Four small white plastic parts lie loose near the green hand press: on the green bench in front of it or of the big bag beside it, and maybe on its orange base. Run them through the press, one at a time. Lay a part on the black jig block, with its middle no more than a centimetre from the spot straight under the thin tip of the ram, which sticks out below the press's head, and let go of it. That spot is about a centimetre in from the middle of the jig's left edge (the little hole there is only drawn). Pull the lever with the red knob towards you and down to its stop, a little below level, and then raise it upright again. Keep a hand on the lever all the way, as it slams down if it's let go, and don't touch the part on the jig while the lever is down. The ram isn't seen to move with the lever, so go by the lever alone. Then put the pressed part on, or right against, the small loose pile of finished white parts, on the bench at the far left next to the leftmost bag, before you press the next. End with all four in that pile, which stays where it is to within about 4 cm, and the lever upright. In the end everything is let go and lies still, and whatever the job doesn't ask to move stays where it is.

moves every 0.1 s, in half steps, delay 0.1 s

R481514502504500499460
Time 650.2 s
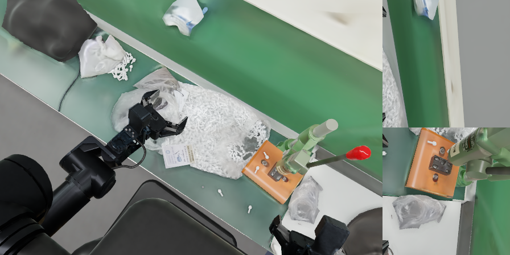C574 R570692241525583550590499457107e521647148 L492691325567527570572503430107e404647225

R461530502508498497460
R432554496512496496460
R418564494518496494460
R406578485525494494460e493424420
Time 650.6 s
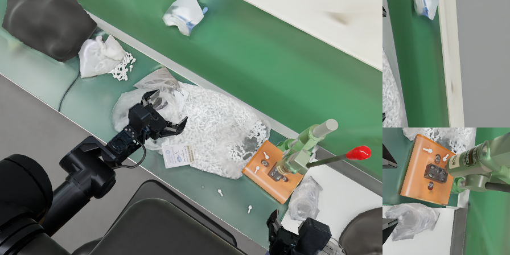C574 R564697244529575560591498459061e515641141 L492691325567527570572503430107e404647225

R408580484531492492471e521442434
R421584482534488489486
R428582487536488488500
R457572492532492489500e536530518
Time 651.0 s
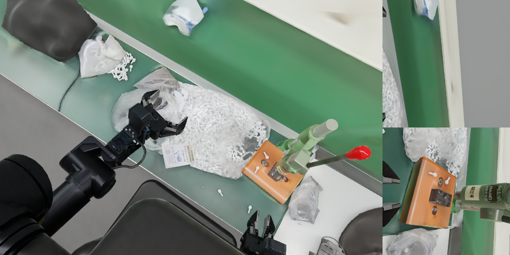C574 R549709244531554578593500463026e515633132 L492691325567527570572503430107e404647225

R483560500526494491500e547544530
R502540506516494491500
R503526508509496496500
R502512506
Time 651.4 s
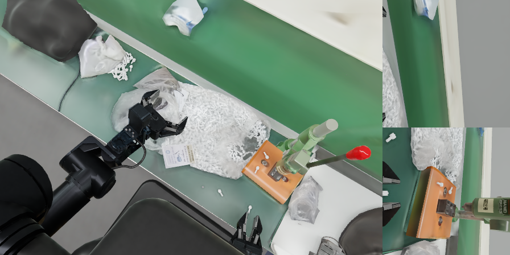C574 R545719244531539587594500467025e521638136 L492691325567527570572503430107e404647225

R500506503e514506502
Re512502499
hold
hold
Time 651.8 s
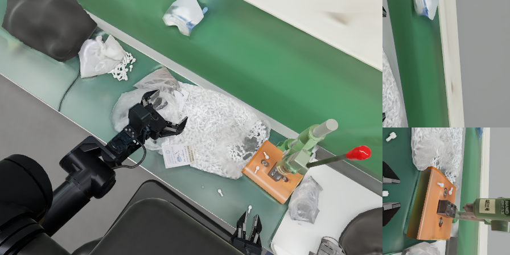C574 R545720244530538588594501467025e523640137 L492691325567527570572503430107e404647225

hold
R504512505
R506526511
R504534515
R505534516
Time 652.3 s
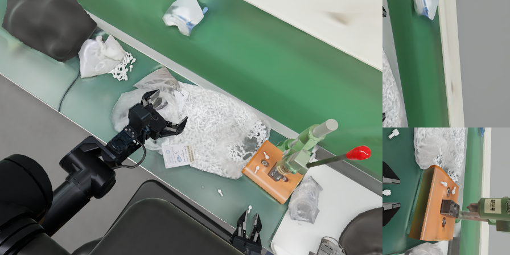C574 R546723245530538587594500467025e523642139 L492691325567527570572503430107e404647225

R502526513e526518521
R503516510e531514514
R500508507499498498474
R501504504499500498474
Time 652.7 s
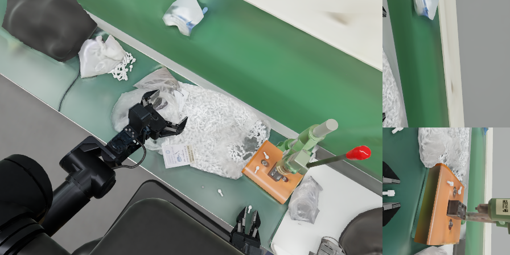C574 R547728247530538587594500467020e526645143 L492691325567527570572503430107e404647225

R498502501500500500485
hold
hold
hold
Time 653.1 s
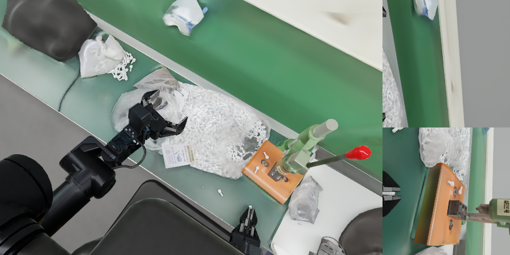C574 R547728247531538587594500467005e526645143 L492691325567527570572503430107e404647225

R499490498502504499496
R499478498503510498496
R500464500507522492496
R501454504510532490496
R508454527516544488496e466518538
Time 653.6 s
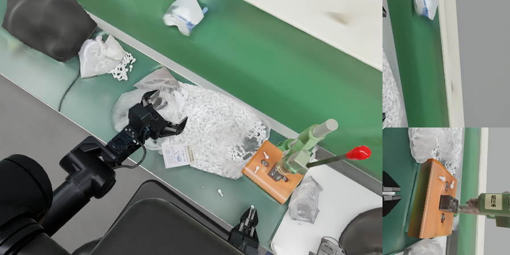C574 R547723248542533585590497457005e522646145 L492691325567527570572503430107e404647225

R518458547519554486496e469536571
R518462574521554484496
R523462583522554486496
R527466582519546488496e515544624
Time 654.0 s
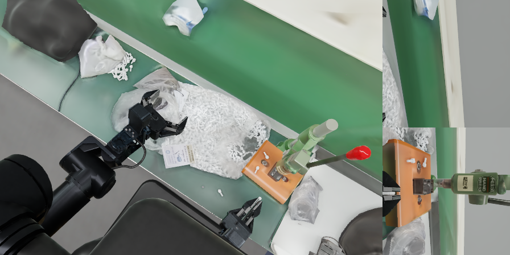C574 R551715256574517565566496425005e515651158 L492691325567527570572503430107e404647225

R528468584516538488496e556540621
R523468580512520489496
R521470572507510492496
R512484536503506498496
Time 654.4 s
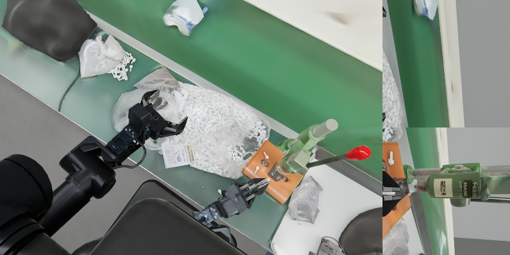C574 R556709270589507545546499411005e520658179 L492691325567527570572503430107e404647225

R504492515
hold
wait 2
R510504503
R518506507
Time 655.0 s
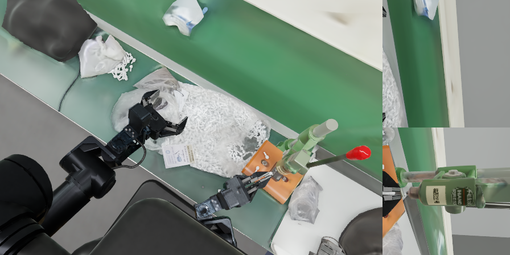C574 R557708273589506544544500410005e522658183 L492691325567527570572503430107e404647225

R524504512
R527502512e536504515
R523502510e539504516
R519498516
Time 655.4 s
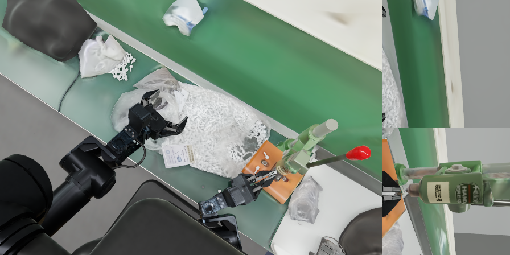C574 R562709274590507543544500410005e525659185 L492691325567527570572503430107e404647225

R513502510
R509504506
R504502502500500500518
R501500502500500500518e515500506
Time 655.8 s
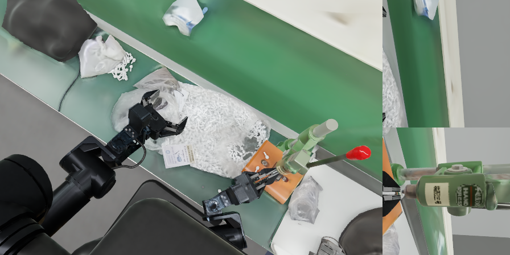C574 R564710276589506544544500410006e529659187 L492691325567527570572503430107e404647225

R501500502500500500514e515500506
R499498506
hold
hold
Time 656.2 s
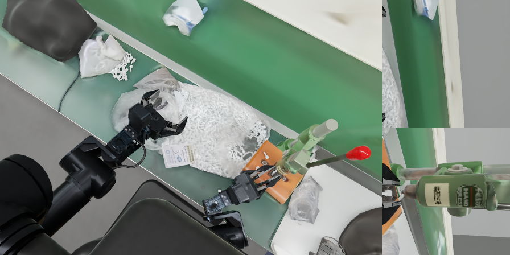C574 R564710276590506544544500410021e530659187 L492691325567527570572503430107e404647225

hold
hold
hold
hold
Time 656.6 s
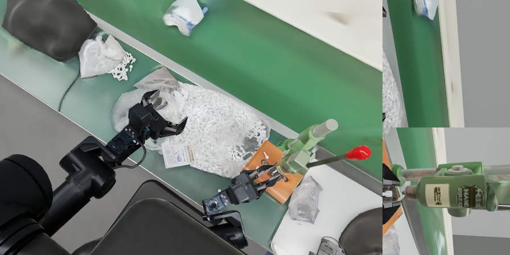C574 R564710276589506544544500410021e530659187 L492691325567527570572503430107e404647225

R492498496500496500500 L516504485500502500460
R483496490502494499500 L533506470502504499460
R473486480503484500500 L552510453501508494460e488502521
R468476471504478502500 L563512445501512494460e484504535
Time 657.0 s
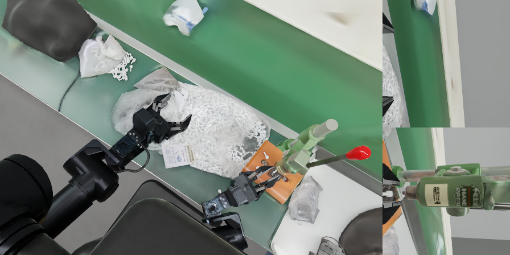C574 R562709275588505548548501412021e532659184 L496692322568525569571503429073e404647225

R486446455504470502523 L574516432502520496460
R503418450505462504523 L579514428504522492468
R523392448505460504516 L580516427503522490483e511516534
R533380450507460502500 L583518427503522490494e514518542
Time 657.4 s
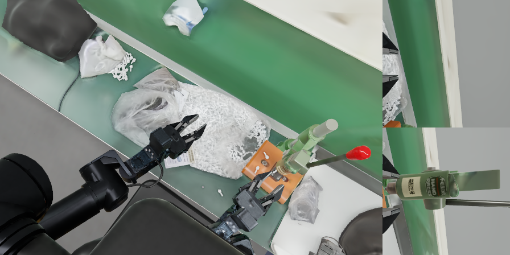C574 R561696268575504567566505425042e543654163 L510695308577521560561501421026e405649230

R546370461508460501500 L585516426504524492500
R554368469506458501500 L585516426504522492500
R557366489507458500500 L584516429503522490500
R558364504507458500500e618368471 L584518429503522490500e543524540
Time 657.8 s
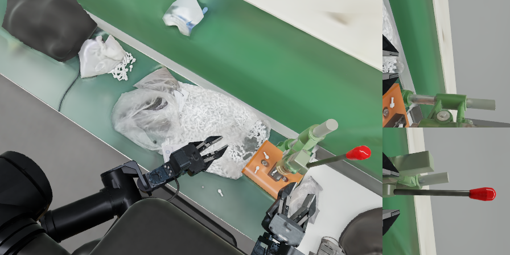C574 R570670262552502585585511448044e568635146 L526699293587514548548500412023e410653235

R557370522509458498500e604372495 L582518433504522492500e545524549
R554376535509460498500 L582518433504524492500
R546398548508460497500 L578520444504518492500
R538412557508460497500 L575522451504514495500
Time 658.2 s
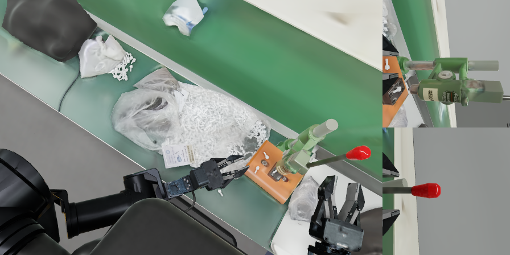C574 R581646267525498597596515476044e588612144 L542703280594508535535500406023e420657242

R523448560508468497500 L566528468502510496500e567514542
R510472563508476497500 L557528482500506497500e565510549
R506488548506484501500 L534518492503506500500
R507486532506490501500 L515502496
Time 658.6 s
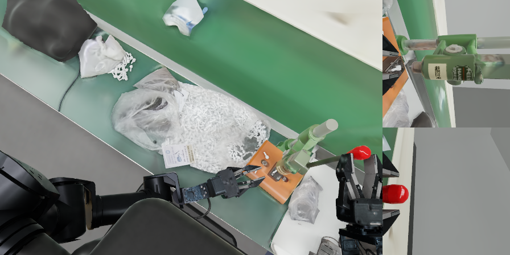C574 R584638279503495600599516498044e593608148 L554708274596506529529500404023e432660247

R503494518
R502496506 Le501500514
Le501500514
hold
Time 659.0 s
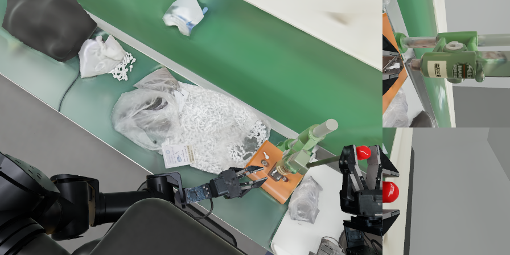C574 R585637282500493600599516501044e593611150 L555708274596506529529500404023e434660249

hold
hold
hold
hold
hold
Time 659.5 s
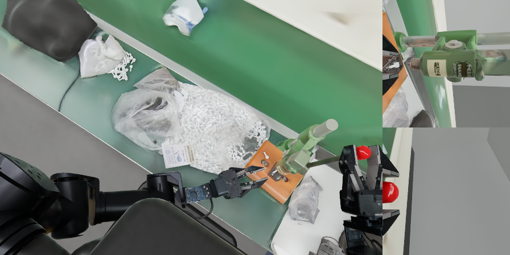C574 R585637282499493600599516502044e593611150 L555708273596506528528500404023e434660250

hold
R497500500499500498481
R496500498500500497481
R497500500502500499487
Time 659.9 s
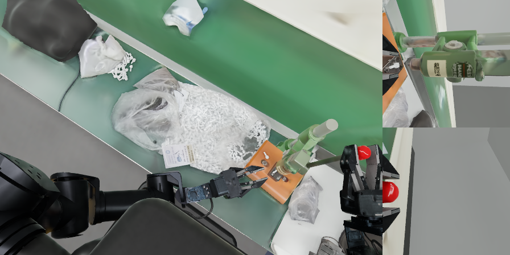C574 R585637282499493600599515502034e593610150 L555708273596506528528500404023e434660250

hold
R493500490502500496500
R484498482503500490500
R466500461504498482500
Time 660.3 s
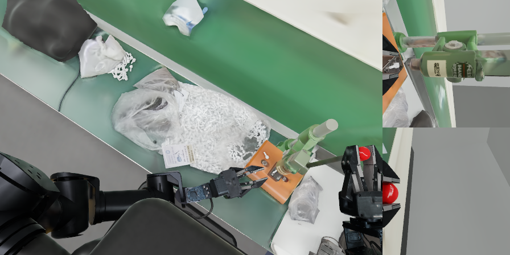C574 R584636280499491600599512502028e592610149 L555708274596506528528500404023e434660250

R448502441508498474500
R429518419508500464500
R418534404506502458500
R417558400501506454500
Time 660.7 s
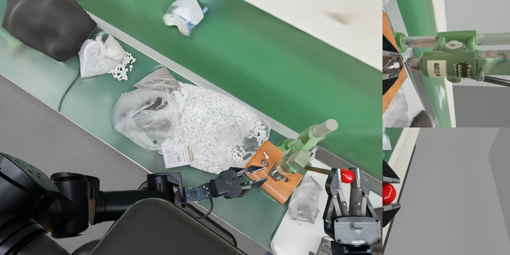C574 R573637268497485599599487501028e593605146 L555708274596506528528500404023e434660250

R419576403498512454500
R428594411496520458500
R436606418494526459500
R448618431494534465500
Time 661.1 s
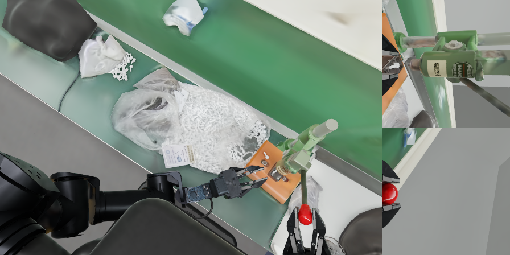C574 R557651249501484599588453491028e588606141 L555708274596506528528500404023e434660250

R458626441494542469500e378602444
R473632458496550475500e353616458
R486636468498556481500
R496622485500552487500
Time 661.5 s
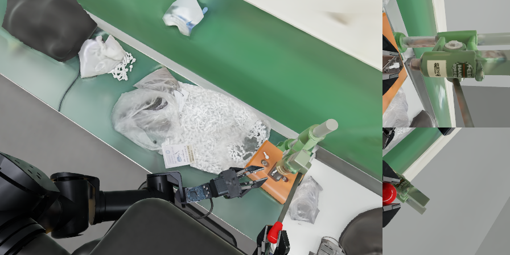C574 R550677238527483595568434469028e566625134 L555708274596506528528500404023e434660250

R504608499501548492500
R509582508505540496500
R511566512506532498500
R508542511504522499500e440538537
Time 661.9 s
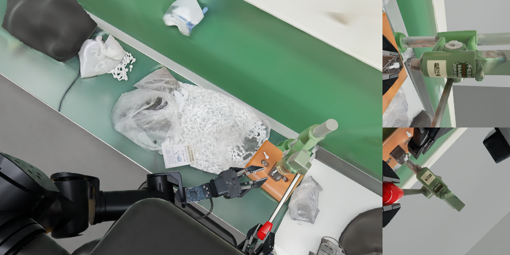C574 R551697237554480582552431449028e545642140 L555708274596506528528500404023e434660250

R506524511503514500500e452522523
R504508505501506502500
R502502503
R498488501500494500500
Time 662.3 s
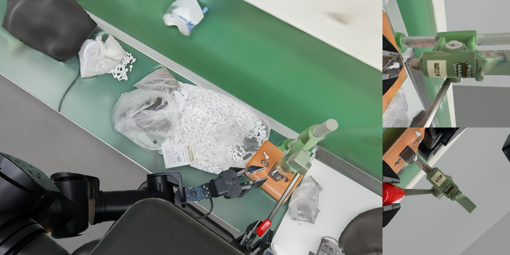C574 R552702238561479577547432444028e538646144 L555708274596506528528500404023e434660250

R494476499499490498500
R489446496499476498500
R488422494498464501500
R492390499499452508500e589412433
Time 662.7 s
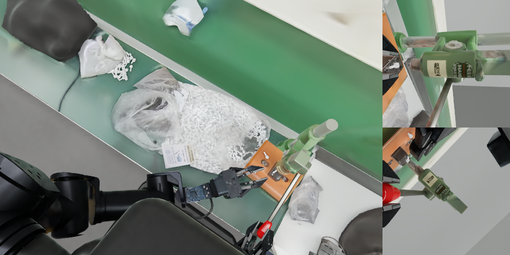C574 R550695238551481584554431452028e544640139 L555708274596506528528500404023e434660250

R498368504500446513500e615392443
R513356518503448520500
R526358531503450528500
R540368547506456531500
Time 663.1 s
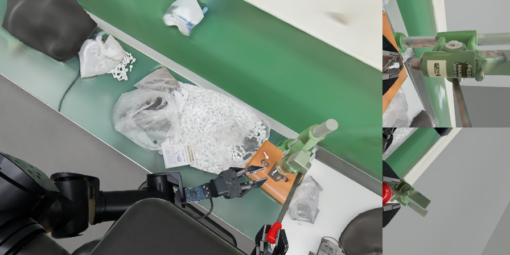C574 R550670240519486597577441477028e566621131 L555708274596506528528500404023e434660250

R550376560505462534500
R565392576504472539500
R573402587504478542500
R582422596502486543500
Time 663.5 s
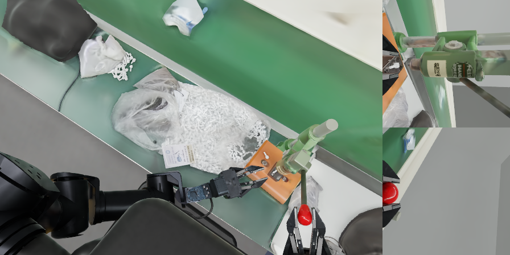C574 R560647253498487599595469498028e587606139 L555708274596506528528500404023e434660250

R586436601500492543500
R581458591497498540500
R573472583496502535500
R559484565496504528500
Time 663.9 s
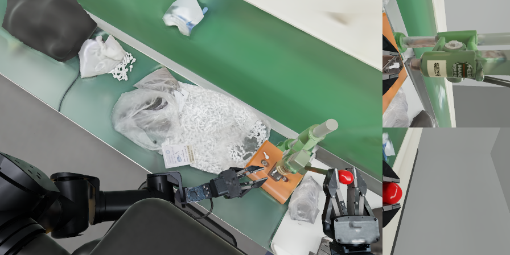C574 R576638272496490599600501504028e590608145 L555708274596506528528500404023e434660250

R548490554494504522500
R533494538495502514500
R521494524499502508500e495520506
R509494508502502503507e493516500
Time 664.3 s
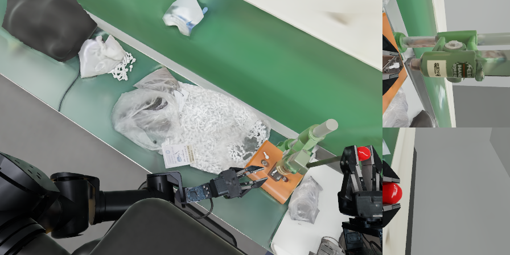C574 R584638281499494600599516502028e590613148 L555708274596506528528500404023e434660250

R503492500504502499507
R502496499502502499505
hold
hold
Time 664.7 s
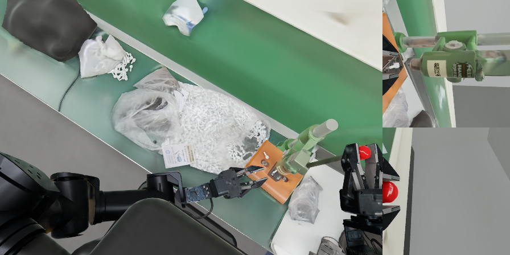C574 R585637282500493600599516501034e589615148 L555708274596506528528500404023e434660250

hold
L510504503500496500500
L521508504500494500500
L536504501500488500500
L544502502500482500500e556500505
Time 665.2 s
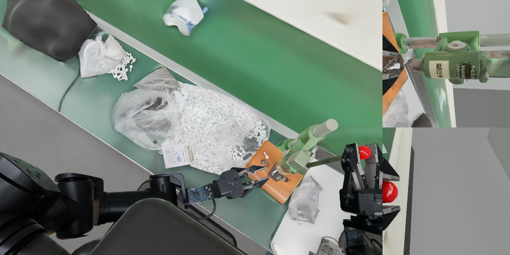C574 R585637282500493600599516501034e589615148 L557710274595506532532500405023e438660250

L541500502499488498500e552498519
L537498502
L525500506
L518500504
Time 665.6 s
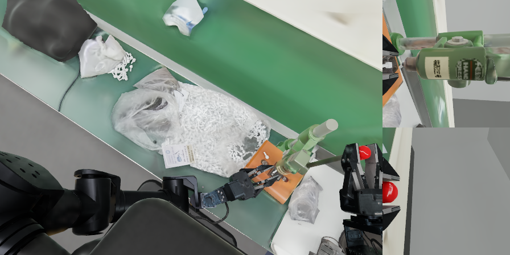C574 R585637282500493600599516501034e589615148 L564710276592506539539500408023e446659252

L508500501500502500477e511498522
L504500499500502500477e506498525
L502498496503502500487
L502498496502500499495
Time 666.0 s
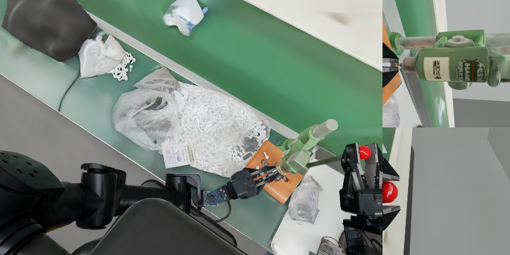C574 R585637282500493600599516501034e589615148 L565710276592506539539500408006e448659255

L502500496500500500495
L503500498500502500495
L503498498
hold
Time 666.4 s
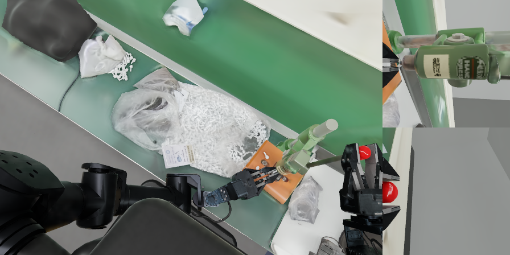C574 R585637282500493600599516501034e589614147 L565710276592506538538500407006e448659255

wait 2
R501502484499498498500 L492498496500498500495
R502502469498496497500 L482496493
R491516449495492496500 L460494490498496504495
R481530434492490496500 L441490492496492505495
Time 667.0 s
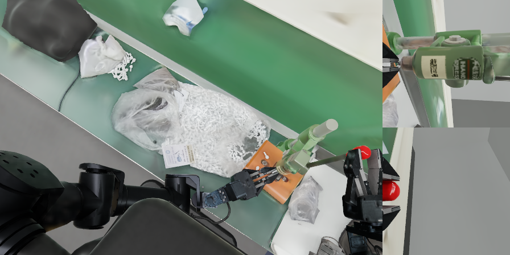C574 R585636278499493600599515502034e591610146 L563709276592506540540500408006e445659255

R459562438485486494491 L420482510494490505495e403496521
R443588451484484492491 L404478532495488506495e393488531
R427602460485484494494 L394480555496488508495
R422610466485486494500 L391486567493486508495
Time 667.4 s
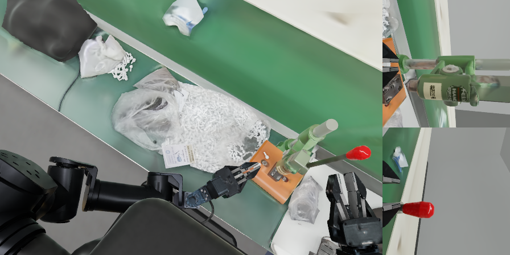C574 R576648267488501599599509512026e591604144 L547705280588511547547499412006e426658259

R416612471485484494500 L384492585495486506495
R414614475486484495500 L383494591495486506495
R412614479488486494500e435580487 L382496599495486506495
R410616480488486494500e431580492 L383494601495486506495
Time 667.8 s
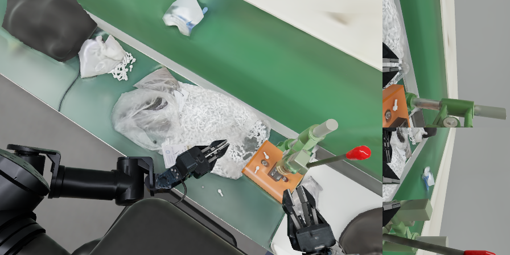C574 R558671261476513596597505523026e583617141 L524704298582517555556497418006e407651265

R413616481486486495500 L381498602496486508495e428452517
R412616483485484494500 L381498602496486508495e435452514
R416608488488484494500 L377500605496484508495
R420604490488484494500 L379500606496486508495
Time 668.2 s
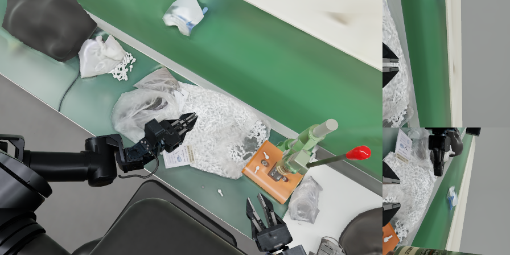C574 R540695257466524591594502534026e571631142 L501703319574523563565496424006e394642270

R434596495487484492500 L382502606496486508495
R444584499490484493500 L382502606496486508495
R469562508491488494500e472536526 L383506603496486508495
R485548514491490494500e481526524 L384508602497486510495e478468511
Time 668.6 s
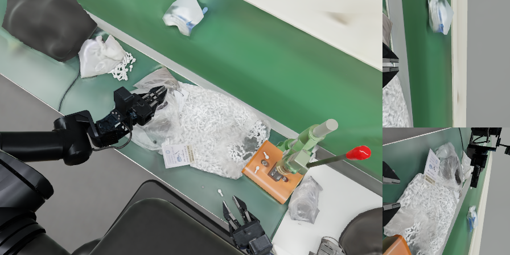C574 R527714255458534584589500545026e564640147 L477704341566529569573495432006e386632276

R496528515496494495500 L387516600496486511495e486482505
R498518511499496498500 L386524601494484509495
R496508505 L394532595496484508495
R498502504 L403538591496484508495
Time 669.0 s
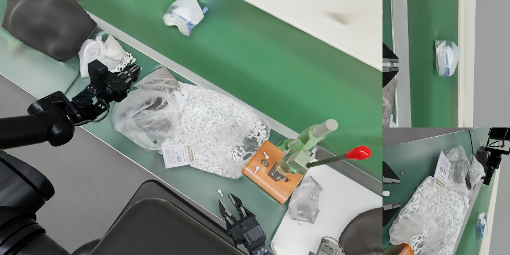C574 R526720257455537581588500548026e561643150 L455708361557535574580497440006e384629278

L425544577495484506495
L439544566496486508495
L472544539496488505495
L494544519498488504495
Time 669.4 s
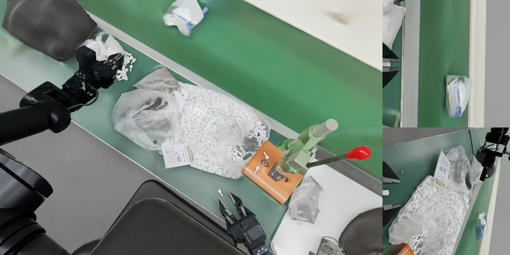C574 R526720257455537581587500549026e561643150 L440717375547541578586499448006e389634279

L507538502497494502495
L504524502
L501510504
L501504502
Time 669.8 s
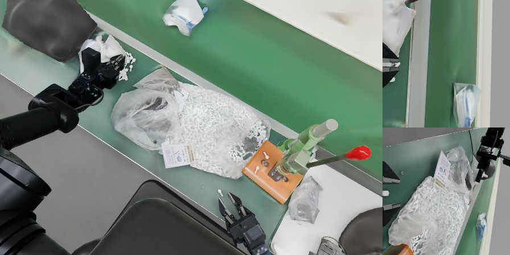C574 R526720257455537581587500549026e561643150 L440723376543542580588500452006e394638279

hold
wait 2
R498514504 L500500500500500500517
R494526509 L500500500500500500517
R492532513 L500500500500500500514
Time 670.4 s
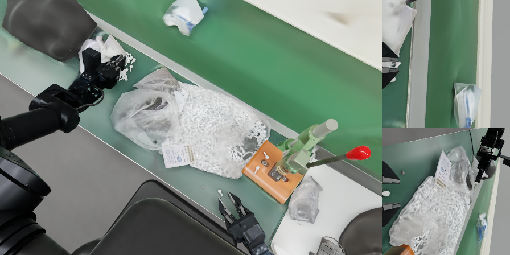C574 R526722257455537581587500549026e560645152 L440723376543542579588500452013e395639279

R492532516
R495526514
R497518510
R499508506499500498474
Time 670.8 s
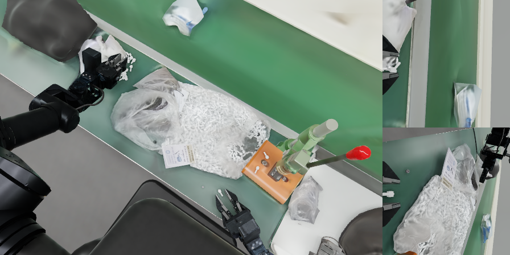C574 R524727260455537581587500549026e557648156 L440723376543542579588500452022e395639279

R500504503499500498474
R498500501500500500485
R500500500500500500495
R500500500500500500495
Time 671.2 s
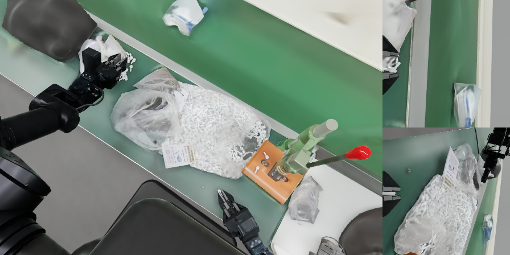C574 R524728260455538581587500549005e557648156 L440723376543542579588500452022e395639279

R500498500500500500495
R502488499502506499495
R503480498504512499495
R505468494506528498495
R511458494508544497495
R518460497512558499495
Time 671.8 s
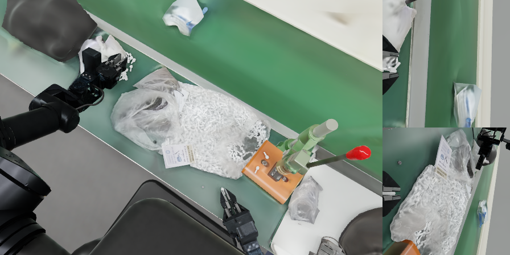C574 R526723261469535588594496534005e554647152 L440723376543542579588500452022e395639279

R530468503516570498495
R538474511516576498495
R544478515516578498495
R550480520518578497495
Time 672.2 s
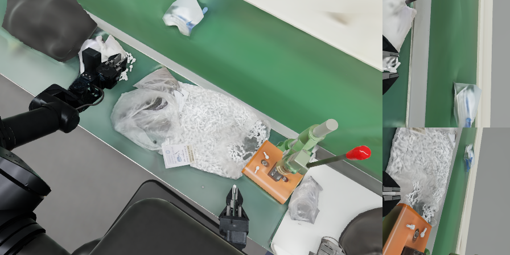C574 R535716263519524595598492483005e538649149 L440723376543542579588500452022e395639279

R552482523516578498495
R553484527516576498495
R554480532518576497495
R554482532515564496495e481526612
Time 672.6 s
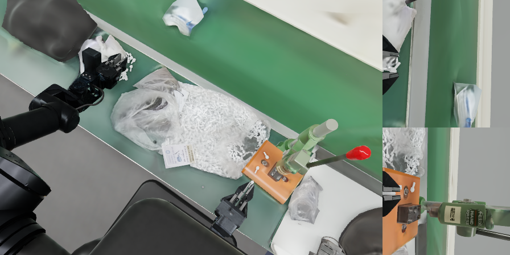C574 R546712266568512572573494432005e521654163 L440723376543542579588500452022e395639279

R551482534513550498496e530526603
R544482535509530496496
R534480535506516495496
R519490516503508498496
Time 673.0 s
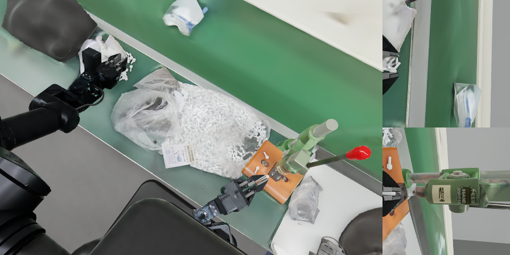C574 R556709271588506547547499412005e521658180 L440723376543542579588500452022e395639279

R506496508
hold
hold
hold
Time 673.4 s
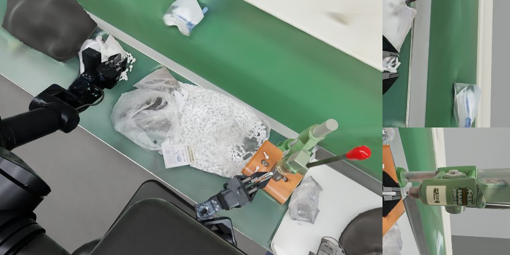C574 R557708273589505545545499411005e522658183 L440723376543542579588500452022e395639279

hold
R510502503
R518504507
R523504510
R526504511e536504515
R523502510e539504516
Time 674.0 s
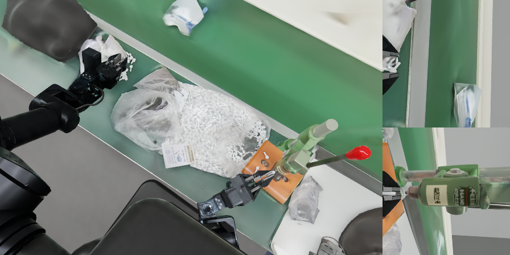C574 R560709274590506544544500410005e523659184 L440723376543542579588500452022e395639279

R519498516
R513502510
R509504506
R505502504501500502518
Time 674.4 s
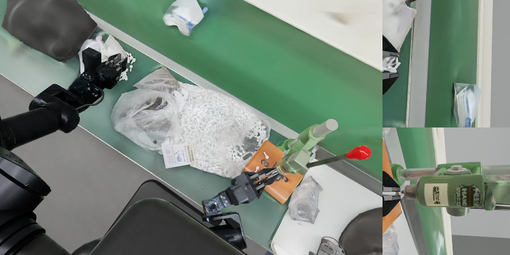C574 R564710276589505545545499411005e528659186 L440723376543542579588500452022e395639279

R501502502501500502518e515500506
R500500500500500500514e515500506
R500498503
hold
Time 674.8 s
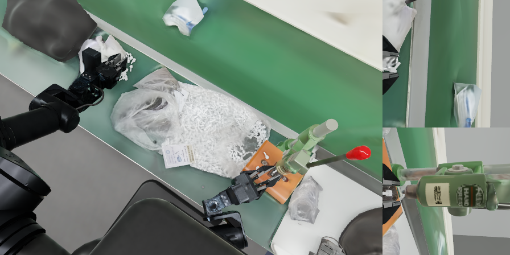C574 R564710276589506544545500410021e530659187 L440723376543542579588500452022e395638279

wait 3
R492498496500498500500 L499488498
R484498492501494502500 L498476497500502500500
R474486479503484500500 L502458489502506499500
R470474470503478500500 L507448480503510498500
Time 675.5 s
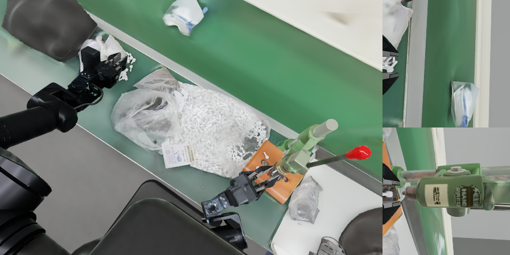C574 R562709275588505548548501412021e531659183 L441720376545542579587500451022e392636279

R485446456504470502523 L532446456505514494500
R501416452505464504523 L553450437505516494500
R525392446507460502515 L574460419505520494500
R534382452507458502500 L582464413505520494500
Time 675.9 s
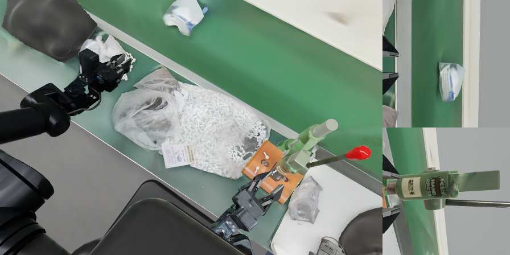C574 R561695268575504567566505425042e543654163 L449709367554537576582498443022e385629279

R547372460506460501500 L589476405504520492500
R553366467507460500500 L595482403504520492500
R558366487507458500500 L597488402504518492500e506526468
R560368503507458500500 L600492400504518492500e512534463
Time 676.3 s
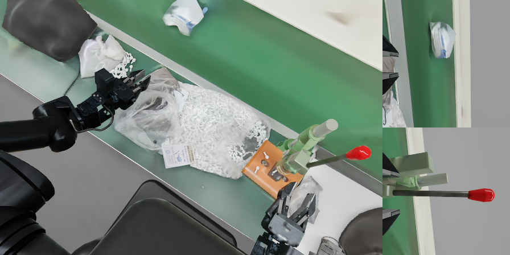C574 R570670262552502585585511448043e568635145 L468704348566531568572498431022e383629276

R557370522509460498500e606372495 L597496402503516490500
R555378536508460497500e588374511 L599496403503518490500
R546398545507460500500 L602496403504518492500
R538414554508460497500 L603496405506518491500
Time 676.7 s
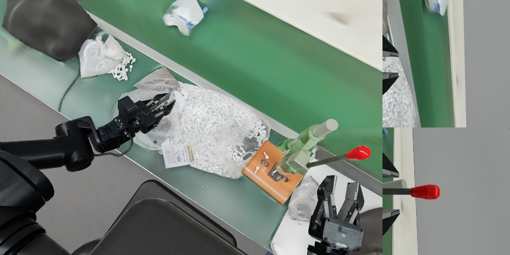C574 R581646267525498597596515476043e588612144 L488703328576525560563497422022e387636269

R523448560508468497500 L605496403506518491500
R514474562506476498500 L603498405504518492500
R508488547506486501500 L602498406504518492500e552546459
R507486532504492499500 L603500407504518492500e558546457
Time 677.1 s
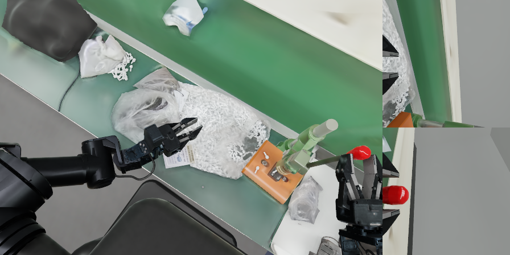C574 R584638278502495600599515499043e593607148 L509702308585518550551498414022e396645264

R503494518 L601502409504516492500
R503494508e496510501 L600502410504516492500
L601502414504518492500
L599504418506518491500
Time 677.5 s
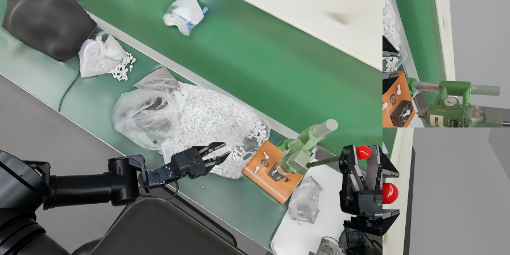C574 R585637282500493600599515501043e592611149 L529703289591512539540498408022e408653256

L595510431504514492500
L593516437504512495500
L580522460502508496500
L568528477500506497500
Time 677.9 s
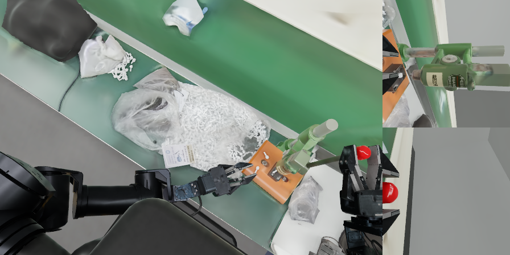C574 R585637282500493600599515501043e592611149 L548706275595507530530499405022e424658253

L537518492
L513504500
hold
hold
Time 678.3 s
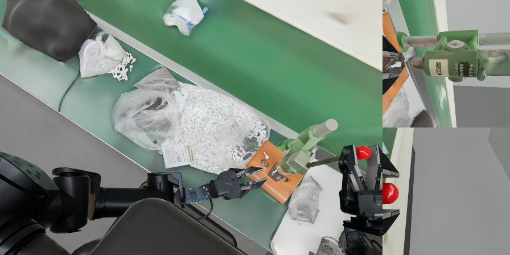C574 R585637282500493600599515501043e592611149 L554709273596506528529499404022e433660252

hold
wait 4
R499500498502500499482
R499500498502500499482
R502502499500500500487
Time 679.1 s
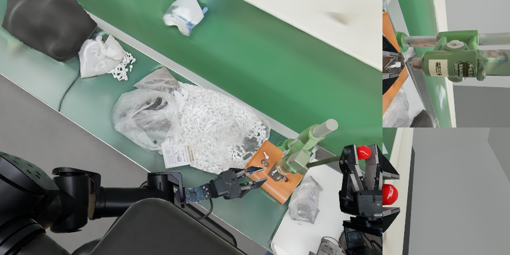C574 R584636281499493600599515502034e592611149 L554709273596506528528500404022e434660253

hold
R493500490502500496500
R484498482504500492500
R466500461507498482500
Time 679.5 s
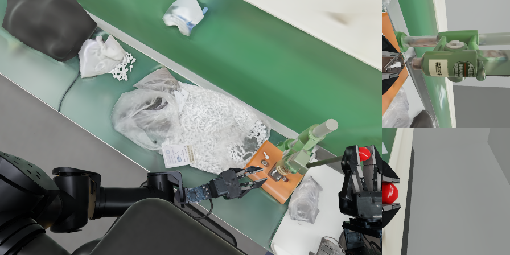C574 R584636280499492600599513502028e592610149 L554709273596506528528500404022e434660253

R451502442508498474500
R431518419507500462500
R418532404506502455500
R417558400502506456500
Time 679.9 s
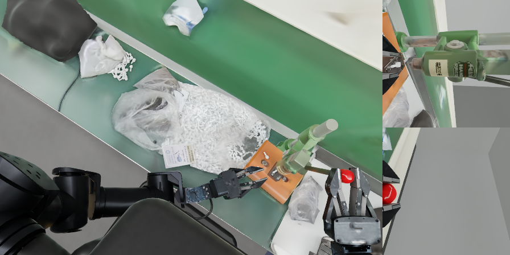C574 R573637267497485599599487501028e592606146 L554709273596506528528500404022e434660253

R419576403499510456500
R430596410495520456500
R439606419494528459500
R450618430494536465500e400582440
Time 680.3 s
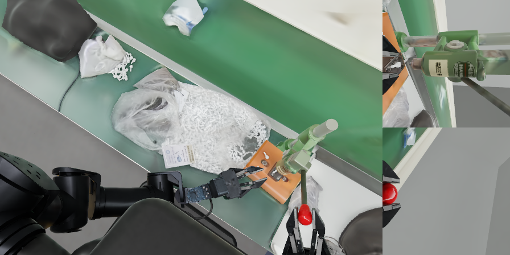C574 R557652249501484599588453491028e587607141 L554709273596506528528500404022e433660253

R460626440494542469500e371600442
R476632455496550475500
R487634470498554481500
R498622487500554487500
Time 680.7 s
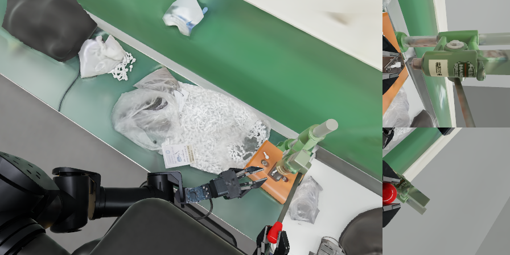C574 R550677238527484595568434469028e564625133 L554709273596506528528500404022e433660253

R506608498504550492500
R510582507505540496500
R512566513504532499500
R511542512504520499500
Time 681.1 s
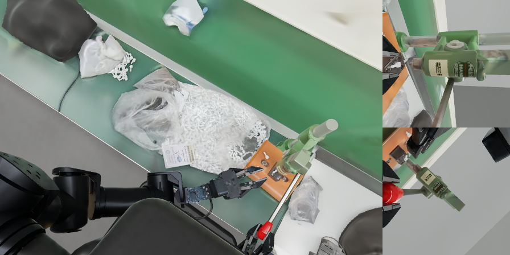C574 R551697236554480582552431449028e543642140 L554709273596506528528500404022e433660253

R508524511503514500500e458522527
R505508506503506500500e470510510
R502500503
R498490501499494498500
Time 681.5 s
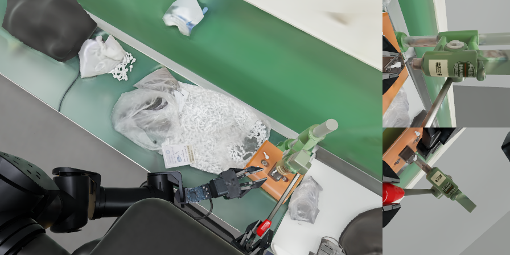C574 R552702238561479577548432444028e536646144 L554709273596506528528500404022e433660253

R496478498499490498500
R491446494497476500500
R488422494496464501500
R493388498500452507500
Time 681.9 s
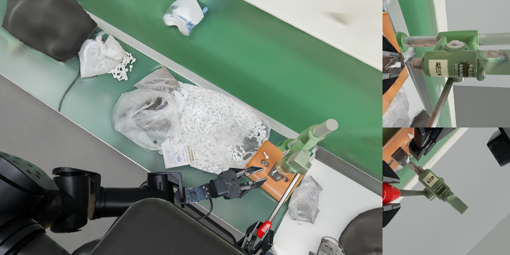C574 R550695238551482584554431452028e542640139 L554709273596506528528500404022e433660253

R497368502501446514500
R513358518503446520500e634388472
R526358531504450525500
R542366549506458531500
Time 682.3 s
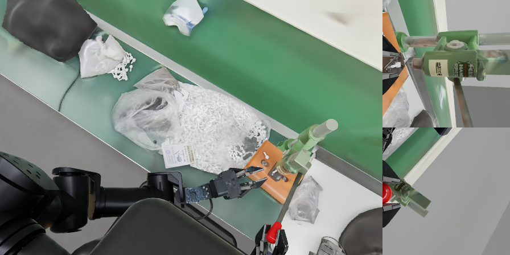C574 R550670240519486597577441477028e565621131 L554709273596506528528500404022e433660253

R551376561505462536500
R564392575504470539500
R575402586504478542500
R581422594502486543500
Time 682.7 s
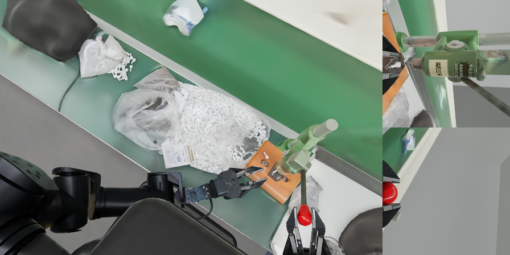C574 R560647253498487599595469498028e586607139 L554709273596506528528500404022e433660253

R587436599501492544500
R581458591497498540500
R575472583495502534500
R562484569495504526500
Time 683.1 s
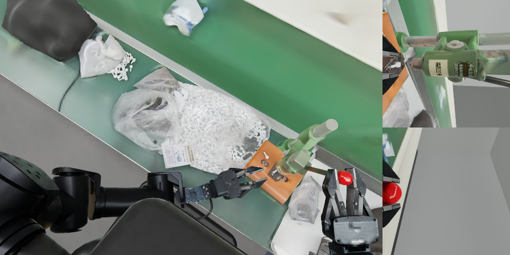C574 R576638272496490599600501504028e590609144 L554709273596506528528500404022e433660253

R551490554496504521500
R535494536496504515500
R524494525499504508500e495518506
R512494509501502502507e493514500
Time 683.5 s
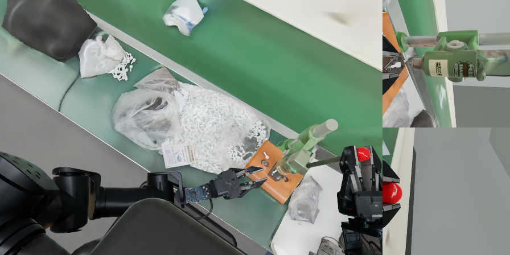C574 R584638281499494600599516502028e589614147 L554709273596506528528500404022e433660253

R504492499503500498507
R503496498502500499505
hold
hold
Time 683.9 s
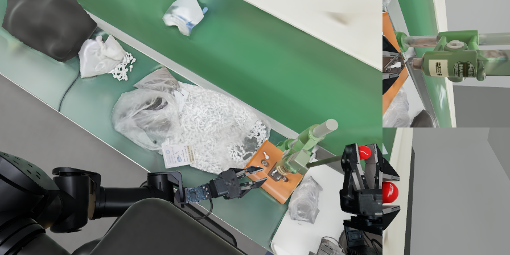C574 R585637282499493600599516502034e589615147 L554709273596506528528500404022e434660252

hold
L511502502500498500500
L521502504500494500500
L536500505502488499500
L544500505502484499500e557500502
L539500506500490500500e551498514
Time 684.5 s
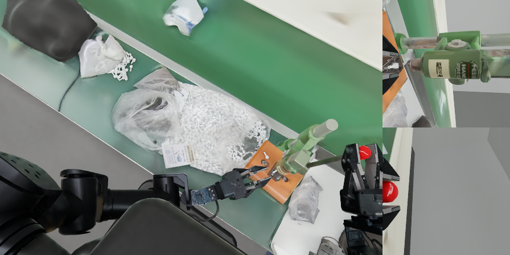C574 R585637282500493600599516502034e589615147 L559710274594506535535500406022e439660252

L536498505
L525500506
L518500504
L508502501500500500478e516498518
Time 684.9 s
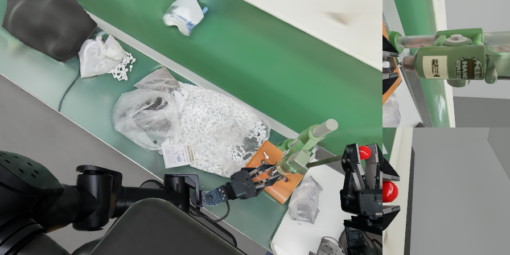C574 R585637282500493600599516502034e589615147 L564710276593506537537500407022e446659254

L504500499500500500478e510498523
L502498496502502499488
L502500499502502499495
L500500500500500500495
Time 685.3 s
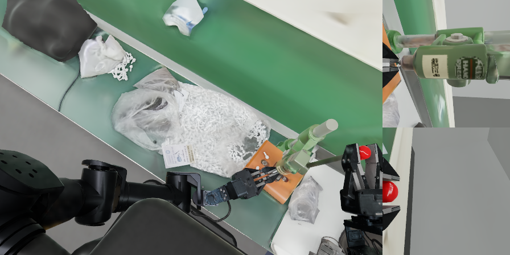C574 R585637282500493600599516502034e589615147 L565710276593506537537500407006e448659256

L503498498500500500495
hold
hold
hold
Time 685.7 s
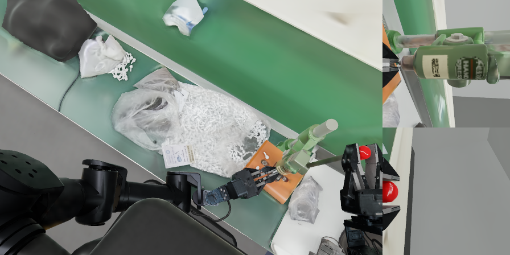C574 R585637282500493600599516502034e589615147 L565710276593506537537500407006e448659257

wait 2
L492498496
L482496493498498501495
L460494493497494502495
L444488492497492502495
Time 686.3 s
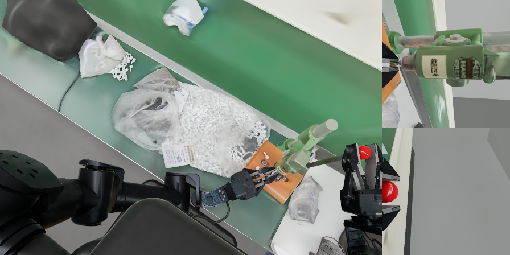C574 R585637282500493600599516502034e589615147 L563709275592506538538500408006e444659257

L421484512495490506495e406496521
L407478533493488508495e393488531
L398478554495486506495
L393484568495486506495
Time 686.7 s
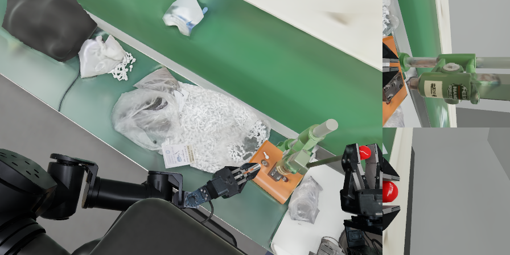C574 R585637282500493600599516502034e589615147 L547705280588511546546498411006e426658260

L388492584495486506495
L385494594495484506495
L385494599496484508495
L386494601496484508495
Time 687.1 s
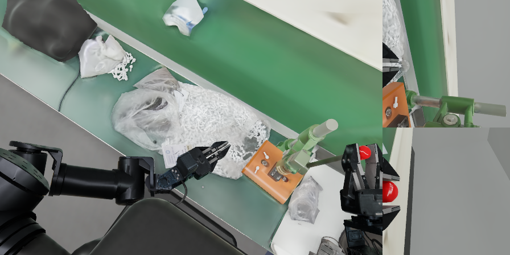C574 R585637282500493600599516502034e589615147 L525704297582517554556497417006e408651266

L385496604495486506495e429452519
L387496603495486506495e435452514
L382498606496484508495
L384498605496484508495
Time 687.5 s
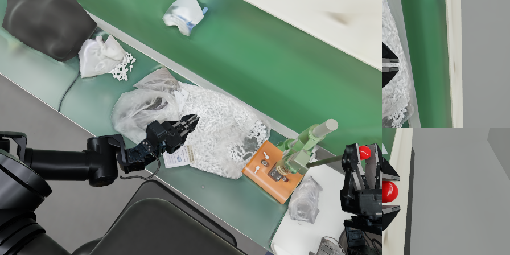C574 R585637282500493600599516502034e589615147 L502703318575524562565496424006e394642271

L385500604496484508495
L385502604496486508495
L387506605496486508495
L387506605496486508495e477468512
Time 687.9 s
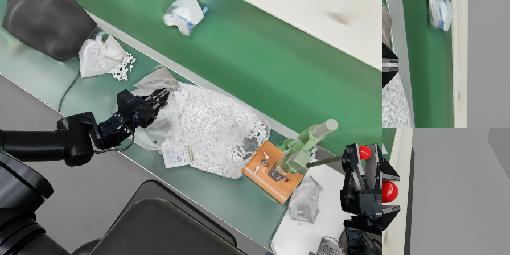C574 R585637282500493600599516502034e589615147 L479704339566530569573496432006e386632277

L391514602496486508495e486480505
L390522600496484508495
L397534595496484508495
L404536592496484508495
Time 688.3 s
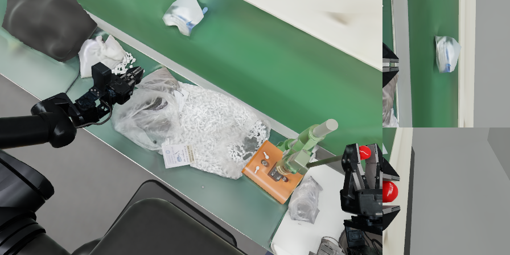C574 R585637282500493600599516502034e589615147 L457708359558535574579497439006e384629279

L426542578496484508495
L442542566496484508495
L473544540495486504495
L494542522497488502495
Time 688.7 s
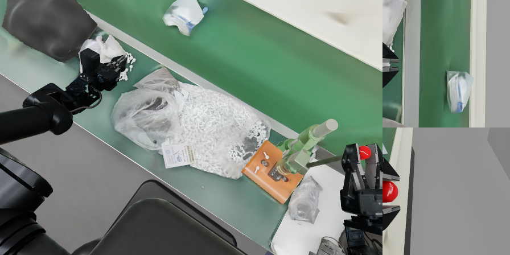C574 R585637282500493600599516502034e589615147 L443717373547541578586500448006e389633280

L508534507498494501495
L506522505498496501495
L502508506
hold
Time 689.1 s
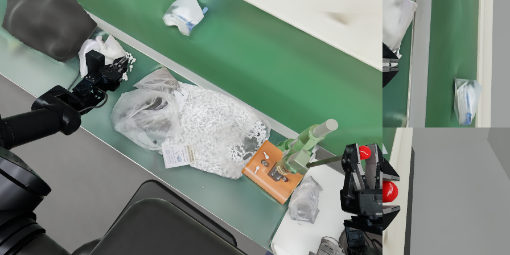C574 R585637282500493600599516502034e589615147 L443723374543543580588500452006e394638280

hold
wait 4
L500500500500500500517
L500498500500500500517
L499488498500504500514
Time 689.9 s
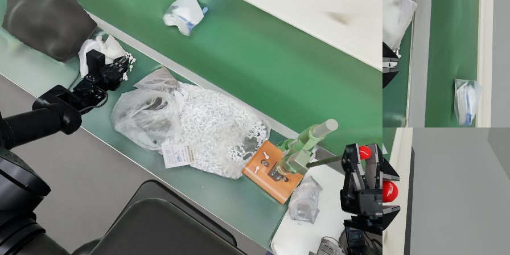C574 R585637282500493600599516502034e589615147 L443723375543543580588500453013e394637280

L498478497501508502500
L504462489500518503500
L513448480500526503500
L539444466501534504500
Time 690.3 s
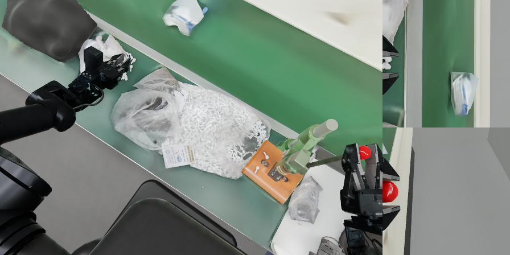C574 R585637282500493600599516502034e589615147 L445717373550543575583501445021e390632282

L566450448499540506500
L593458430498546504500
L602462426498546504500
L613470420498546504500
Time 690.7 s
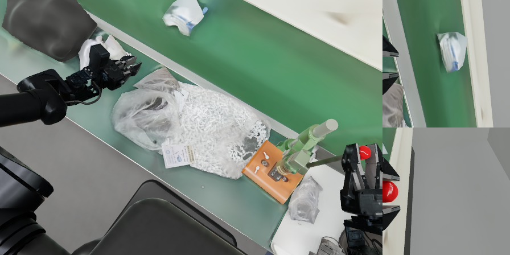C574 R585637282500493600599516502034e589615147 L459708363568545558564503423022e384622286

L620470420500546503500
L626476418500546503500
L627480417500546503500
L632480416500544503500e534540505
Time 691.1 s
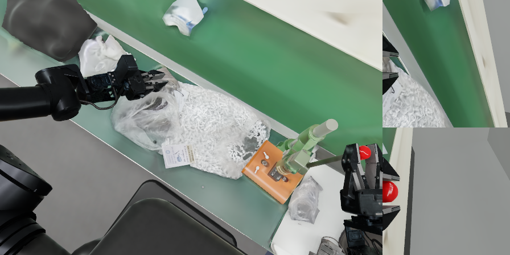C574 R585637282500493600599516502034e589615147 L482704345581549532534504406022e386622290

L635482416500544503500e544548505
L636478418500544500500
L636480418500546500500
L635482416500546500500
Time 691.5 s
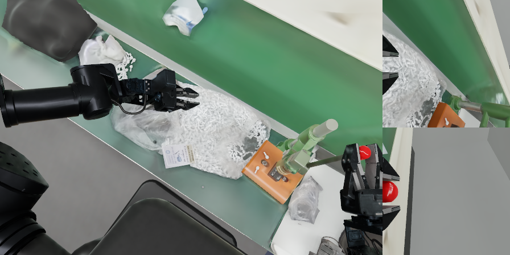C574 R585637282500493600599516502034e589615147 L508702327585553503501504400022e395630292

L633482417500544500500
L630488420500544503500
L628488421500546503500
L620492427501546502500e624532512
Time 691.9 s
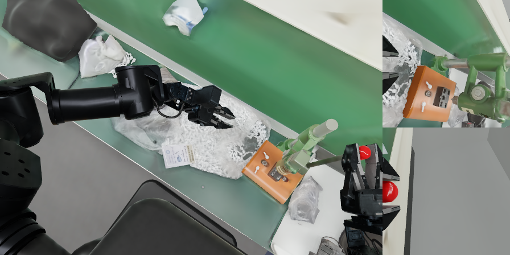C574 R585637282500493600599516502034e589615147 L533701309580555475468502405022e414639296

L613496430501544502500e628524507
L594506439500542503500
L580512450500544503500
L546528475500536503500
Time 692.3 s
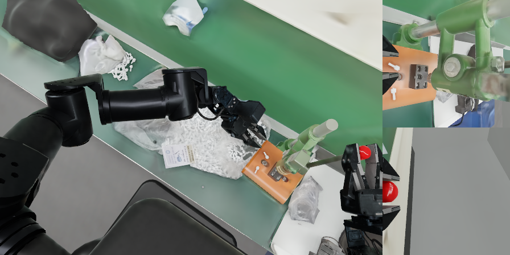C574 R585637282500493600599516502034e589615147 L553702295566556450439501421022e439643298

L523536490501528502500
L504534499501518504500
L506522498500510503500
L506508498
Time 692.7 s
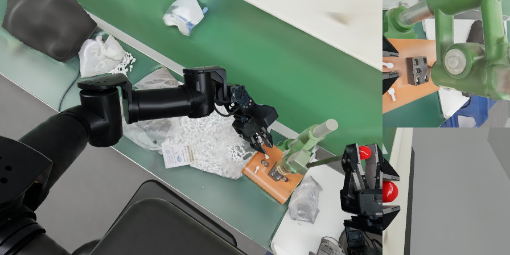C574 R585637282500493600599516502034e589615147 L558708292554557439426499433022e454641297

hold
hold
hold
L504512495
L508526491
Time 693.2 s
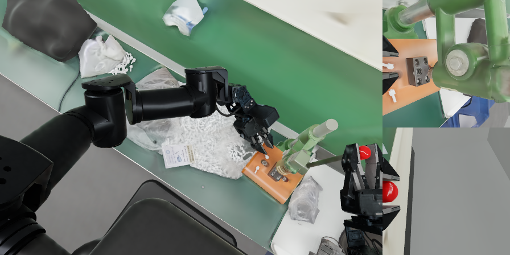C574 R585637282500493600599516502034e589615147 L558709292554557438425499434022e457641296

L510534487
L512534489
L508524491
L505516494
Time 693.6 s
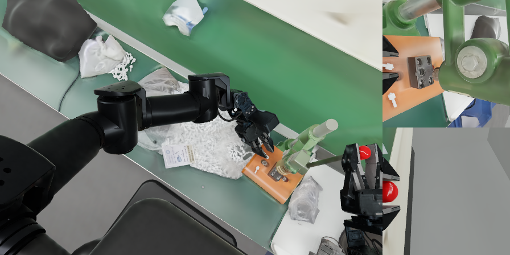C574 R585637282500493600599516502034e589615147 L560715290554557438425499434022e463642293

L503508498502500499478
L502504499502500499478
L501500502500500500488
Le506494505
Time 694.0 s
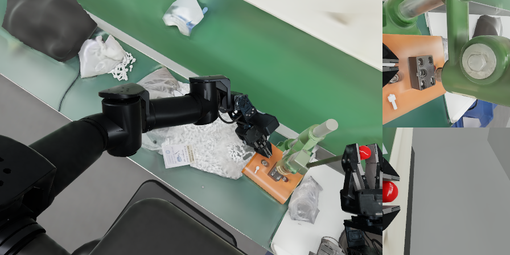C574 R585637282500493600599516502034e589615147 L560717289554558438425500434005e465641292

hold
hold
hold
hold
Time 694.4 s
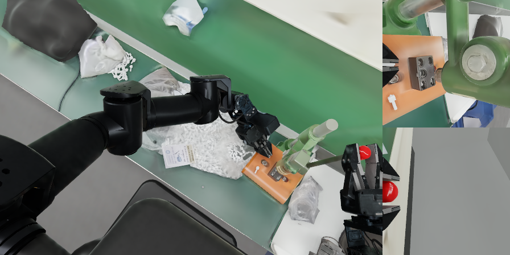C574 R585637282500493600599516502034e589615147 L561717289554558438425500434005e465641293

hold
hold
hold
hold
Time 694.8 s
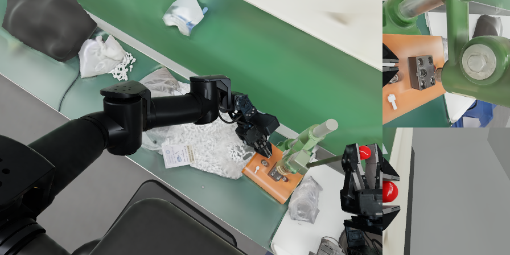C574 R585637282500493600599516502034e589615147 L560717289554557438425500434005e465641293

L498490501499494496496
L498480501498486491496
L492470496494468485496
L490458490490454477496
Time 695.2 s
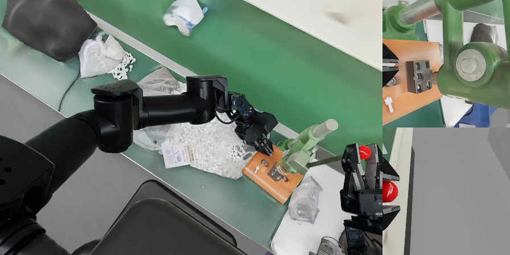C574 R585637282500493600599516502034e589615147 L561713290562554443431503428005e457643293

L480466470489438468496
L479476456486426461496
L473494435483424460496
L474500432483424460496
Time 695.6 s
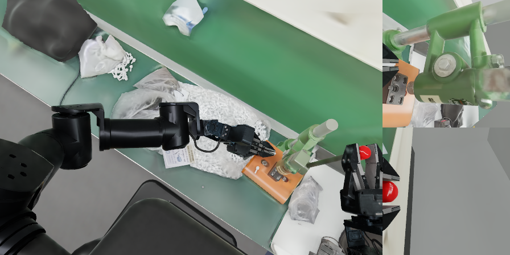C574 R585637282500493600599516502034e589615147 L560706288593531480476511404004e435652283

L480506430483436468496
L484516432485448474496
L491522452490464483496
L494530459491478492496
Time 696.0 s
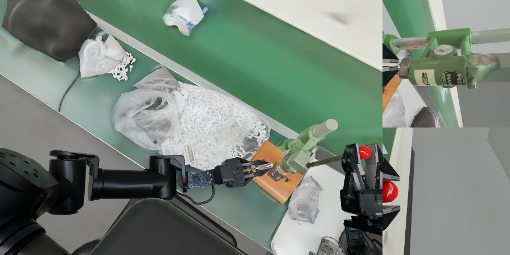C574 R585637282500493600599516502034e589615147 L557705277597507522522503402004e432659261

L497518482498490497496
L500510490
hold
hold
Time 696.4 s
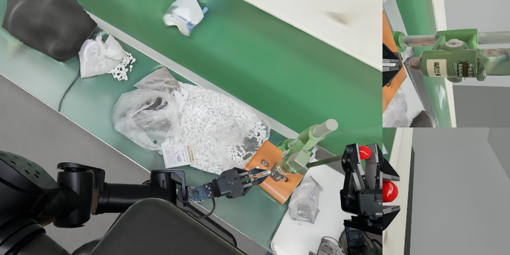C574 R585637282500493600599516502034e589615147 L556709274596506528528500404004e436660255

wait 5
L510500503
L516502505
L523500508
L526502508
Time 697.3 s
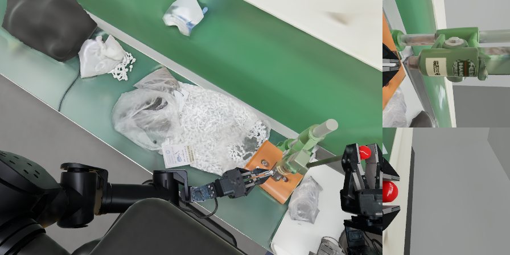C574 R585637282500493600599516502034e589615147 L559709274596506528528500404004e438660255

L524502509e530498523
L522504509e529496526
L517504502
L510504500
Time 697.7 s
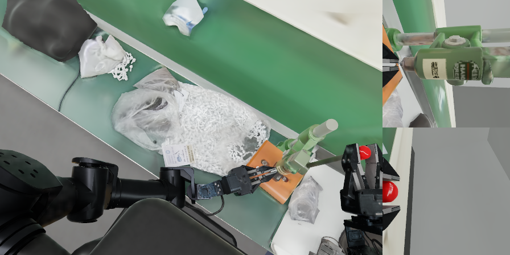C574 R585637282500493600599516502034e589615147 L563709276596505529529500404004e443659258

L504502499499500498519
L500504500498500501519
L500502500498500501515e501498514
Le501498514
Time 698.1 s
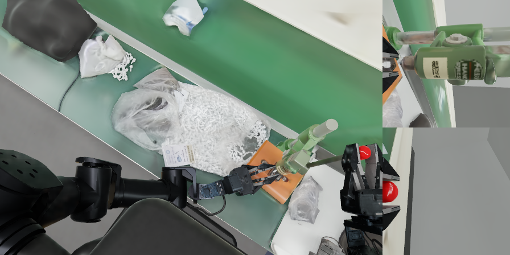C574 R585637282500493600599516502034e589615147 L564710276596506529529499404020e445659258

hold
hold
hold
hold
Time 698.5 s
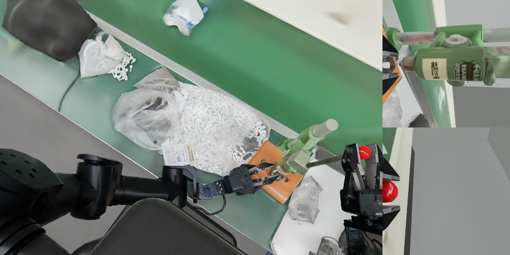C574 R585637282500493600599516502034e589615147 L564710276596505529529500404022e445659260

hold
hold
hold
hold
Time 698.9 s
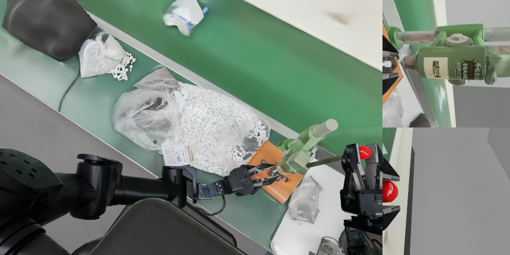C574 R585637282500493600599516502034e589615147 L564710276596506528528500404022e444659260

R498500497502502499492 L489498498
R496500495502502496492 L478496494
R495500496502500499494 L463498488
R499502498 L457498482
R493500490500500497500 L464500485
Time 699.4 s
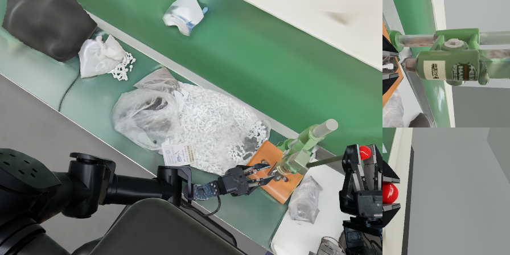C574 R585636281500492600599514501028e588615147 L559709275596505529529500404022e439659261

R484498482502498493500 L475500486e477498512
R466500461506498481500 L488500491e491498514
R449502443508498471500 L498500494
R430520420506500465500 L502496499
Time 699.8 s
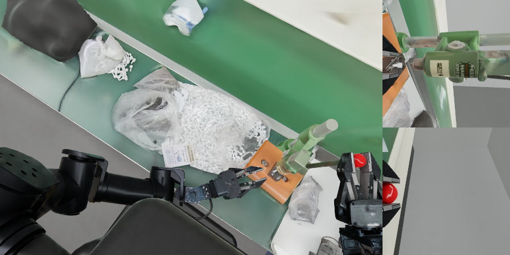C574 R580636276498488599600503502028e588612145 L554709273596506529529500404022e435659262

R419534406506502458500
R415558401502506456500
R418576401498512454500e457502452
R430596410495520456500e423530438
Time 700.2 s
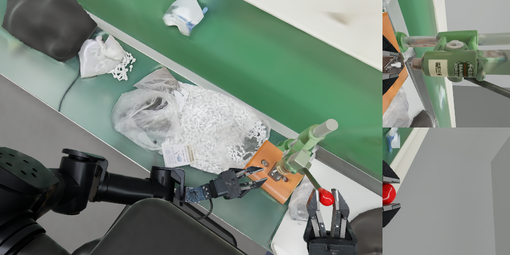C574 R564642258496483598595469498028e585608139 L554709273596506528529500404022e435659262

R440604417494528462500
R455618431495538466500 Le505498514
R465626441496544468500 Le505498514
R479632458498552474500
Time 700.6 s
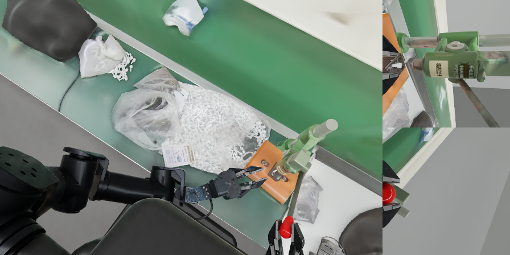C574 R552664242511485598579441482028e566618129 L554709273596506529529499404022e435659263

R491630474500556480500
R501620492500554487500
R510606503502548493500
R513582510505540496500
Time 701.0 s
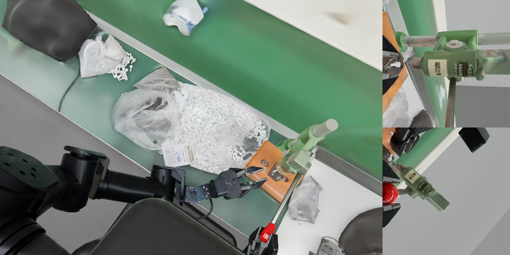C574 R550689236543482588559431457028e541635132 L555708273596506528528500404022e435659264

R515566514506532498500
R512542513504522499500
R510524513503514500500
R506508508503506500500 Le504498512
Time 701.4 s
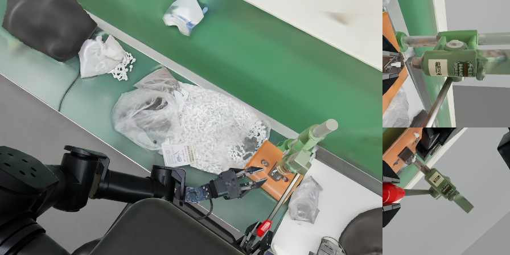C574 R551701237559480578548431445028e531645143 L555708273596506528528500404022e435659264

R504500505 Le506498511
R500488503500494500500
R496476501499490498500
R492446496497476500500
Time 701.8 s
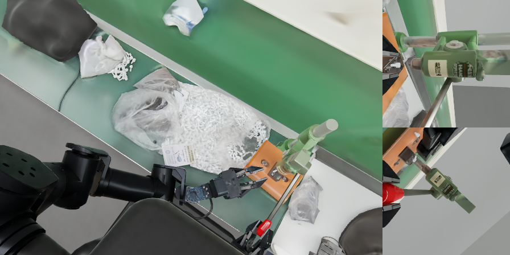C574 R552701238559480578549432446028e532645142 L555708273596506528528500404022e435658265

R488422494497464502500
R492388496499454508500
R498368501500446513500
R513356518504446519500
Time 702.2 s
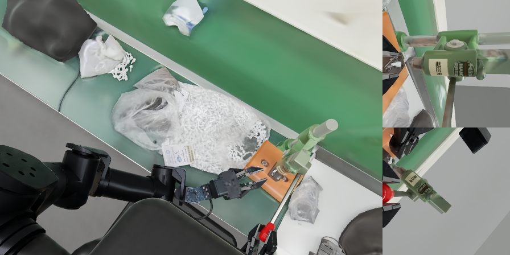C574 R549684238535484592565434464028e545632131 L554709273596506528528500404022e435658265

R526360531504450525500e634402489
R542368549504458532500e626416515
R550376560505464536500
R564392575504472539500 Le506498511
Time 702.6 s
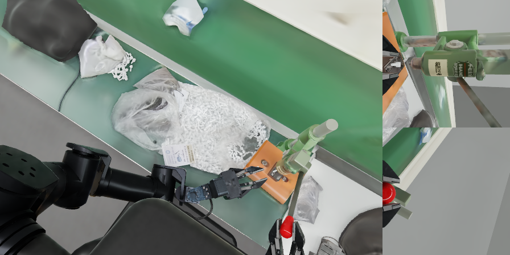C574 R554657246506487599587453488028e570615129 L555708273596506528528500404022e435658266

R572402586504478542500 Le507498512
R579422595501486544500
R586436601498490544500
R580458593497496540500
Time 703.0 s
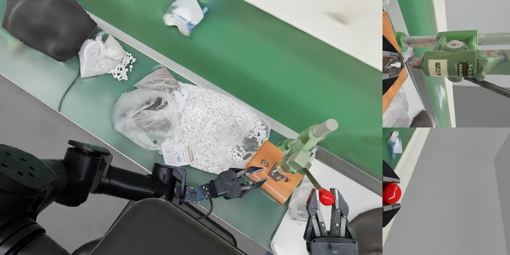C574 R569641263496488599599487502028e585609139 L555708273596506528529500404022e436658267

R574472585497502532500e500542527
R559484568496504528500
R548490554497504522500
R533492538496502515500
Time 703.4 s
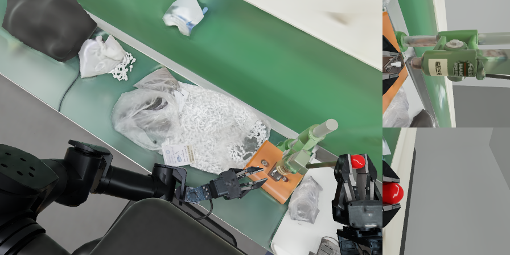C574 R582638278499492600599511502028e587615144 L555708273596506528528500404022e436658267

R522492526498502507500
R508492511501500502507
R503492500504502499507
R503496498502502499505
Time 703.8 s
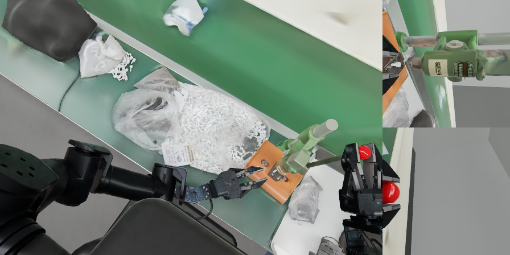C574 R585637282500493600599516501031e587617146 L555708273596506528528500404022e436658267

hold
hold
hold
hold
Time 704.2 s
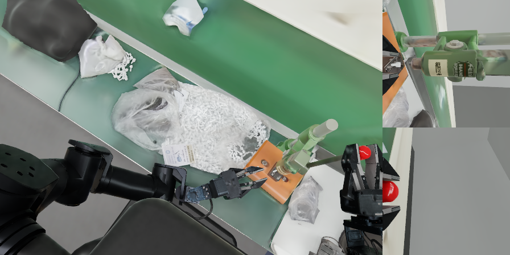C574 R585637282500493600599516501034e587617146 L555708273596506528529500404022e436658267

L512502503
L522504506
L535502506502498499500
L540502510
L539500508
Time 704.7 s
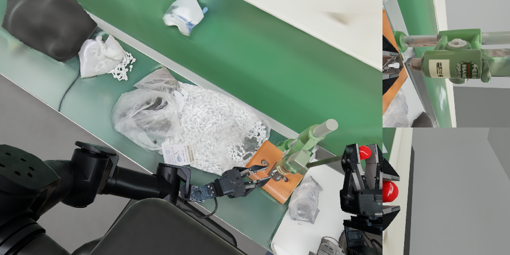C574 R585637282500493600599516501034e587617146 L559710274595506529529500404022e441658266

L534500509
L525500506
L516500505
L510500503500498500478
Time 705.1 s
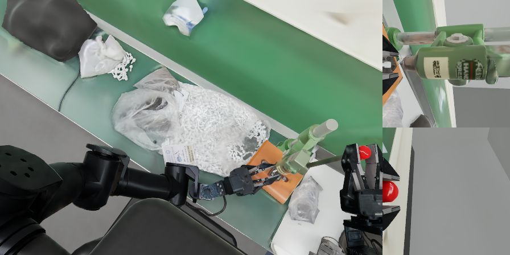C574 R585637282500493600599516501034e587617146 L564710276595506529530500404022e447658265

L506500501500498500478
L503498498500500500488
Le504498509
hold
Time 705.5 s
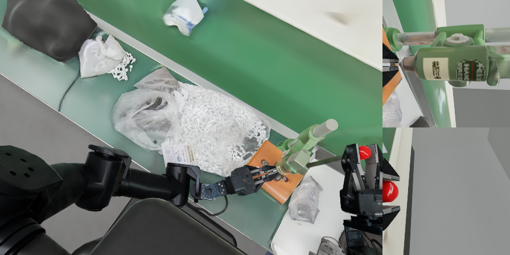C574 R585637282500493600599516501034e587617146 L565710276595506531531500405004e448658265

hold
hold
hold
hold
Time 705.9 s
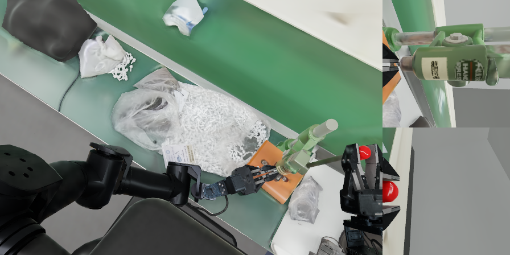C574 R585637282500493600599516501034e587617146 L565710276595505530530501405004e449658266

hold
hold
hold
hold
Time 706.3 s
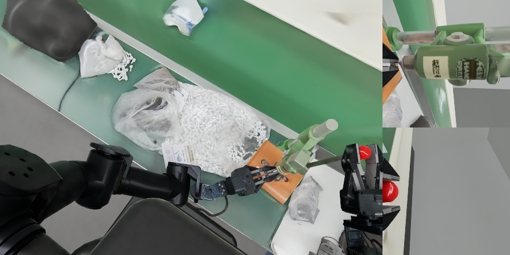C574 R585637282500493600599516501034e587617146 L565710276595506530530501405005e448658266

L492498499
L482498496498498501496
L460492490497494502496
L441486485495492504496
L417480503495490506496
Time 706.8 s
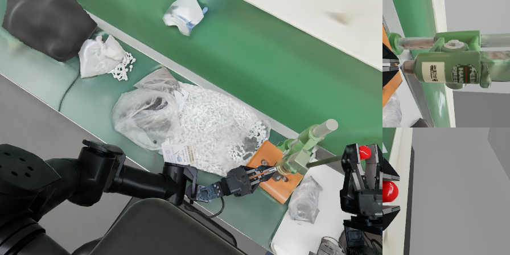C574 R585637282500493600599516501034e587617146 L560708276594507534534500406004e441657268

L403474521495486506496
L390478547495484506496
L389486561493484508496
L383494581493484508496
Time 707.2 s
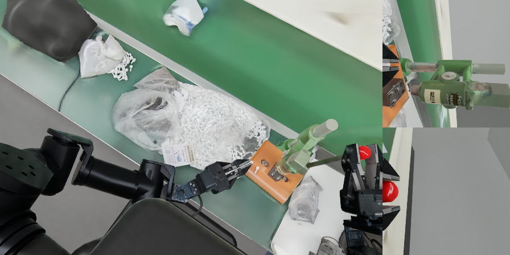C574 R585637282500493600599516501034e587617146 L540704283590512543543498410004e421654274

L384494582495484506496
L382498589496484508496e412454513
L381498592495484506496e419450509
L378500597495482506496
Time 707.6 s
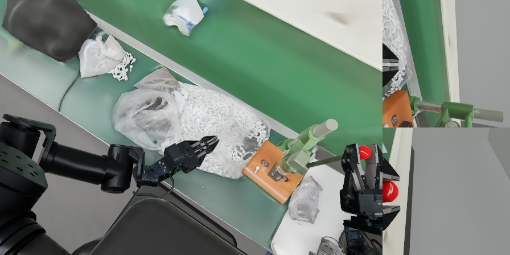C574 R585637282500493600599516501034e587617146 L517703301583518552554497416004e404645279

L379502596494484509496
L381502595494484509496
L381500595496484508496
L381502595496484508496e456450505
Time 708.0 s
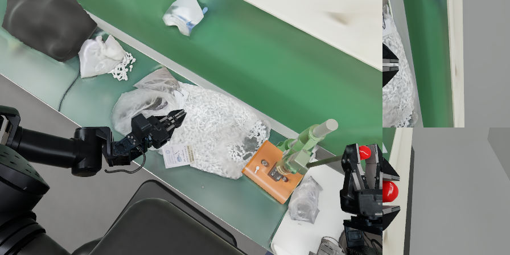C574 R585637282500493600599516501034e587617146 L492703321575525561564496423004e392634283

L381506597496484508496e462454503
L379510596496482508496
L381512595496484508496
L386518591496484508496
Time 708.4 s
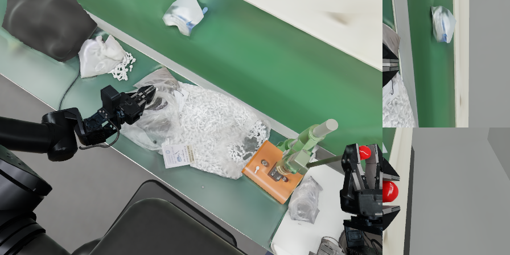C574 R585637282500493600599516501034e587617146 L468704341566530569573496432004e385625285

L389524591496484508496
L397534585494484509496
L401538582496484508496
L423544568496484508496
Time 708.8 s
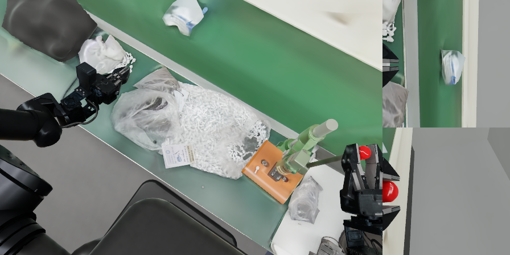C574 R585637282500493600599516501034e587617146 L446710360556537574581497441004e384623286

L441548557496484508496
L472548533496486505496
L495548516496488505496e527544482
L508538504497492502496e521534484
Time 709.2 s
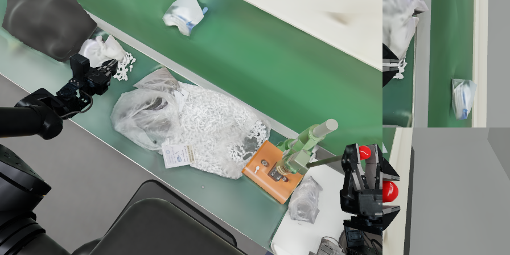C574 R585637282500493600599516501034e587617146 L436719369546541579586500449004e388628285

L500522503498494501496
L498512501
L502506499
L502504499
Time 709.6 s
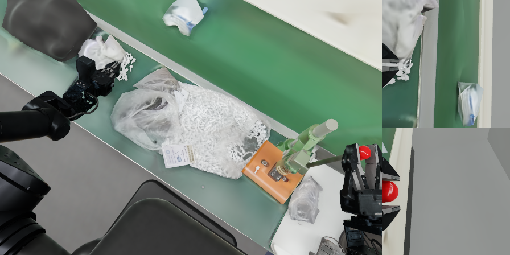C574 R585637282500493600599516501034e587617146 L436723370543542580588501452004e391632284

L500504497
L500504497
L502504496
L502504496
L502502499
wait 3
L500500500500500500519
L500498500500500500519
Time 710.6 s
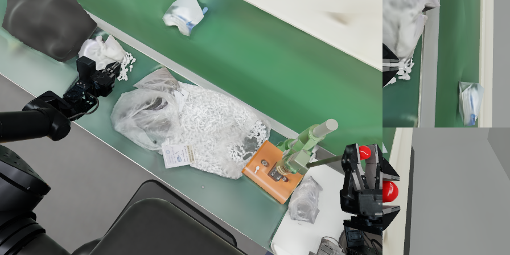C574 R585637282500493600599516501034e587617146 L437723370543543580588501452006e391632284

L499488498499500498514
L498478497
L500460490
L507448482
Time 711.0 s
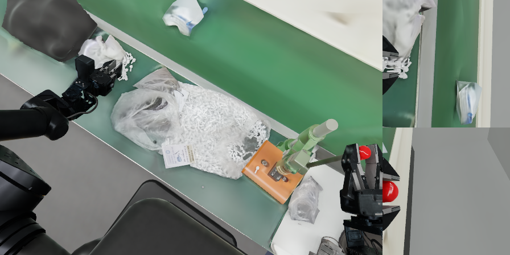C574 R585637282500493600599516501034e587617146 L437720369543543579588500452021e388629285

L530448463500502500500
L549452445500504500500
L572460426
L581464421497504500500
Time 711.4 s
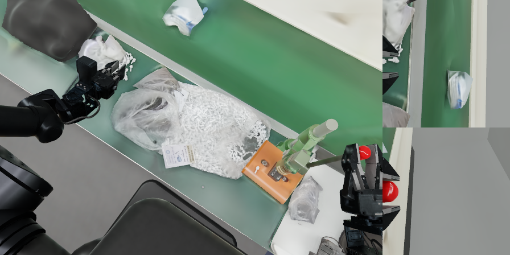C574 R585637282500493600599516501034e587617146 L444710361543542580588501452021e383621287

L595474411496504501500
L601478409497504500500
L612482406498504497500
L616484405e517550470
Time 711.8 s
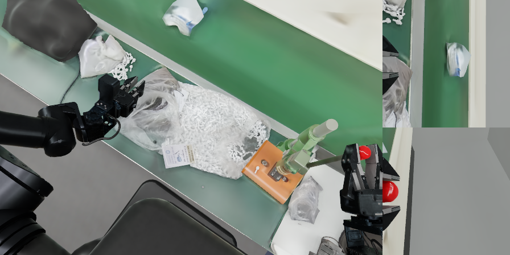C574 R585637282500493600599516501034e587617146 L463705344544544578587502450021e383621286

L621486401498504497500e524562462
L618488401
L618490401496502498500
L625488401
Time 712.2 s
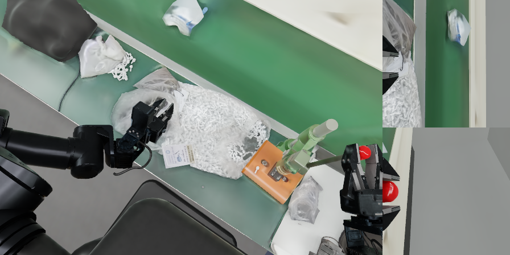C574 R585637282500493600599516501034e587617146 L486703324546545577586502448021e389633279

L624486402498504497500
L624488402
L622490403e585570436
L621492401497504500500e591564429
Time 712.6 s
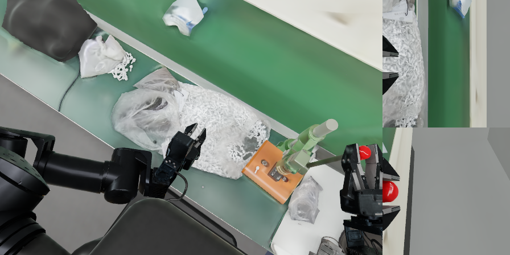C574 R585637282500493600599516501034e587617146 L510701304547545576584501447021e404647271

L613496405
L610496407
L608498414499502498500
L601502419497504500500
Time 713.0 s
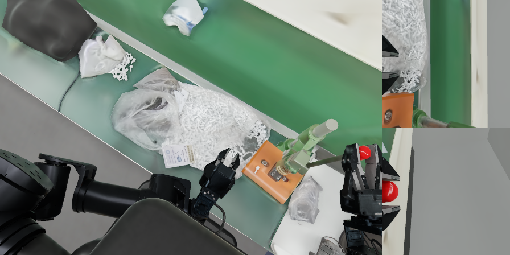C574 R585637282500493600599516501034e587617146 L533700285548546575584501445021e423658258

L581512439
L570516453500504500500
L538530481
L518536501
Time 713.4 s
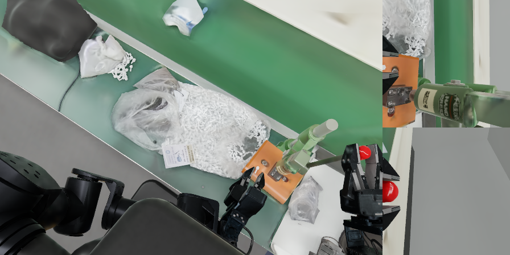C574 R585637282500493600599516501034e587617146 L549703273550547573582500443021e438660251

L503534510
L503520508e511500522
L502508506e507500522
L502500506
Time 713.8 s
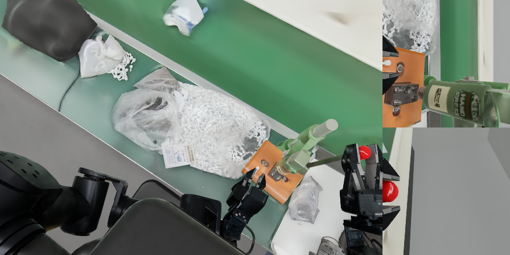C574 R585637282500493600599516501034e587617146 L551709274550547573582500443021e442660252

hold
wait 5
L501514504497500500500
L504526509
L507532512
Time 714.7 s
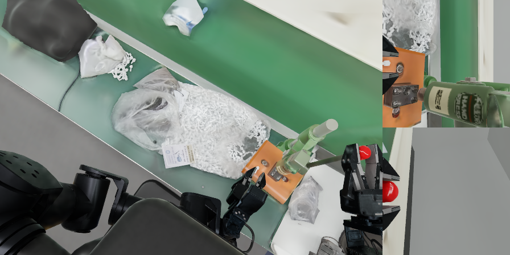C574 R585637282500493600599516501034e587617146 L551711275550547572582500443021e442660253

L510532513
L507526510e521498514
L505516506e517498520
L507504502503502500478
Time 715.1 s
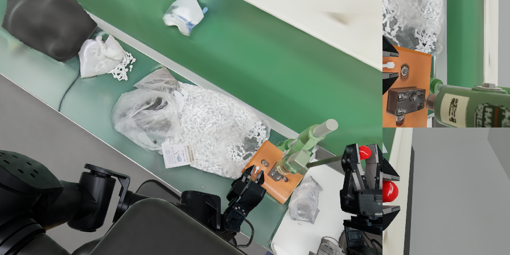C574 R585637282500493600599516501034e587617146 L552716277550548572582499443021e445660254

L503504500501502502478
L502502499500500500488
hold
hold
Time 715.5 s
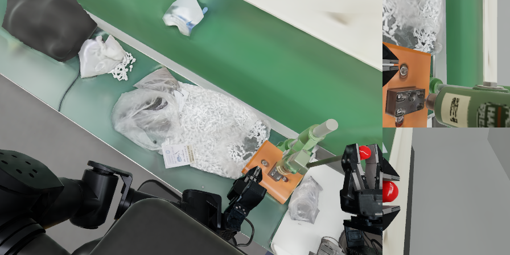C574 R585637282500493600599516501034e587617146 L552717277550547572582500443003e446659255

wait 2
L500490497502508496497
L499480496505514494497
L495468496512526486497
L499456496516538478497
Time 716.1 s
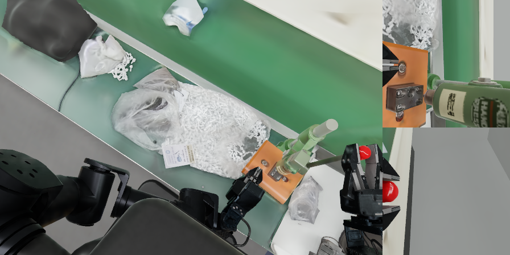C574 R585637282500493600599516501034e587617146 L552714276558543569577498437003e443659258

L500468497521552472497
L509480496526560468497
L507498500525552474497
L510502503520544477497
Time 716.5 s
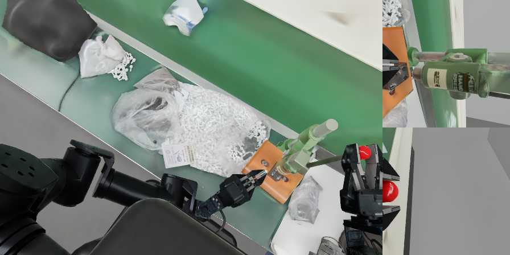C574 R585637282500493600599516501034e587617146 L554708274587519546547496412003e435658267

L512502503514530485497
L514504505508518491497
L512498499504510495497
hold
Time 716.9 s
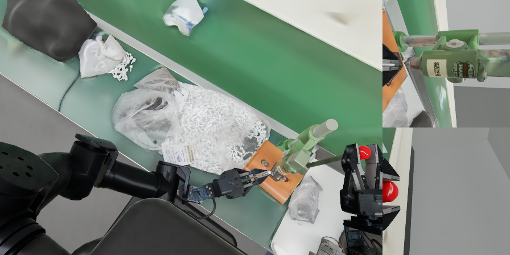C574 R585637282500493600599516501034e587617146 L557709274596507528529499404003e439657270

hold
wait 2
L508498501
L518500504
L525500506
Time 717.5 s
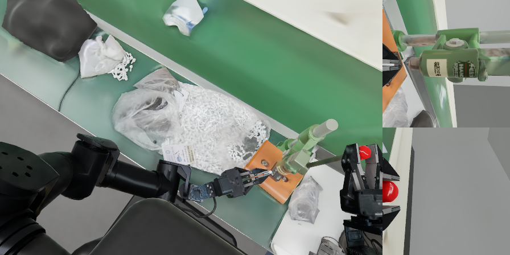C574 R585637282500493600599516501034e587617146 L558709274596506528528500404003e440657270

L526500511
L523502510
L522502509
L515504506
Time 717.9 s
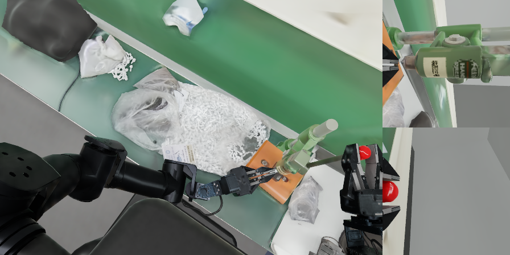C574 R585637282500493600599516501034e587617146 L562709275596506527527500404003e445657269

L509502506
L504502505500498500520
L501500502500498497520
L501500502500498497515
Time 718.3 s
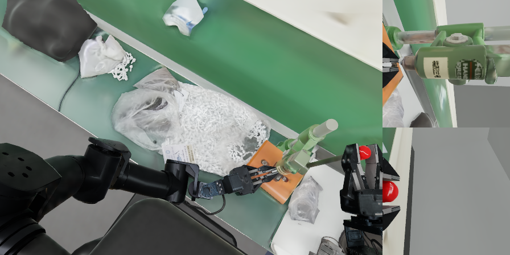C574 R585637282500493600599516501034e587617146 L564710276596506528528500404012e447657268

hold
hold
hold
hold
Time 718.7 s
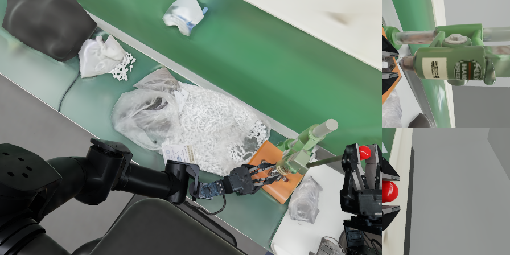C574 R585637282500493600599516501034e587617146 L564710276596505528528500404021e448657268

hold
hold
hold
hold
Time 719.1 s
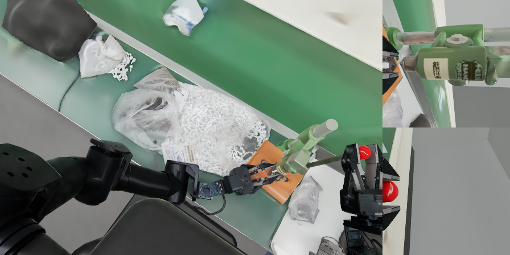C574 R585637282500493600599516501034e587617146 L564710276596505528528500404021e447657268

R496500498502500499491 L489498496
R495498496502498499491 L477496492
R498500497500500500494 L462498489
L455498486
R491500492502500496500 L463498488
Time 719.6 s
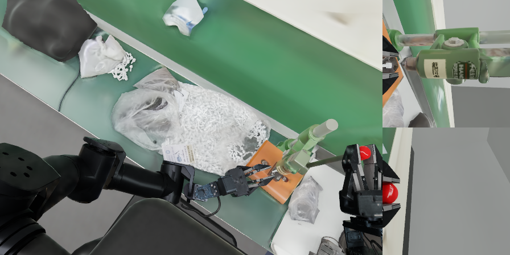C574 R585636281500492600599515501028e587616146 L559709275596504529529500404021e443657269

R484498482503498490500 L474500489
R466500461506498481500 L488500494
R449502443510498473500 L493502498
R430518420508498464500 L497502500
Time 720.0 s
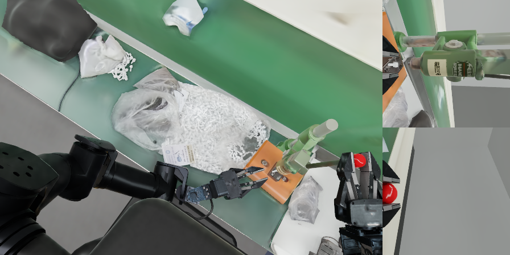C574 R580636276498488599600503502028e586614143 L555708273596505529529500404021e438657270

R418534404506500458500
R417558400500506457500e460486450
R421576402499514456500e435506441
R431596409496524458500
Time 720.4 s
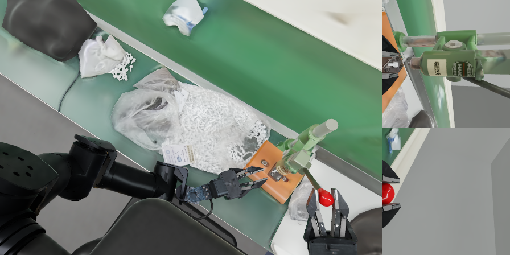C574 R564642258495483598595469499028e581610136 L555708273596505529529500404021e438657270

R440606417496528461500
R455620431494538465500
R467626442494544469500
R482630459496550475500
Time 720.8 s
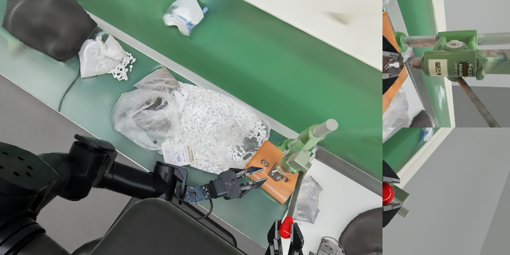C574 R551664242511485598579441482028e561619127 L554708273596505529529500404021e438657270

R490634473499554478500
R503620490502552486500e377592553
R510608503502550493500
R514584509503542498500
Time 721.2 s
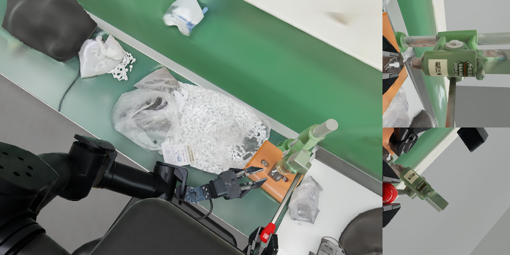C574 R549689236542482589559431458028e536635132 L554708273596505529529500404021e438657270

R515566514504532499500
R512542513504520499500
R510526510503514500500
R508508507503508500500 Le502498509
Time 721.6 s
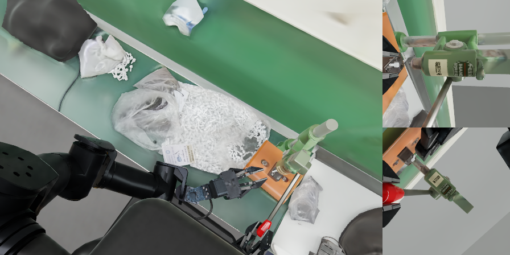C574 R551701237559480578549432446028e526645143 L554708273596505529529500404021e438657270

R504500505 Le502498509
R500488503500494500500 L502498503
R496478501499488498500e526486475 L501498504
R492446496499476498500
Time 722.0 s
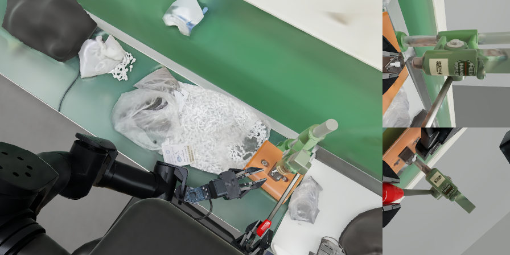C574 R552701238559480578549432446028e527644142 L554709273596505528528500404021e438657271

R488422494498464501500
R492390499499452508500
R498370504498446514500
R512358516502446519500
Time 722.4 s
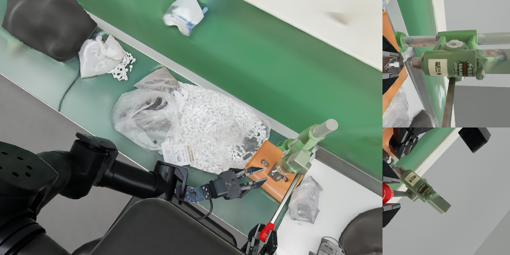C574 R549684238535484592565434464028e541633131 L554708273596505528528500404021e438657271

R524358529504450525500
R540368547504458532500
R550378560505462536500
R563392573504470539500
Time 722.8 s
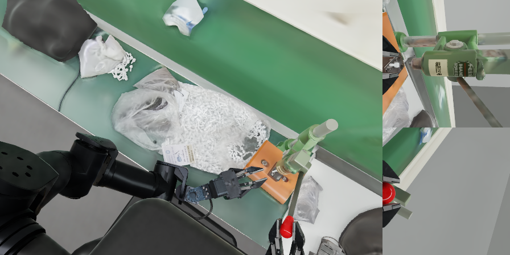C574 R554657246506487599588453489028e567616128 L554709273596505528529500404021e438657271

R572402586504478542500
R579424595501486544500
R583438600498490544500
R577460592496496538500
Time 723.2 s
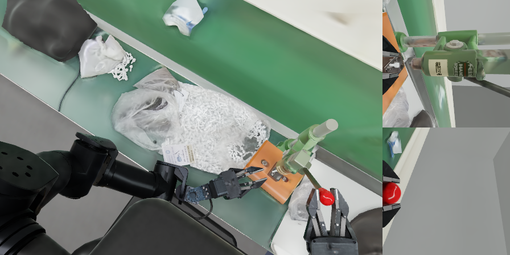C574 R569641263496487599599487502028e583610137 L554709273596505528529500404021e438657271

R571472584495500534500e506540531
R559482568496502528500
R549488555496504521500
R533492538497504512500
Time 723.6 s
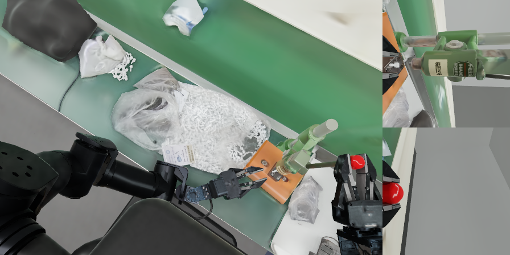C574 R582638278498493600599512503028e586616143 L554709273596505528529500404021e438657271

R521492524498502507500
R509492508502500503507
R503492500504500499507
R502498499502500499505
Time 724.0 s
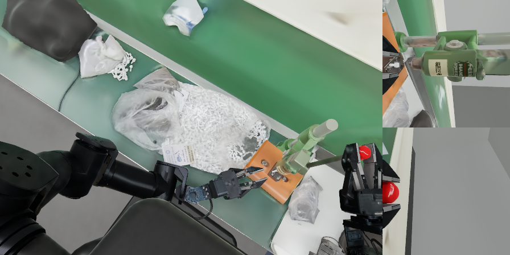C574 R585637282500493600599516501031e586618146 L554709273596505528529500404021e438657271

hold
hold
hold
L511502502
L521506504
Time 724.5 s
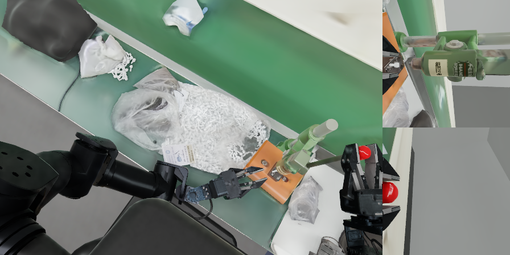C574 R585637282499493600599516502034e586618146 L555709273596505529529500404021e439657271

L533504508
L538502511
L536500511
L532502509
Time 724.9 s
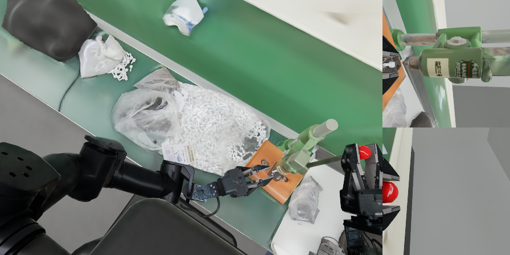C574 R585637282499493600599516502034e586618146 L561710275596505528528500404021e444657269

L522504506
L515502504
L507502502500500503479
L504502502500500503479
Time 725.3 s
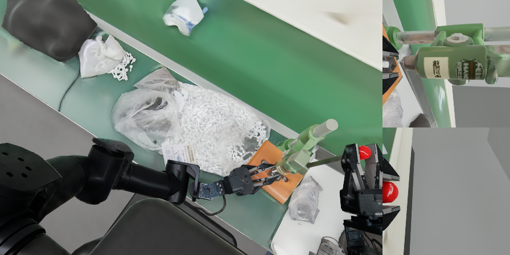C574 R585637282499493600599516502034e586618146 L564710276596505528529500404017e449657268

L501500502500500500488
hold
hold
hold
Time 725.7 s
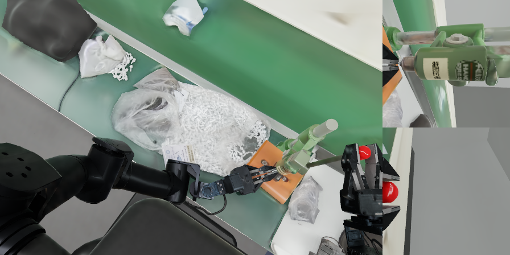C574 R585637282499493600599516502034e586618146 L564710276596506529529500404003e448657268

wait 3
R499500488500500500510 L492500496
R499502478500500500510 L482498493498498501497
R499506456500500500507 L457492492498494504497
R499508438 L437484490498490504497
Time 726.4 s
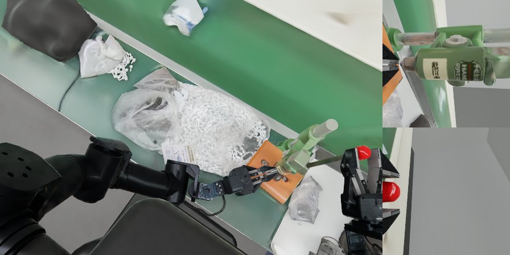C574 R585636279500492600599516502043e587615144 L562709276595507530530500405003e445657270

R497514447 L415476507495488504497
R494516462 L400472520494486505497
R496508481 L387480550493484508497
R497506492 L388486564493484508497
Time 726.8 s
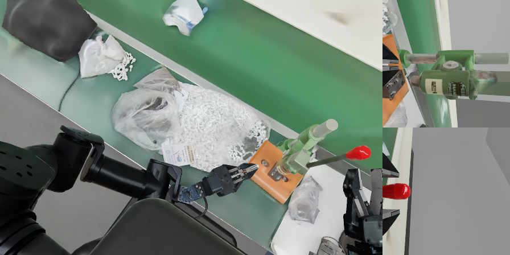C574 R585637270500492600599516502044e589606141 L545705279591511539539498408003e427654275

R499500498 L386490581495484506497
L385492584495484506497e406458515
L383496591495482506497e412454509
L381498592493482508497
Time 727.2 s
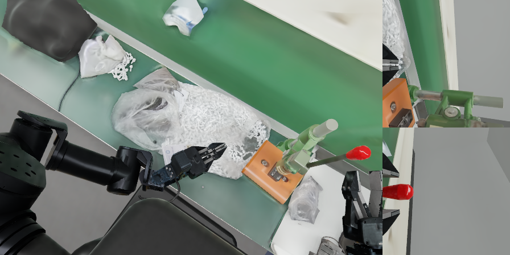C574 R585638269499493600599516502044e589605141 L522703296586517549550497413003e409646281

L382498596495482506497
L385496597496484508497
L384500595496484508497
L383498598495484506497e448448507
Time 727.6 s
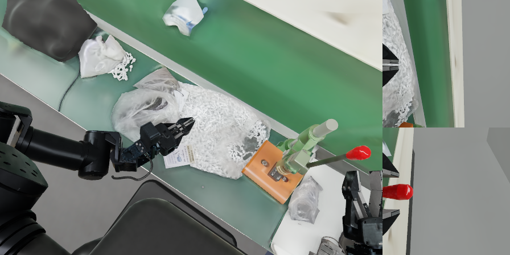C574 R585638269500493600599516502044e589605141 L499703315578524558561496421003e395636285

L384502595496482508497e454452502
L379502599496482508497
L384506595496484508497
L385508597496482508497
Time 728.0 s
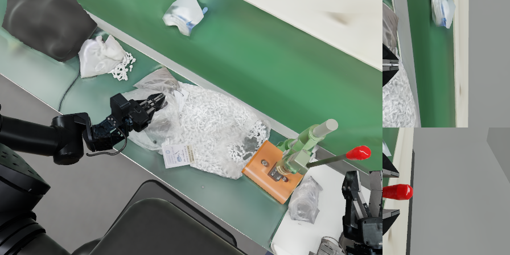C574 R585638269500493600599516502044e589605141 L476704335569530566570495429003e387626287

L390516593496482508497
L393522591498484507497
L399530586498484507497
L404536582497482510497
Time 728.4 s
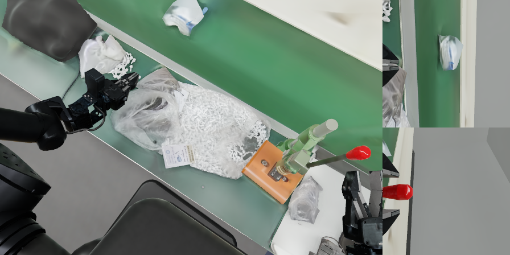C574 R585638269500493600599516502044e589605141 L454708354559535572578496438003e385622288

L428542567496482508497
L443544558495484506497e516534485
L474546535496486505497e521540484
L488544517498486504497
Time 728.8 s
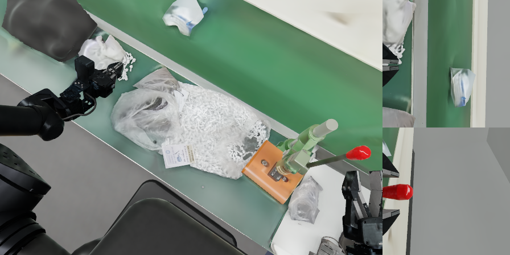C574 R585638269500493600599516502044e589605141 L440717367548541577585499447003e387626287

L504534502498492501497
L504520505
L501510504
hold
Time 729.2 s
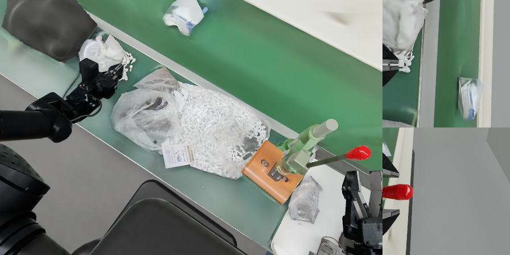C574 R585638269500493600599516502044e589605141 L439723368544542579588499452003e391632285

hold
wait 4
L500498500498500501520
L500498500498500501520
L497490500501500502515
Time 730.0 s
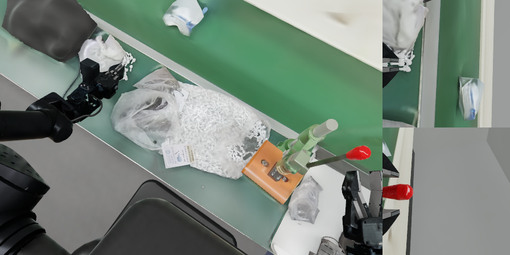C574 R585638269500493600599516502044e589605141 L440723368544543579588500452012e391632285

L496484495
L492464486
L489448478
L488442477
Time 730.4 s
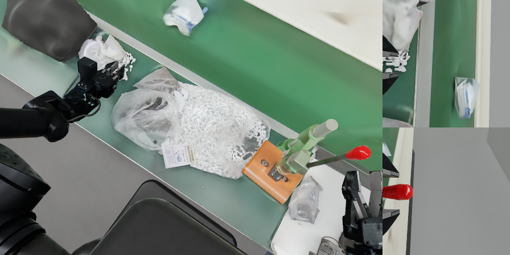C574 R585638269500493600599516502044e589605141 L439718367543542580588500452021e388627287

L488444474
L490460480
L492476486
L496490491
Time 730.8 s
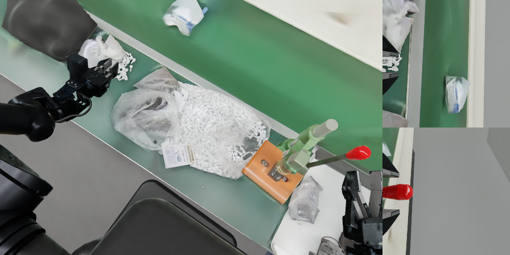C574 R585638269500493600599516502044e589605141 L437708364544542580588500452021e382616289

L496496495
hold
hold
hold
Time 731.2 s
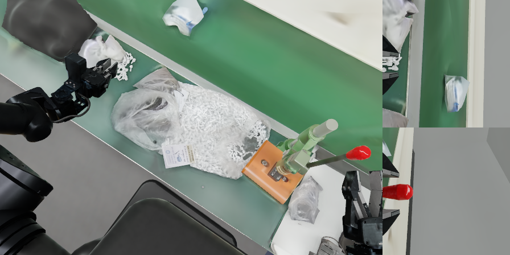C574 R585638269500493600599516502044e589605141 L437707363544542579588500452021e381615289

hold
hold
hold
hold
hold
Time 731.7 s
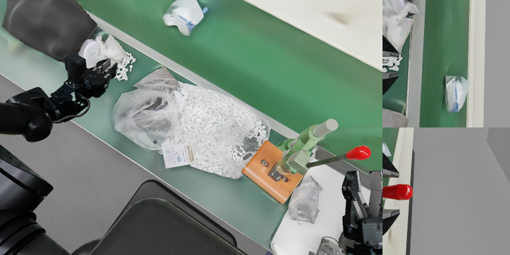C574 R585638269500493600599516502044e589605141 L437707363543543579588500452021e381615289

hold
hold
hold
hold
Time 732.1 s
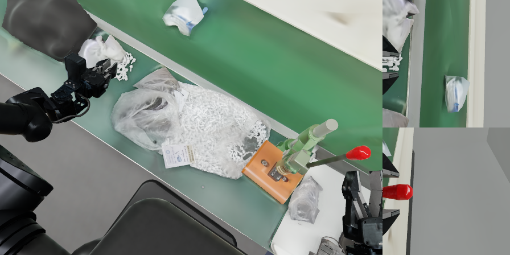C574 R585638269500493600599516502044e589605141 L437707363543543579588500452021e381615289

hold
hold
hold
hold
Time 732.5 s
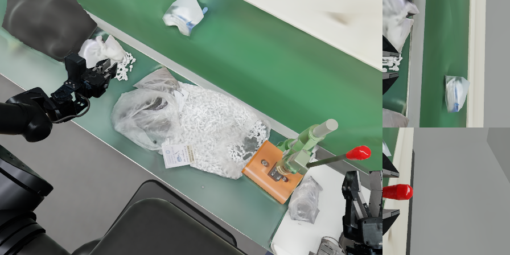C574 R585638269500493600599516502044e589605141 L437707363543543579588500452021e381615289

done
